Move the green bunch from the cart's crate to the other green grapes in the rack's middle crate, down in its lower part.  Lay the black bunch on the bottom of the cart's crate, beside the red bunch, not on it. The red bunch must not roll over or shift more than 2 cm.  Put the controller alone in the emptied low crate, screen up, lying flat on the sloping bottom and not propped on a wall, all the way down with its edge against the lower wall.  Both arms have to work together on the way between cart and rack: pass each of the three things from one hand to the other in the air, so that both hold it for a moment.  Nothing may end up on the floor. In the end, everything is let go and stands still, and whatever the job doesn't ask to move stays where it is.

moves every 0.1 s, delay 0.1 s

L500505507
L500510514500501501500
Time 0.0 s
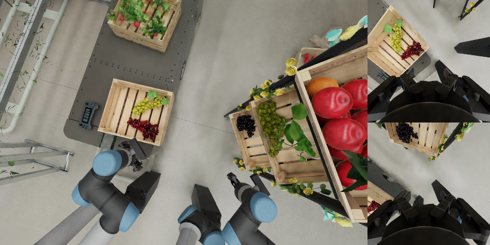C583 R560706198499600497552498414084 L439704235502600500555499416085

L500521530499503501500
L500531543499504502500
L500545561499505502500
L500554575499506503500
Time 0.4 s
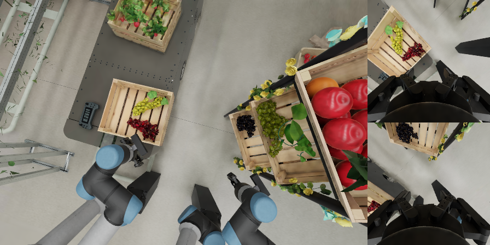C583 R560706198499600497552498414084 L440708241501600500553499415085

L499562586499507503500
L499567593498508504500
L499570596498508504500
L499572598498508504500
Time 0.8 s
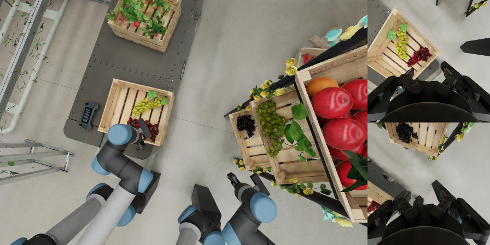C583 R560706198499600497552498414084 L440721260499600499548500412085

L498573598498508504500
L498573598498508504500
L498575597498508504500
L498576596498508504500
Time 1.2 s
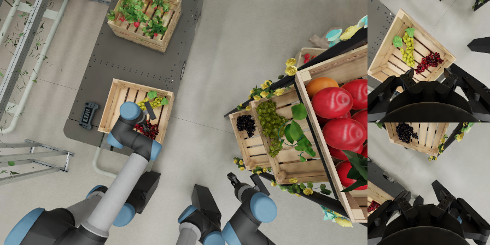C583 R560706198499600497552498414084 L440738284495600498542500409085

L498578593498508503500
L497580590499508503500
L497577579499507503500
L496574568499506503500
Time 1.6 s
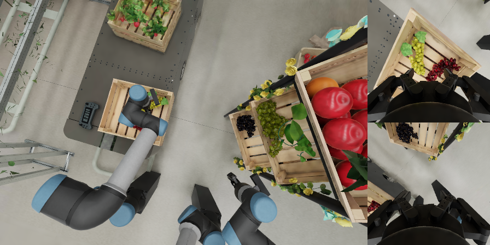C583 R560706198499600497552498414084 L440756306493600497536500407085

L496563548499504502500
L496553532499503502500
L496537518
L497524509
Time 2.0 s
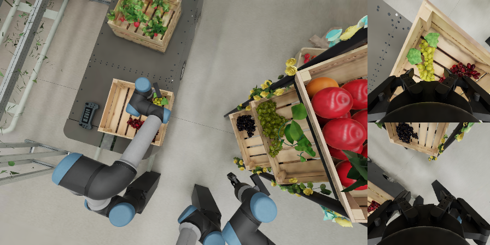C583 R560706198499600497552498414084 L440771320491600497532500405085

L497514504
L498508501
L498504500
L499502499
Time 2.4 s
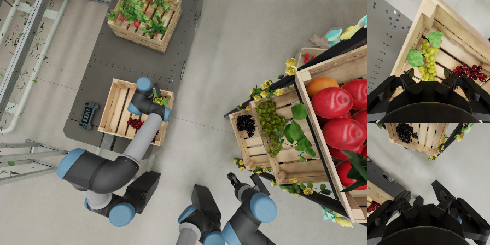C583 R560706198499600497552498414084 L439776321490599497531500405085

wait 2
L500498499
L500498499
L500498499
L500498499
L500498499
L500498499
L500498499
L500498499
L500498500
L500498500
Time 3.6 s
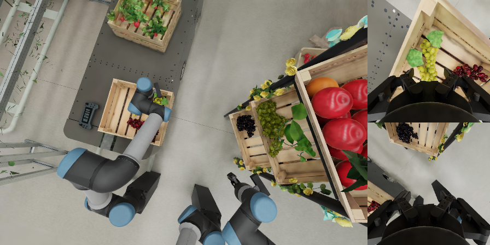C583 R560706198499600497552498414084 L439776321490599496531500405085

hold
hold
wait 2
L500506498500499499479
L500513497500498499479
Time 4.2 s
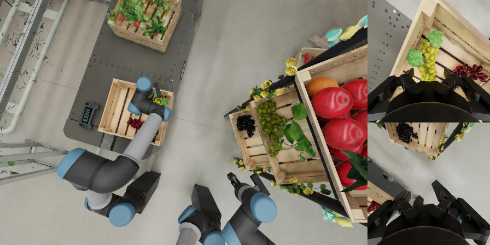C583 R560706198499600497552498414084 L439775321490599497531500405085

L501528495500497500479
L501542493500496500490
L499557493500497500493
L498567493
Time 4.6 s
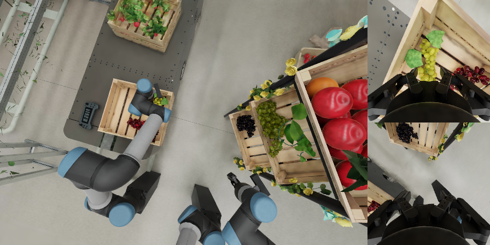C583 R560706198499600497552498414084 L439781321490599497534500406064

L497568494
L497566494
L496556495
L496547495
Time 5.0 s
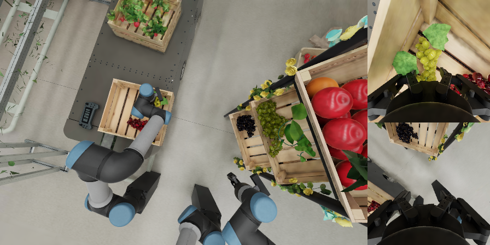C583 R560706198499600497552498414084 L439796320491600497535501406064

L497533496
L498522497
L498514497499500500460
L499509498499500501460
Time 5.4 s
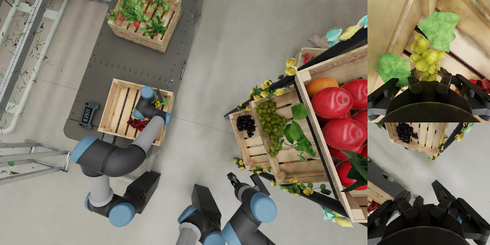C583 R560706198499600497552498414084 L438803319491600497535501406064

L499507498499500501460
L499506498
L499505498499500500460
L500505498499500500460
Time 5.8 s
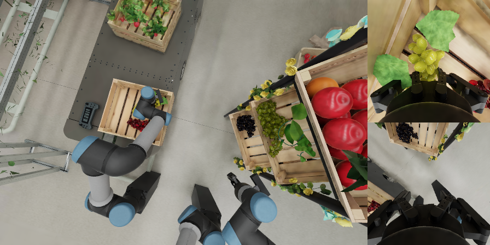C583 R560706198499600497552498414084 L438803319491600497535500406042

L500505498499500500460
L500505498499500500460
L500505499
L500505499
L500505499
L500505499
L500504498
L500504498
L500504499
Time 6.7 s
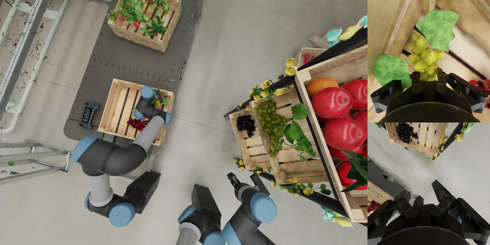C583 R560706198499600497552498414084 L438804319491600496535500406042

L500504499
L500504499
L500504498
L500503498
L500503499
L500494499
L500486499
L499465499
L500446499
L501422500
L502403500501502500490
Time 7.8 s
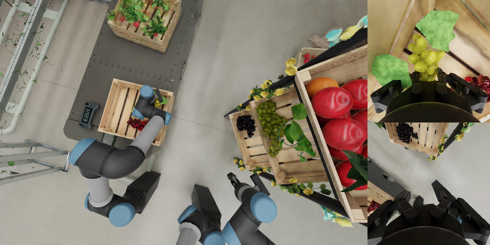C583 R560706198499600497552498414084 L438795318490599495535499406042

L510392494503511496490
L518386488504520493490
L531401479506533489490
L540418471507543485490
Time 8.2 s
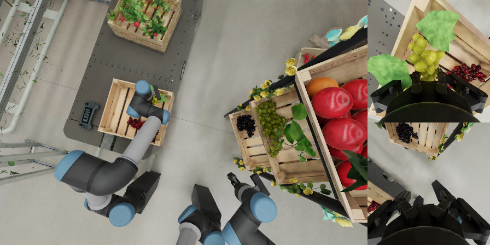C583 R560706198499600497552498414084 L440770317494600498526500403042

R494498505501499502500 L547438465508550483490
R488496510502498504500 L551452462509554481490
R475492523504496509500 L553461460509556480490
R463489534506494513500 L555466459510558480490
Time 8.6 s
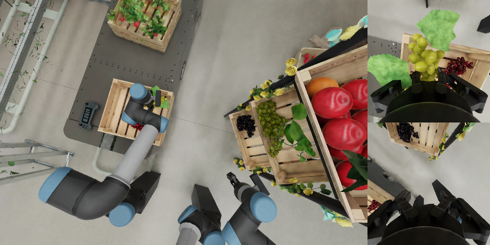C583 R558706199497600498553500415084 L451756309509600504485505401042

R450486550509492519500 L555469459510558480490
R440484563511490523500 L555470459510558480490
R436486576513488527500 L555470458510558479490
R434488586515486530500 L555470458510558479490
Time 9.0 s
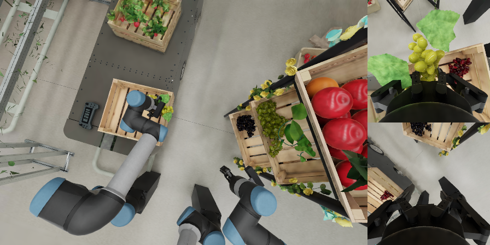C583 R548704210484599504557512418084 L462749300525597503448516416042

R439494595516485532500 L555470458510559479490
R444499601516485533500 L555470457510559479490
R453506605516485533500 L554470457510559479490
R460511608516485533500 L554470457510558479490
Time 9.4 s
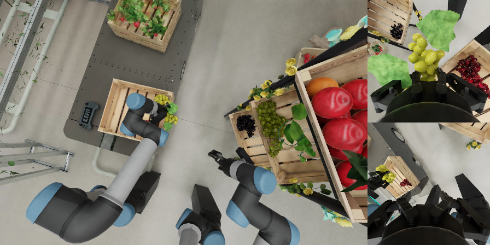C583 R532702234455588513559540430084 L477742289542590492417535456042

R470518608516486532500 L553469457510558479490
R478522608516486531500 L553469458510557479490
R487525598514488528500 L549471462509553481490
R493525589512490525500 L545473465508548482490
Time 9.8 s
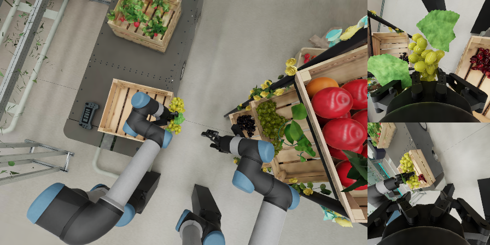C583 R525707260431571516553563443084 L489735279549583476414551501042

R497522571510492519500 L536479472506538486490
R499518555507494515500 L529484478505530489490
R500512537505496509500 L520490486503520493490
R500508523503497506500 L513494491502512496490
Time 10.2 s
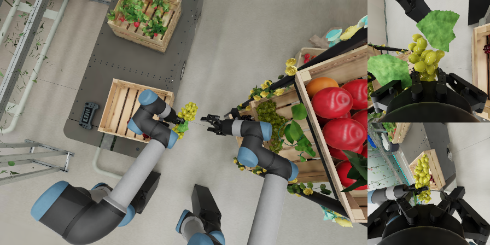C583 R524711274421559516546574451084 L496731273550580465424559527042

R500504513502499503500 L508497495501507497490
R500502507 L505499498501504499490
R500501504 L504499499
R500500502 L503500500
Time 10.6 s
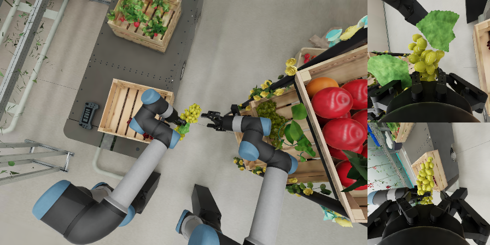C583 R524713278419556516543577453084 L498730271549579463428561533042

L503500500
L502500500
L502501500
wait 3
R495503502
R489507503
R478514505
R467522506
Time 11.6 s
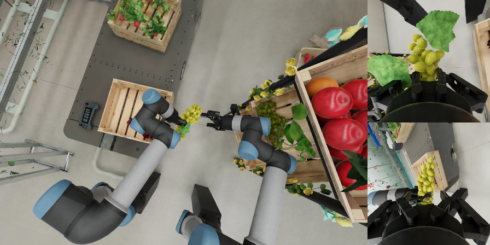C583 R523714279419556516543577454084 L498730271549579462428561534042

R458528507
R452532507
R454531506
R458529505
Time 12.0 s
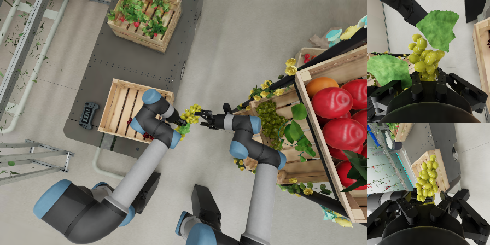C583 R513720282419556517544577454084 L499730271549579462428561534042

R466524504
R472520503
R481514502
R488510500
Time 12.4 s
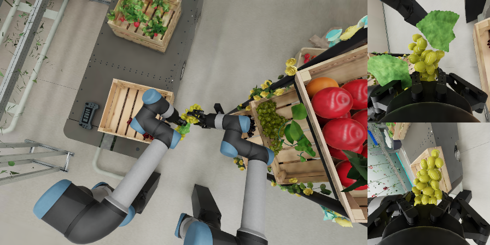C583 R506725283419556517544577454084 L499730271549579462428561534042

R493506499499499501460
R496504499499499501460
R498503499499499500460
R499502499
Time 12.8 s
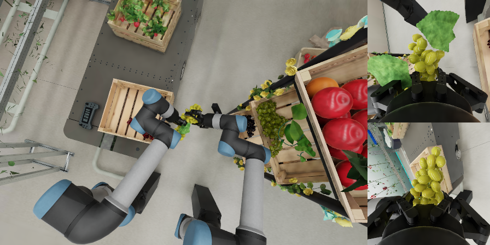C583 R504726283418555516543577454075 L499730271549579462428561534042

R499501499499500500460
R499501499499500500460
R499501499499500500460
R499501499500500500460
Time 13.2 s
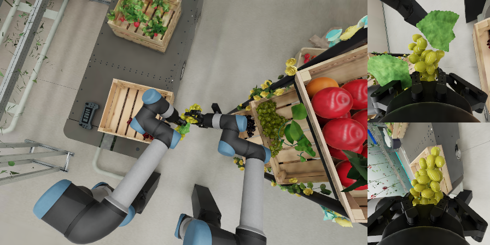C583 R504726283418556516544577454072 L498730271548579462428560534041

R499501499
R499501499
R499501499
R499501499
R499501499
R499501498
R499501498
R499501498
R499501498
R499501498
R499501498
R499501498
R499501498 L501499499500500499525
R499501498 L501499499500500499525
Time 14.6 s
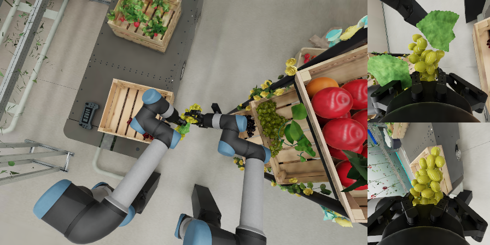C583 R504726283418556516544577454072 L498730271548579463428560534041

R499501498 L501499499500500499525
R499501498 L501499499500500499525
R499501498 L500499499499500500520
R499501499 L500499499499500500505
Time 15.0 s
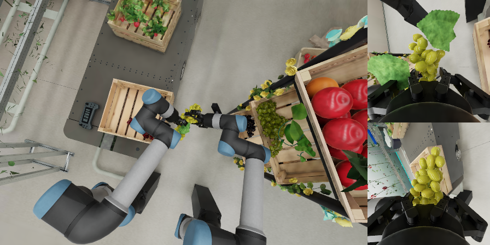C583 R504726283418556516544577454072 L499730271549579463428561534066

R499501499
hold
hold
hold
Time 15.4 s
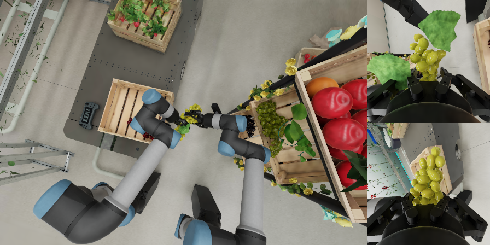C583 R504727283418556516544577454072 L499729271549579462428561534066

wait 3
L495494504
L491487507
L481472514501500500519
L473458520501500500519
R506497496499504500490 L467448525501500500519
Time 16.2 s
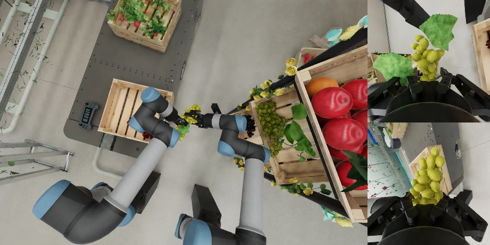C583 R503727283418555516544577454072 L496726273549579462428561534066

R513493493499509500490 L463441528501499500519
R527485485498518500490 L467447524500499500505
R539478479498526500490 L471455520
R555468470498537500490 L480468513
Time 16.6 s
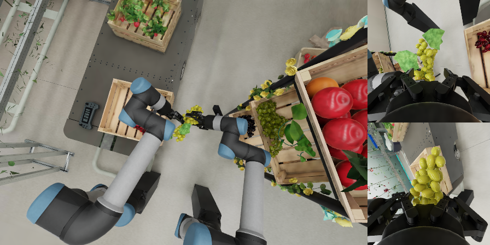C583 R507725281420556522539576449072 L488713279549579462428561533085

R568461463498546500490 L487480508
R577456457497552500490 L492489505
R583453453497556501490 L496494502
R587452451497558501490 L497497501
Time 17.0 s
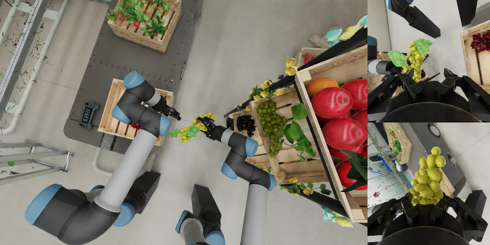C583 R523717272434557548517574436072 L486708281549578462428561533085

R589451450497560501490 L498498501
R590451449497560501490
R590451448497561500490
R591451448497561500490
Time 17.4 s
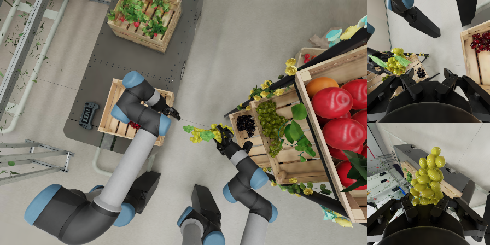C583 R544706260464559572484572432072 L485708281549578462428561533085

R591451447497561500490
R593452449497561500490
R594453450497560500490
R597455454497560500490
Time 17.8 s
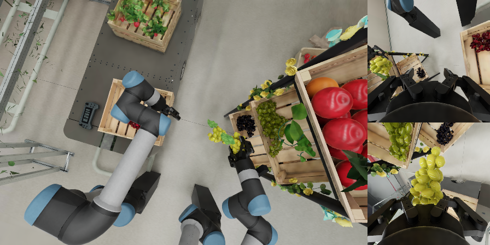C583 R563696250498562578456570443072 L485708282549579462428561533085

R599456458497560500490
R605461469497560499490
R609466479497560499490
R611477494497556499490
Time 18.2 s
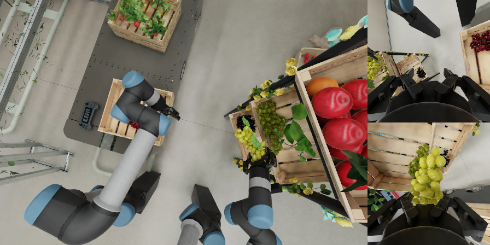C583 R590687239539566565432568473072 L485708282549579462428561533085

R612487506497552499490
R604502511498542499490
R597515514499534499490
R583526511499524499490
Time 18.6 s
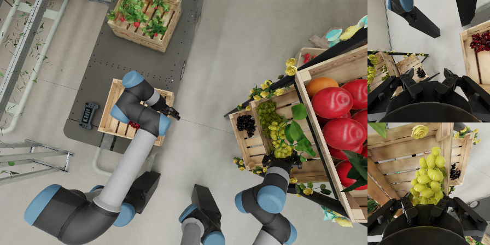C583 R616685240561567542426567500072 L485708282549579462428561533085

R573534507500516499490
R562539503500509499490
R555541500500505499490
R545537499
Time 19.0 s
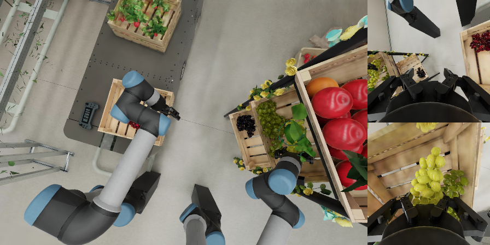C583 R631693242566567534427568509072 L485708282549579462428561533085

R537532498
R525523498
R516514498
R509508498
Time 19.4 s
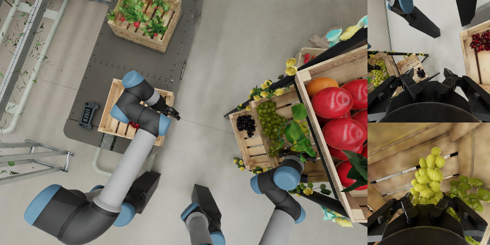C583 R640701242567567533427568510072 L485708282549579462428561533085

R505503499
R503501499
R503500499
R502500499
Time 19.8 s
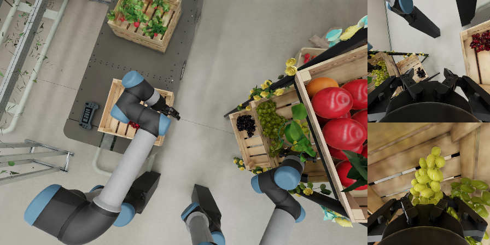C583 R641702242567567533427568510072 L485708282549579462428561533085

R502500499
R502500499
R502500499
R502500499
R502499499
hold
R501500500
R502501500
R502502501
R502502501
R502502501
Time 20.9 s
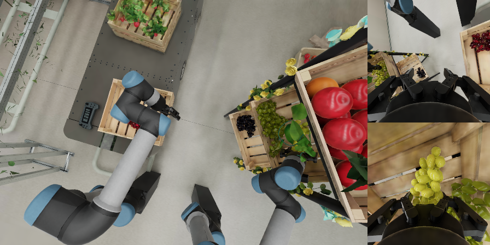C583 R642703242567567533427568510072 L485708282549579462428561533085

R502502501
R503502501
R503502501
R503502501
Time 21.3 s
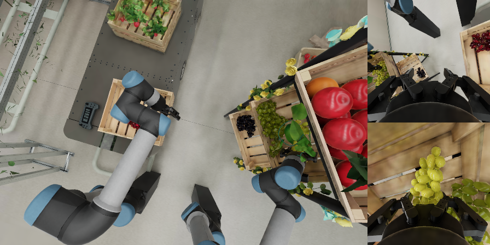C583 R642703242567567533427568510072 L485708282549579462428561533085

R503502501
R503502501
R503502501
R503502501
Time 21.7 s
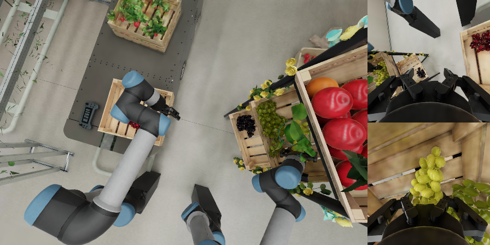C583 R643704242567567533427568510072 L485708282549579462428561533085

R503502501
R503502502
R503502502
R503502502
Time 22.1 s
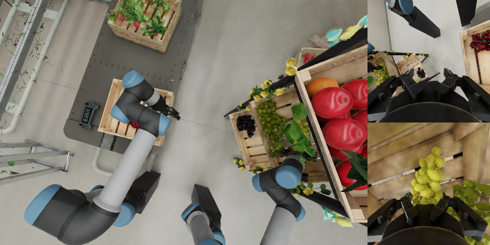C583 R644705242567567533427568510072 L485708282549579462428561533085

R500500500
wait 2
R498499499
R498498500
R497497500
R497497500
R498497500500500500514
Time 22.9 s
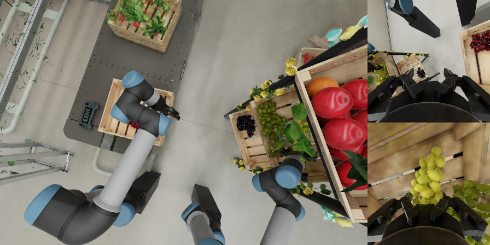C583 R644705242567567533427568510072 L485708282549579462428561533085

R498497500500500500513
R498497500500500500513
R498497500500500500513
R498497500500500500513
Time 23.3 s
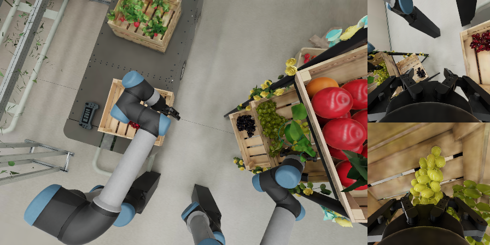C583 R644705242567567533427568510078 L485708282549579462428561533085

R498496500
R498496500
R498496500
R499497500
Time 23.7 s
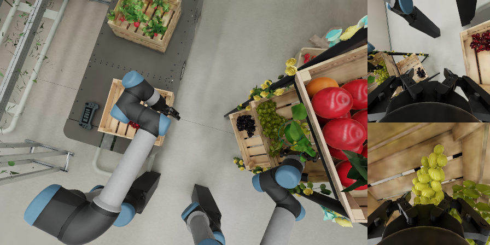C583 R643705242567567533427568510084 L485708282549579462428561533085

R499497501
R499497501
R499498501
R500498501
R500498500
R500498500
R500498500
R500498500
R500498501
R500498501
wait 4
R494493497
R488487494
R480480490
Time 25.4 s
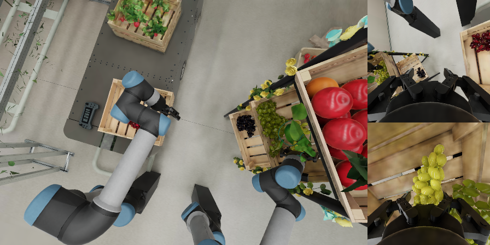C583 R643704242567567533427568510084 L485708282549579462428561533085

R473475486
R466469483
R462465480
R446464475
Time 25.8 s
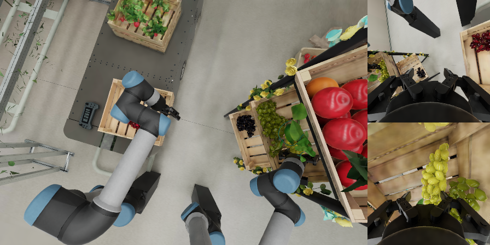C583 R636696239567566533428568510084 L485708282549579462428561533085

R433463470498499501500
R415476467496499501500
R401490464495498501500
R395512469493497502500
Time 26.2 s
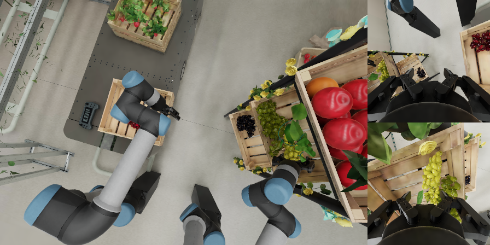C583 R619688232567567532427568509084 L485708282549579462428561533085

R392531473491496502500
R406557489490496503500
R420577503489495503500
R442594519489495503500
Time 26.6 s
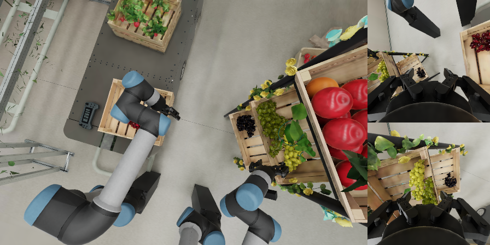C583 R595695228565570530426567502084 L485708282549579462428561533085

R459605531489495502500
R474611539489495502500
R483615544490496502500
R489617546490496502500
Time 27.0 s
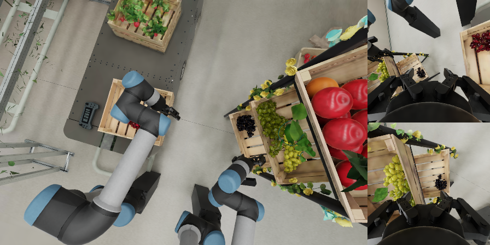C583 R586716234562573527425566494084 L485708282549579462428561533085

R492618547490496502500
R499618547490496503500
R506617547490496503500
R520615546491496502500
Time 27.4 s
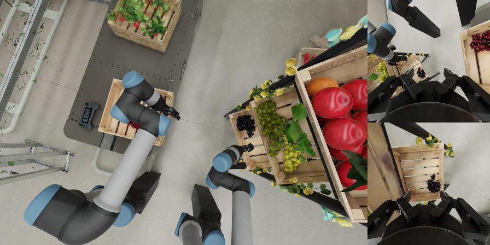C583 R585743246560576523424564486084 L485708282549579462428561533085

R531613545492496502500
R546607541493497502500
R558601538494497502500
R563588531495498501500
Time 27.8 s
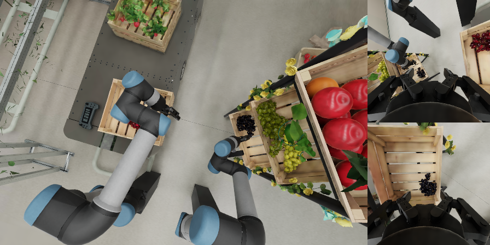C583 R593772259558579519424561479084 L485708282549579462428561533085

R565576526496498501500
R556560518497499501500
R546546513
R531532507
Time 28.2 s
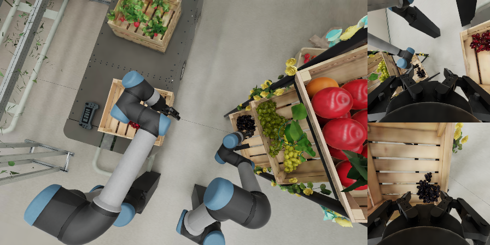C583 R607788265557580518424560476084 L485708282549579462428561533085

R519521503
R510513501
R505509499
R503506499
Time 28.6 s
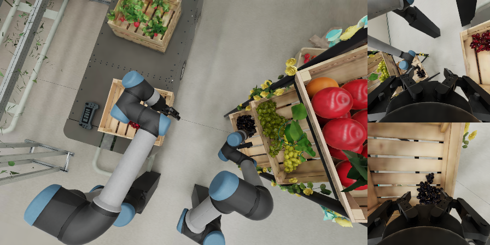C583 R612792267557580518424560476084 L485708282549579462428561533085

R502505498
R501505498
R501505498
R500505498
R500505498
R500504498
R500504498
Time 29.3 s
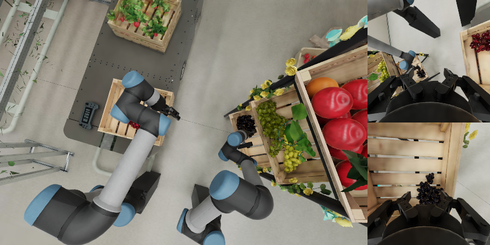C583 R612792267557580518424560476084 L485708282549579462428561533085

R501503498
R501503498
R501503498
R500503498
R500503498
R500503498
R500502499
R500502499
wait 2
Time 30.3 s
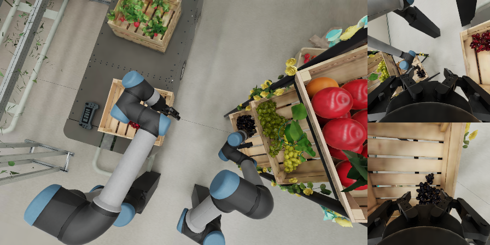C583 R612793266557580517423559476084 L485708282549579462428561533085

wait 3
R504506501
R508511503
R518524506
R527535509500501500500
R535546512
R540553513
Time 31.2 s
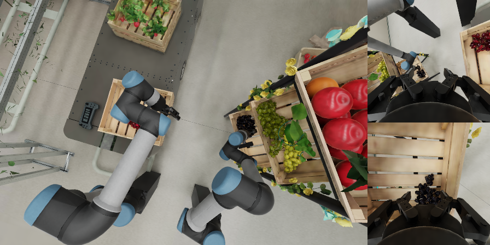C583 R616798267557581517423559476084 L485708282549579462428561533085

R541554513
R540552513
R533544511
R527536509
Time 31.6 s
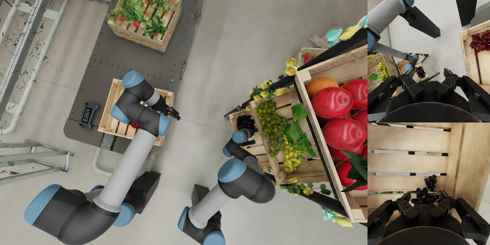C583 R626813270557581517423559476084 L485708282549579462428561533085

R519524506
R512515504
R507508503501500500460
R504503502501500500460
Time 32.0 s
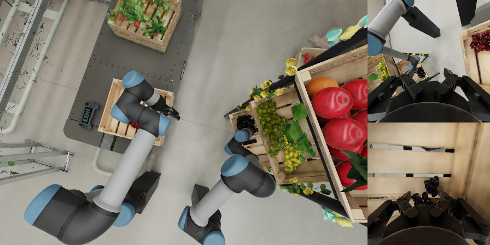C583 R630819271557581517423559476084 L485708282549579462428561533085

R502501502501500500460
R501500502
R501499501500500500460
R500500501500500500460
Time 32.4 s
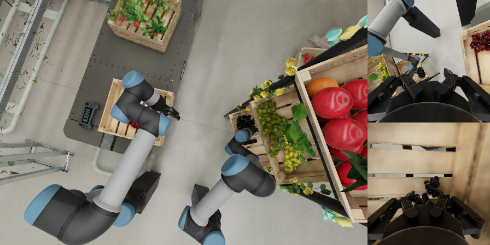C583 R631819272557580517423559477063 L485708282549579462428561533085

R500500501500500500460
R500500501500500500460
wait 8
R497492500
R493484499
R482467495
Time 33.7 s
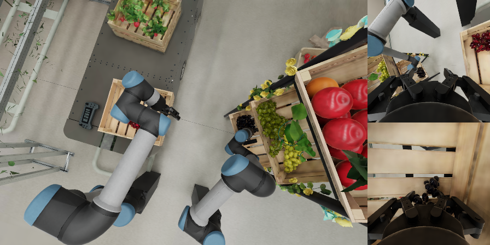C583 R630818271557581517423559477062 L485708282549579462428561533085

R472451493
R456434489
R443422485500500501490
R426425480498500507490
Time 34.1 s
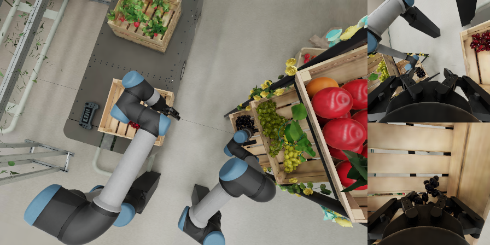C583 R625809270557581517423559477062 L485708282549579462428561533085

R412432475497499512490
R398446475494499520490
R389457477493499526490
R384459485492499529490
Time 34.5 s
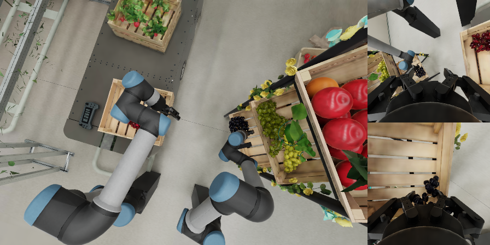C583 R602792264547587514417549474062 L485708282549579462428561533085

R382458492491499531490
R382453500491499531490 L498501499501497498500
R383448506491499530490 L496502498501493497500
R385443511491499530490 L492505497502484494500
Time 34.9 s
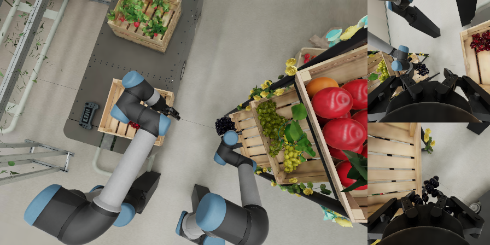C583 R574784262522597507407523471062 L485708282550578463428561533085

R386440514491499529490 L488506496503477491500
R387438516492499529490 L485510495504467487500
R388436517492499529490 L483513494505459484500
R388436518492499529490 L484517494506454482500
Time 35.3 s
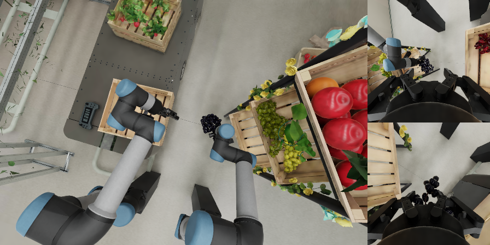C583 R551773265501600500405501469061 L483710281560576474427565522085

R389436518492499528490 L486519494506451481500
R398440516493499526490 L489520494505454481500
R407445515494499524490 L491519495505457482500
R426455512495499519490 L493516496504464485500
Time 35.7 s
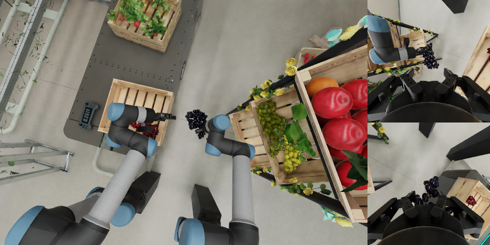C583 R522758270475596493408474470061 L480716281575566506434575496085

R441463510496499515490 L495513496503471487500
R461475507498499510490 L497508497502481491500
R476484504499499506490 L498505497501488494500
R487490502 L499503498501494497500
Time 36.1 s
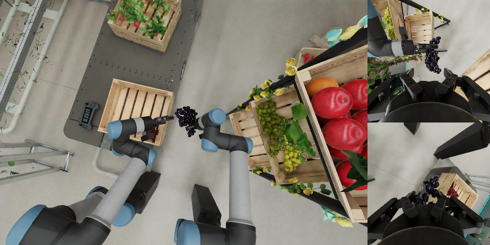C583 R509750272464593490412462470061 L479719280577558525444581485085

R493494501 L499502499500497499500
R496496501
R497497501
R498497501
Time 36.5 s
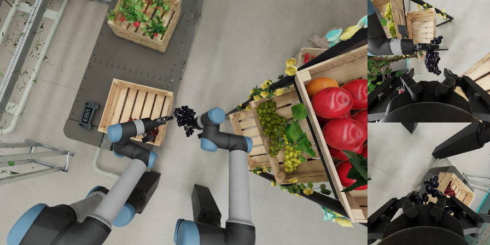C583 R508749272462592489413461470061 L479719280577557527445582484085

R498498501
R499498501
hold
hold
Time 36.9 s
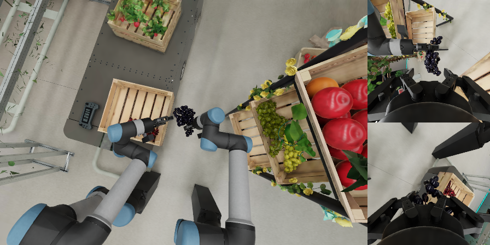C583 R508749272462592490413461469061 L479720280577557527445582483085

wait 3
L504504502
L508508504499500499500
L517517509498499498500
L525525514497499497500
L534531517497499497500
L541534519498499498500
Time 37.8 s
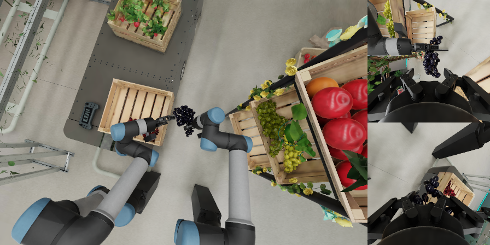C583 R508749272462592490413461469061 L483724282578557526446582481085

L541531517
L538528515
L532522513
L527518511
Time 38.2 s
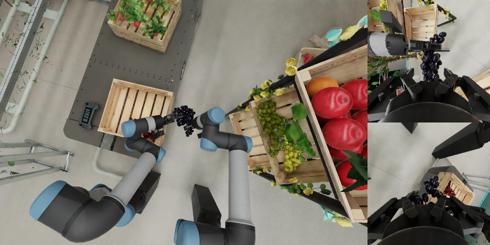C583 R508749272462592490413461469061 L493732285578557526447582480085

L518512508
L512507505
L507503504500500500460
L504501503500500500460
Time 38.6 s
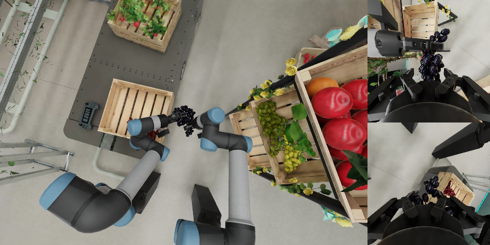C583 R508749272462592490413461469061 L497735287578557526447582480085

L502500502500500500460
L502500502
L501500502500500500460
L501500502500500500460
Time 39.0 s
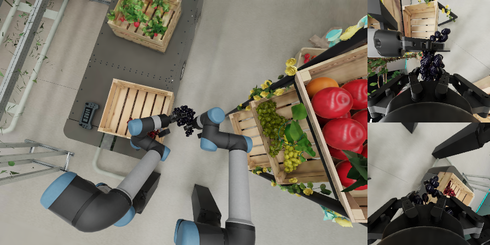C583 R508749272462592490413461469061 L497735287578557526447582479054

L501500502500500500460
L501500502500500499460
L501500502501500499460
L501500502501500499460
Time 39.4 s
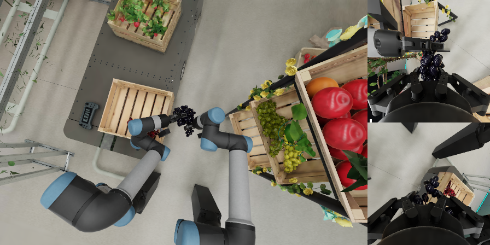C583 R508749272463592490413461469061 L497735287578557526447582479051

L501500502
hold
hold
R498500499
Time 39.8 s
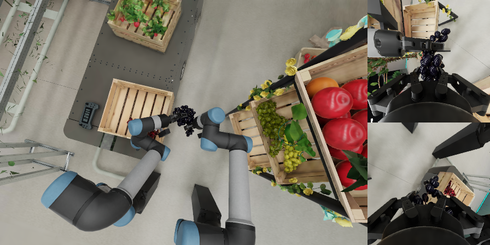C583 R508749272463592490413461469061 L497735287579556526448583480051

R498500499
R498500499
R498500499
R498500499
R498500499
R498500499
R498500499
R498500499
R498500499499500500524
R498500499499500500524
R498500499499500500524
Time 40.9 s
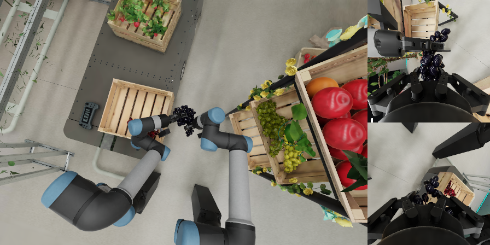C583 R508749272463592490413461469061 L497735287579556526448583480050

R498500499500500500524
R498500499500500500524
R499500500500500500509
hold
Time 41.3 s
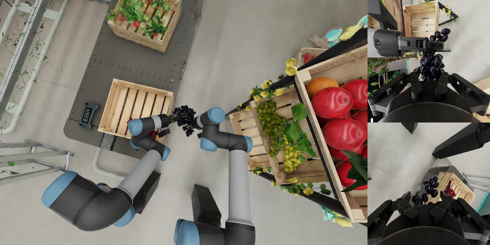C583 R508748272463592489413461470084 L497735287579556526448583480050

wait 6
R503492501
R506485502
R513467504
R520451506
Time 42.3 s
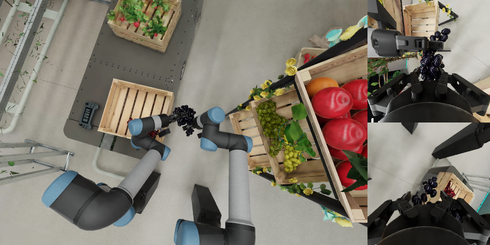C583 R508747272463592489413461470084 L497735287579556526448583480050

R526438507 L492500504500501500490
R529431508 L485501508500502500490
R526438507 L469502518500504500490
R523447506 L455504526500506500490
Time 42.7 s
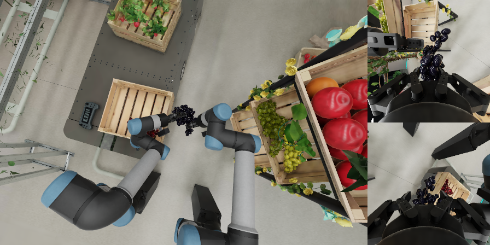C583 R514732274463592489413461470084 L495735289579556526448583481050

R516464504 L436507538500508499490
R511477502 L421508546501510498490
R507487501 L410510552501511498490
R504493500 L403512556501512497490
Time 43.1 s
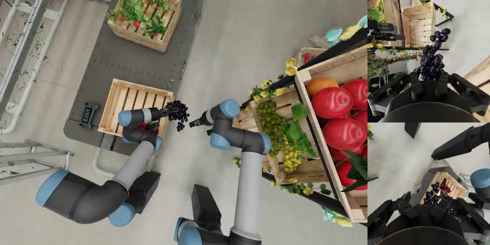C583 R517725275463592489413461470084 L482736296580556521447583484050

R503496500 L402522556501512497490
R502497500 L403532556501511497490
R502498500 L418555547501510497490
R502498501 L433575538501508498490
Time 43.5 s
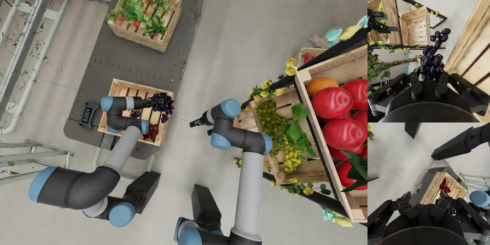C583 R517724275463592489413461470084 L459741310583554514447584490050

R502499501 L455593525501506498490
R502499501 L473606514500504499490
R502499500 L486605506
R502500500 L494600502
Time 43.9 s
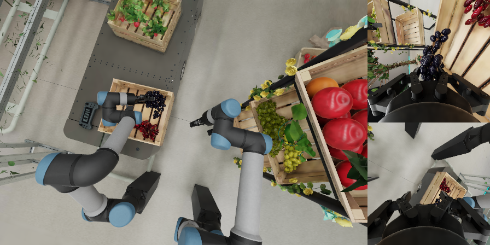C583 R517723275463592489413461470084 L446764318584553509448585494050

L497584500
L499569499
L500551499
L500538499
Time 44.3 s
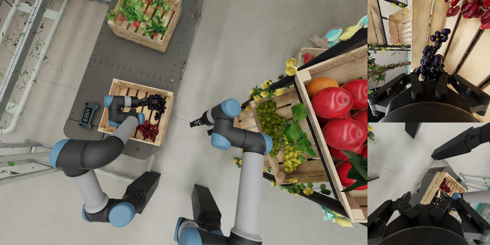C583 R517723275463592489413461470084 L445782318585553509448585494050

L500525499
L500515499
L500508499500500500525
L501504500500500500525
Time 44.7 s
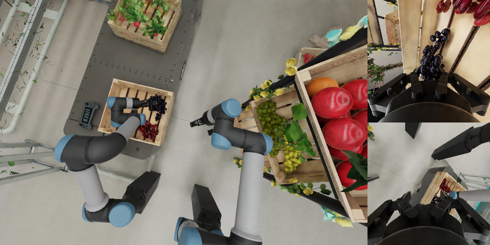C583 R518723275463592489413461470084 L445789318585553509448585494050

L501502500500500500525
L501502500500500500525
L501502499500500500520
L501502499500500500505
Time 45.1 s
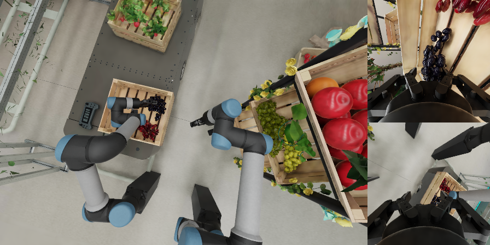C583 R518723275463592489413461470084 L445789318585553509448585494073

L501502499
L501502499
L501502499
L501502499
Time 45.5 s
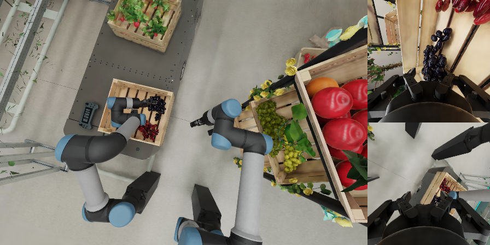C583 R518723275463592489413461470084 L445789318585553509448585495075

L500502499
L500502499
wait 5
L493495499
L486491498
L474482497
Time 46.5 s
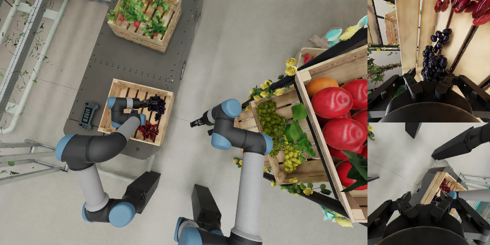C583 R518723275463592489413461470084 L445790318584553509448585494075

L464474496
L461456496499497501500
L460441497497495502500
L462422498493488505463
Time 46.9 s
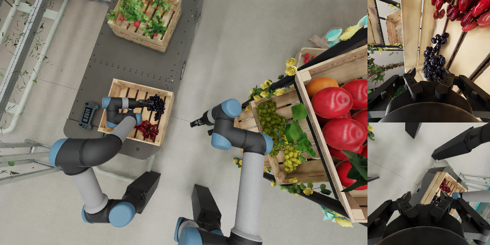C583 R518723275463592489413461470084 L437783317584553509447585493075

L463408500490483508463
L444417501485475512463
L425430503482469515490
L405452503480466517478
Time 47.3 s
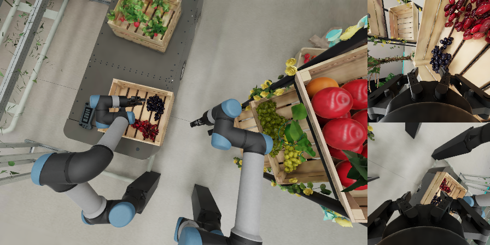C583 R518723275463592489413461470084 L428767317579559514444580480053

L392470504479464518492
L384483504478463519500
L379490504478463519500
L377493505479463519500
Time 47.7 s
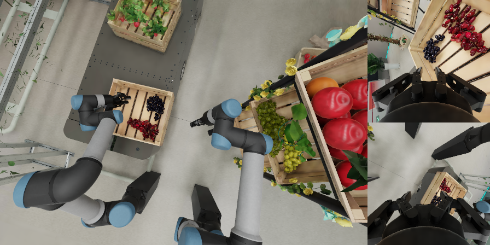C583 R518723275463592489413461470084 L401759318561575524444563446038

L376494505479463518500
L376495504479463518500
L376495504479463518500
L375496504479463519500
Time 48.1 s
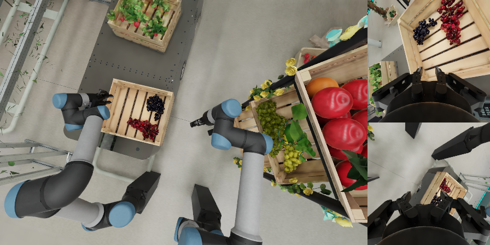C583 R518723275463592489413461470084 L375758319544586525454545424038

L375497504478464519500
L376499503478464519500
L376501503478464518500
L384517502479465518500
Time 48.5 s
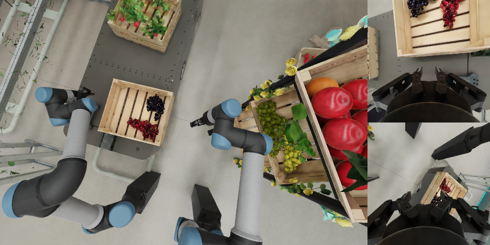C583 R518723275463592489413461470084 L346758321523596518474524406038

L392533502480466517500
L416549501484472514500
L438560500488478511500
L461556500492485508500
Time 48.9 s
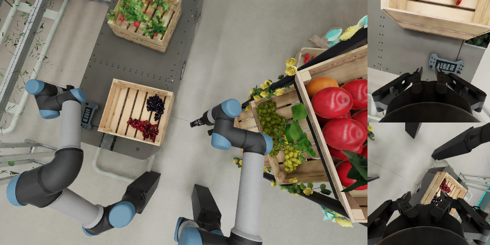C583 R518723275463592489413461470084 L319767321505600504501504400038

L477549500495491505500
L488534500498495503500
L493521500499497502500
L496511500
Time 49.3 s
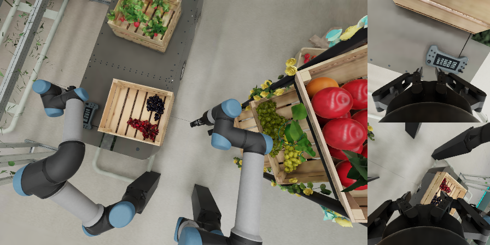C583 R518723275463592489413461470084 L314777321501600500508500400038

L497505500
L498502500
L498501500
hold
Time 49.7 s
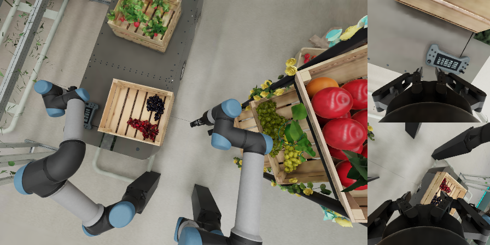C583 R518723275463592489413461470084 L314780321500600500509500400038

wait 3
L500508500
L501516500
L502533500
L504547499
L504551499
L504550499
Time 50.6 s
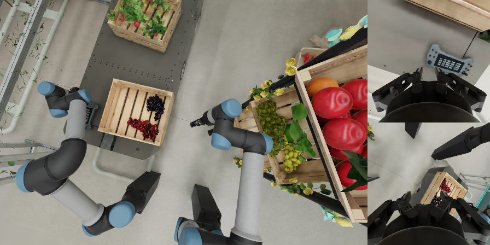C583 R518723275463592489413461470084 L314787321500600500509500400038

L504542499
L503536499
L503525499
L503516500
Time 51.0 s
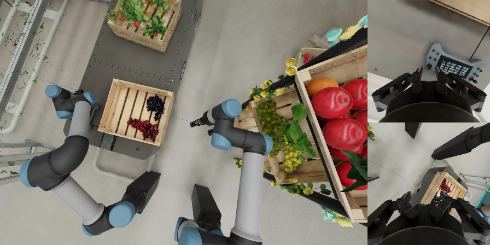C583 R518723275463592489413461470084 L314796321500600500509500400038

L503510500500501499462
L503505500500501499462
L503503500500501499462
L502502500
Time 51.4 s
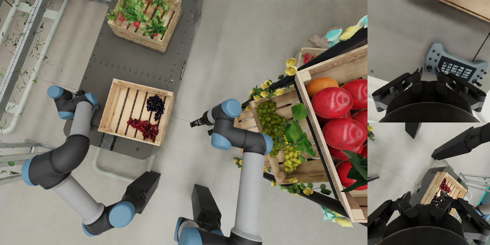C583 R518723275463592489413461470084 L314799321500600500509500400024

L502501500500501500476
L502501500500500500487
L502501500500500500487
L502501500500500500487
L502501499
L502501499
L502501499
L502501499
L502501499
L502501499
L502501499
L502501499
L502501499
L502501499
L502501499
L502501499
L502494499
L502488499
L502475499
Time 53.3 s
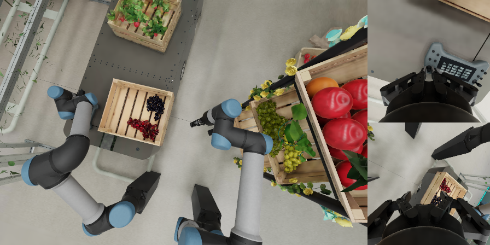C583 R518723275463592489413461470084 L314799321500600500509500400014

L502462500
L501444500
L501429501
L501411502
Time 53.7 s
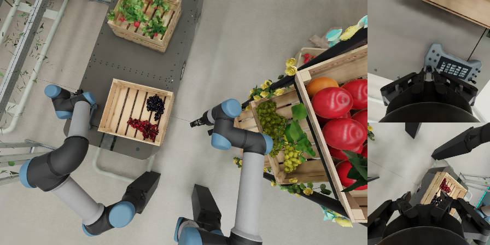C583 R518723275463592489413461470084 L314793320500600499509499400012

L502397502
L516392497501495500490
L531391492501490500490
L557412484500482500490
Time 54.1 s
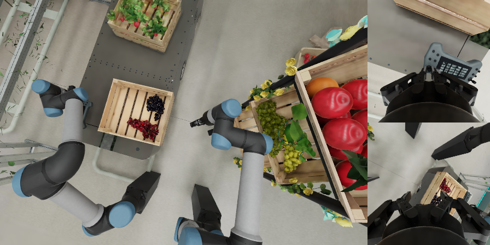C583 R518723275463592489413461470084 L316769320501600499511499401013

L578433477500475499490
L595457470500469499490
L606474466500466499490
L611485464500464498490
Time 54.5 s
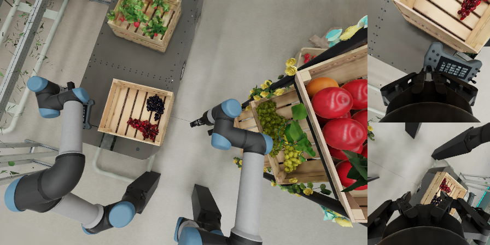C583 R518723275463592489413461470084 L334755314501600499532498405013

L613491463500463498490
L614494462500463498490
L615496462500463498490
L615496462500463498490
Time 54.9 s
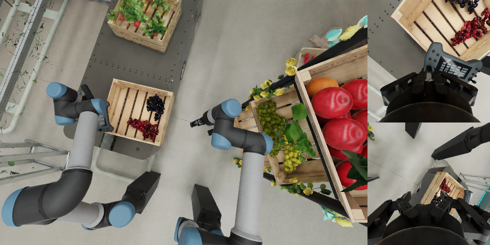C583 R518723275463592489413461470084 L361754306503600499560497420013

L615497462500462498490
L615497461500462498490
L614497461500462498490
L614497461500463498490
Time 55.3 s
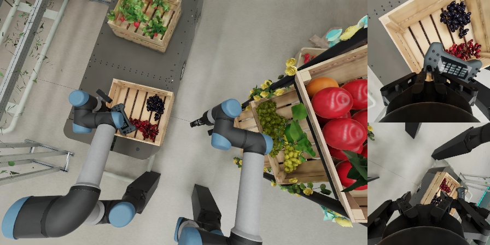C583 R518723275463592489413461470084 L388754297504600499582496443013

L614497461500463498490
L614498461500463498490
L614498461500463498490
R500500499500503498460 L615498461499462498490
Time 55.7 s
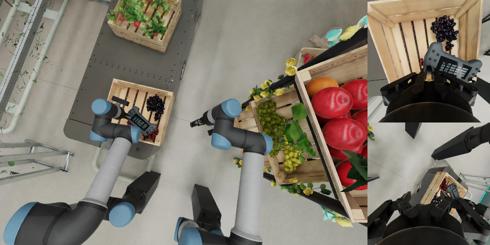C583 R518723275463592489413461470084 L415754288505600500595495471013

R501500499500506496460 L615498461499462498490
R502503497500513492460 L614498461500462498490
R502505495500519488490 L614498461500463497490
R503513493500526483466 L608498463500465497490
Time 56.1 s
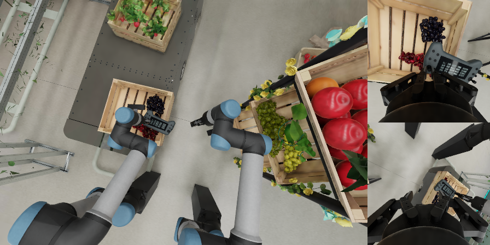C583 R518724275465593491410464474066 L439754280506600501600494498013

R503519491500532479481 L602498465500467497490
R502525491501533478495 L589497469500471498490
R502529491501532479495 L577497473500475498490
R501527492501526483500 L561497479500481499490
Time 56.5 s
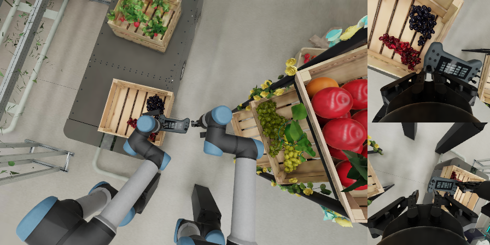C583 R519728273479598497402479496041 L463755272507600502596493526013

R501524493501521486500 L547497483500485499490
R501516495501514491500 L532497489501490499490
R500510497501509494500 L520497494501494499490
R500505498500505497500 L512497497501497499490
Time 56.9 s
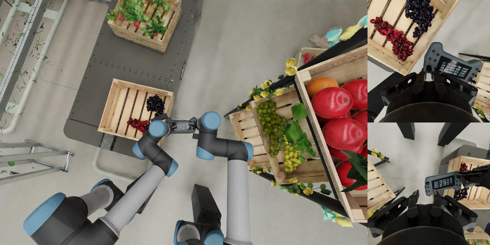C583 R519734272491600501402491515040 L475755267507600503592492540013

R500502498 L507497499
L505497500
L504497500
L503497500
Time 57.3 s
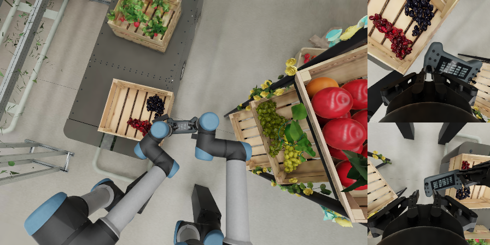C583 R519735272493600501402493518040 L476755267507600503591492541013

L503497500
L502497501
L502497501
L501497501
L501498501
L501498501
L501498501
R499507501501500500500 L501498500
R498515501502500501500
R495531501504501502500
R493545502505502502500
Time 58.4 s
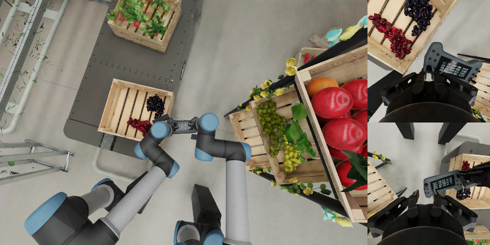C583 R519736271493600502402493518040 L477754267507600504591492541013

R493551502504502502500
R494553503503501502500
R495547502
R496540502
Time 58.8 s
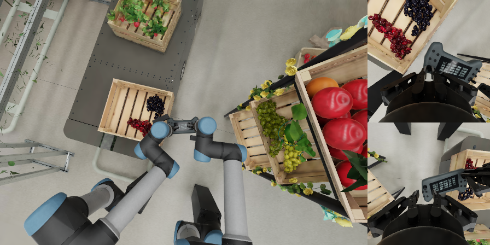C583 R517748272491599505402490519040 L477754267508600504591491541013

R497529502
R498520501
R499513501
R499508501
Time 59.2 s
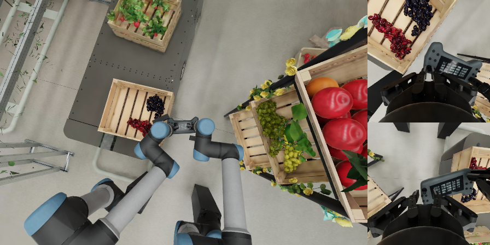C583 R517753272491599506402490519040 L477754267508600504591491541013

R499506501500500500460
R499505501499500500460
R499504501499500500460
R500504500
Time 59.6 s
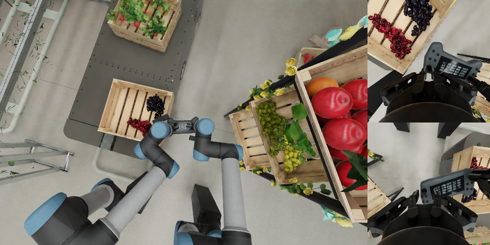C583 R516754272491599506402490519029 L477754267508600504591491541013

R500503501500500500470
R499503501500500500485
R497502501500500501489
R497502501500500501489
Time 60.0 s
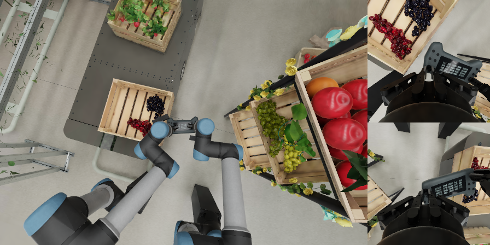C583 R517754272492599506402491519011 L477754267507600504591492541012

R497502501500500501489
R497502501
R497502501
R497502501
R497502501
R497502501
R497502501
R497502501
R497502501
R497502501
R497502501
R497502501
R497502501
R497502501 L501500500500500499528
R497502501 L501500500500500499528
R497502501 L501500500500500499528
R497502501 L501500500500500499528
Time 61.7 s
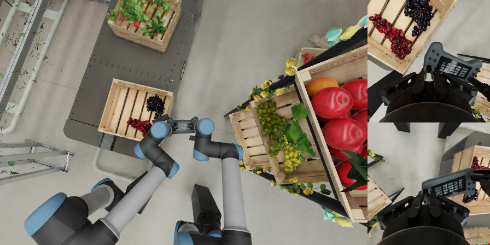C583 R517754272491599506402491519011 L477754267508600504591491541022

R498502501 L500501500500500500519
R498502501 L500501499
R499502501
R499502501 L499502499
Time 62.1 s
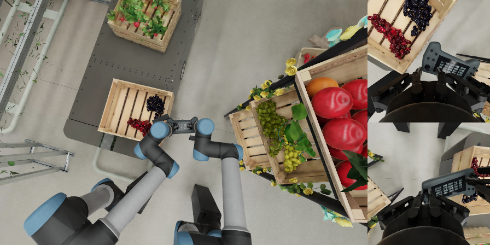C583 R517755272491599505402490519011 L478754267509600504591490541040

L499502499
L498502499
L498502499
L498502499
L498502499
L498493499
L497484499
R508498497500500497490 L496465498499500500540
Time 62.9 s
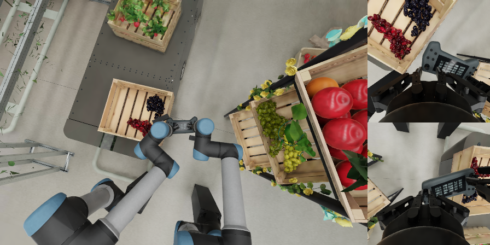C583 R516755272491599506402490519011 L477753267508600504591491541040

R514498494499499494490 L496447498500500500540
R528496487498498488490 L495434498500500500540
R540493481498497483490 L494426498500500500540
R558490472497496475490 L494434498500500500531
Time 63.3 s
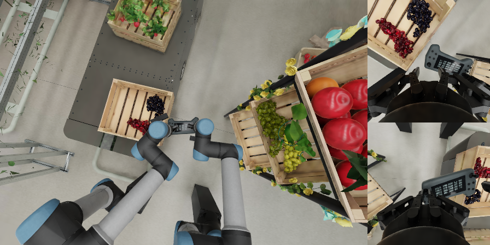C583 R519755271495600505402494519011 L476743266508600504591491541062

R572487465497496469490 L495443499500500500516
R587485458496495463490 L496461499
R598483453495494458490 L497475500
R605481449495494455490 L498486501
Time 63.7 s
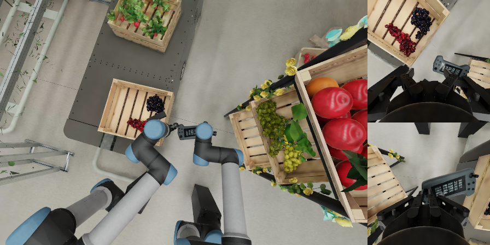C583 R538753262523597502404522514011 L475729265507600504591492541085

R610479447494493453490 L499492501
R612479446494493452490 L499496501
R613478446494493452490 L499497501
R614480450494493452490 L499498501
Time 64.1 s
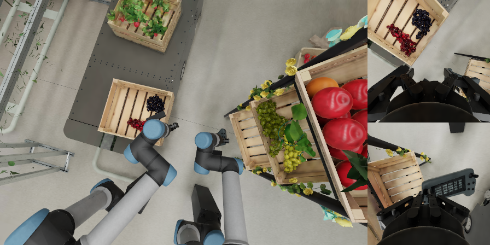C583 R560750251554584500416554507011 L475727265507600504591492541085

R615482453494494453490 L499498501
R614493467495495458490 L499498501
R613504479495496462490 L500499501
R602520492496498471490 L500499502
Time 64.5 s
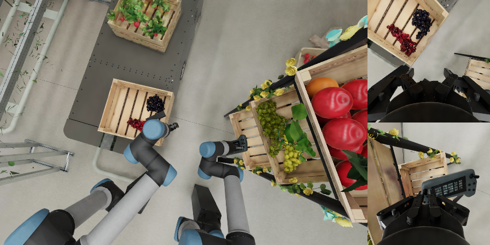C583 R591747242584555503445584499010 L475727265507600504591492541085

R593534501497499479490
R580545506498500486490
R568552508498500491490
R558554510499501495490
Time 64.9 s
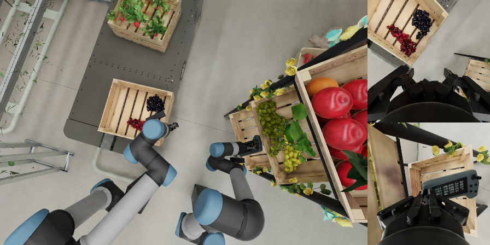C583 R612755242591540503460591497010 L475727266508600504591491541085

R552556511
R547555511
R543554510
R537550511498499500490
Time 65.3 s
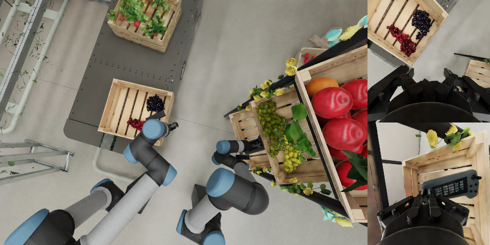C583 R623767245592539502461592496010 L475726266508600504591491541085

R531547512496497501490
R524536517491492502490
R518526521487489503490
R514518524483486504490
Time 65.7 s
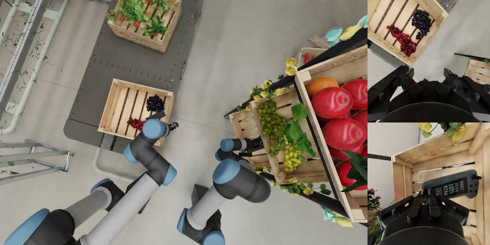C583 R630779249592540504461591491010 L475727266508600504591492541085

R511512526481484504490
R509510527480483505490
R507509527479483505490
R505510527479483505490
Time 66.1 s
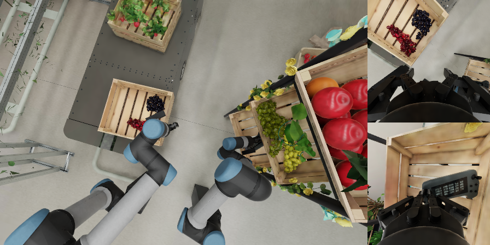C583 R632782255589545510460587471010 L475727266508600504591491541085

R504510527479483505490
R502511527479483505490
R501512527479482505490
R499514527479482506490
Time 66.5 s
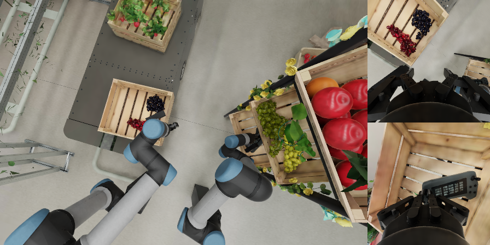C583 R633785261586550513461579453010 L475727266508600504591491541085

R498515526479482506490
R496517525479483506490
R495519523479483506490
R492521522478483506490
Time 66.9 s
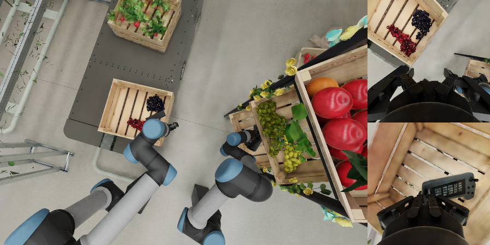C583 R632790268580557517467566433010 L475727266508600504591491541085

R490523521478482506490
R489525519478482506490
R488527518478482506490
R487527516479483505490
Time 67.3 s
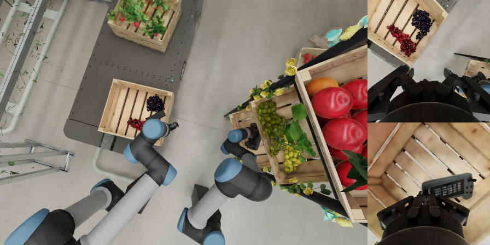C583 R630794273575564518475552418010 L475727266508600504591491541085

R487527514480484505490
R487526512481485505490
R487525510482487505490
R487524508484488504490
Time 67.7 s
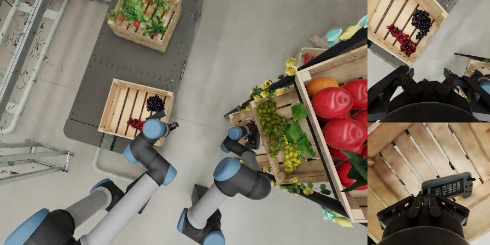C583 R627800276571569517484539409010 L475727266508600504591491541085

R487523506485488504490
R488522505485489504490
R488522504486489504490
R488522504486489504490
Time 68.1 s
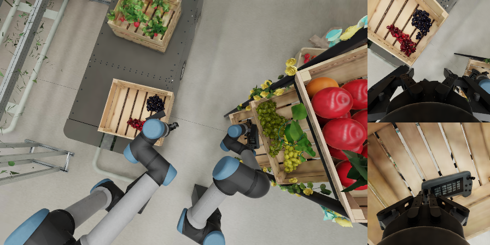C583 R624805278566574514493525404010 L475727266508600504591491541085

R488522504486489504490
R489520504487490503490
R490518503488491503490
R493513502491493502490
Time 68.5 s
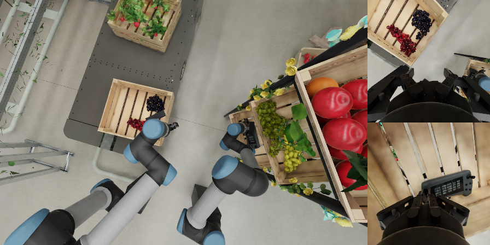C583 R622810279563577512501515401010 L475727266508600504591491541085

R495509501494495501490
R498506500496497501490
R499504500
R500503500
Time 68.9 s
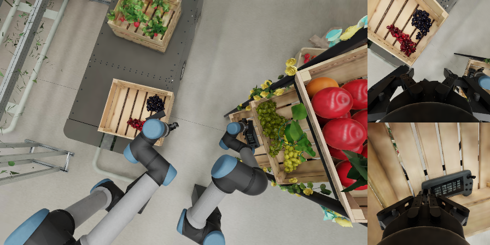C583 R620811279562578511504511401010 L475727266508600504591491541085

R500502500
hold
hold
hold
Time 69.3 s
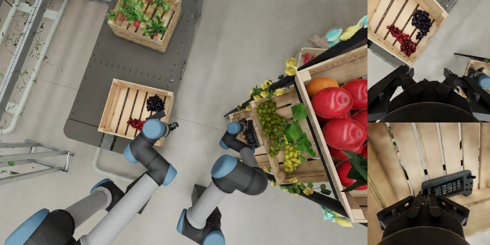C583 R620812280561578511505510401010 L475727266508600504591491541085

hold
hold
hold
R500500499500500500526
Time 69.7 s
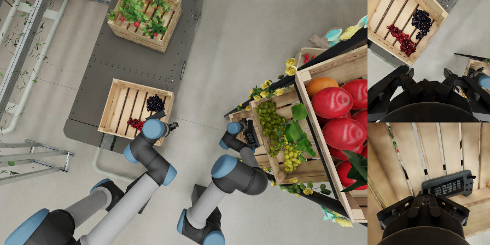C583 R620812280561578510505509401010 L475727266508600504591491541085

R500500499500500500526
R500500499500500500526
R500500499500500500526
R500500499500500500520
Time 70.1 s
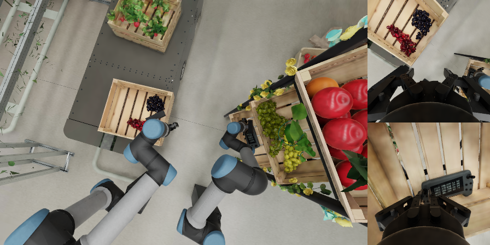C583 R620812279561578510505509401031 L475727266508600504591491541085

R500500500500500500505
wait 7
R495494499
R491488498
R484479497
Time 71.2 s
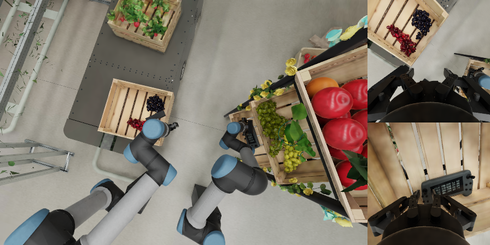C583 R620812279561578510505509401036 L475727266508600504591491541085

R478471496
R469459495
R462450494
R449443490501500500540
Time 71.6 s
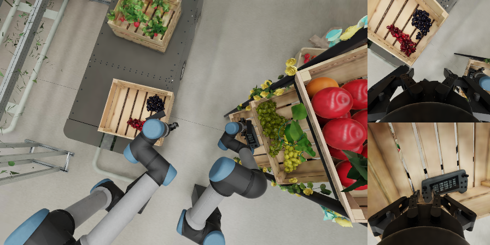C583 R615806278561578510505509401036 L475727266508600504591491541085

R438439486501500500540
R434445484501500500540
R433452482500500499540
R443463484500500499539
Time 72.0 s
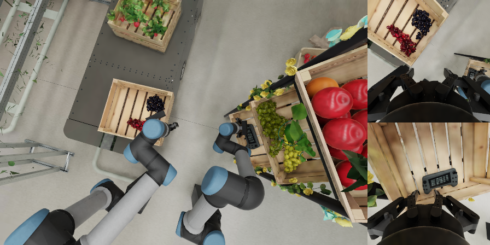C583 R600792275561578510505509401061 L475727266508600504591491541085

R453472486500500499523
R469481491500500500509
R481488494501500500509
R490492497
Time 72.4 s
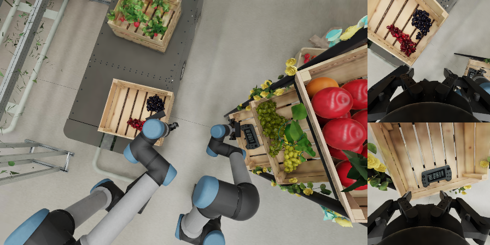C583 R590786272561578510505509401084 L475727266508600504591491541085

R495494498
R497496499
R498496500
R499496500
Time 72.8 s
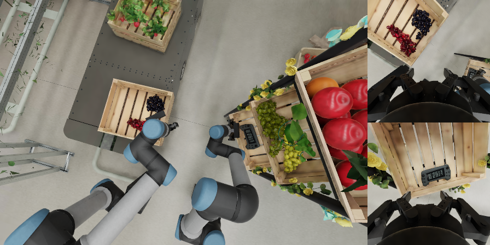C583 R588786272561578510505510401084 L475727266508600504591491541085

R499496501
R499496501
R500496501
R500496501
R500496501
R500496501
R500496501
R500497500
R500498500
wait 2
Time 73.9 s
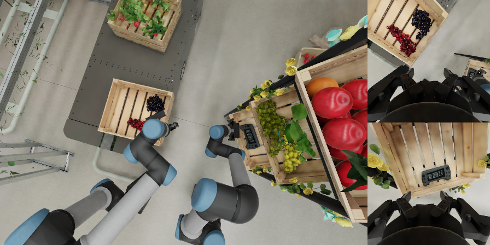C583 R588785272562578511505510401084 L475727266508600504591491541085

hold
hold
hold
hold
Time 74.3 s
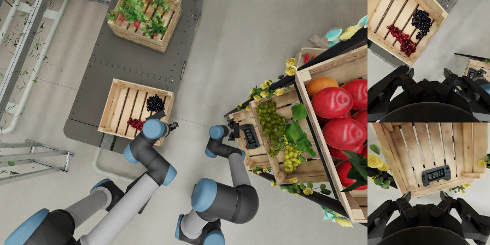C583 R588785272562578511505510401084 L475727266508600504591491541085

hold
hold
hold
hold
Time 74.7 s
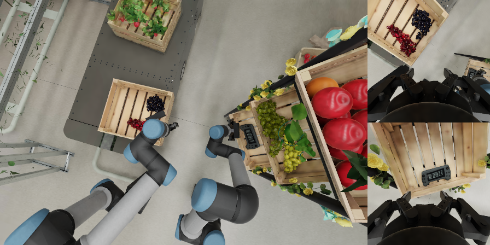C583 R588785272562578511505510401084 L475727266508600504591491541085

hold
hold
hold
hold
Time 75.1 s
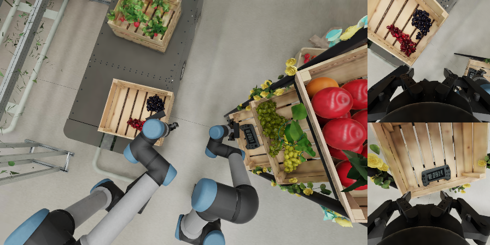C583 R588785272561578511505510401084 L475727266508600504591491541085

done
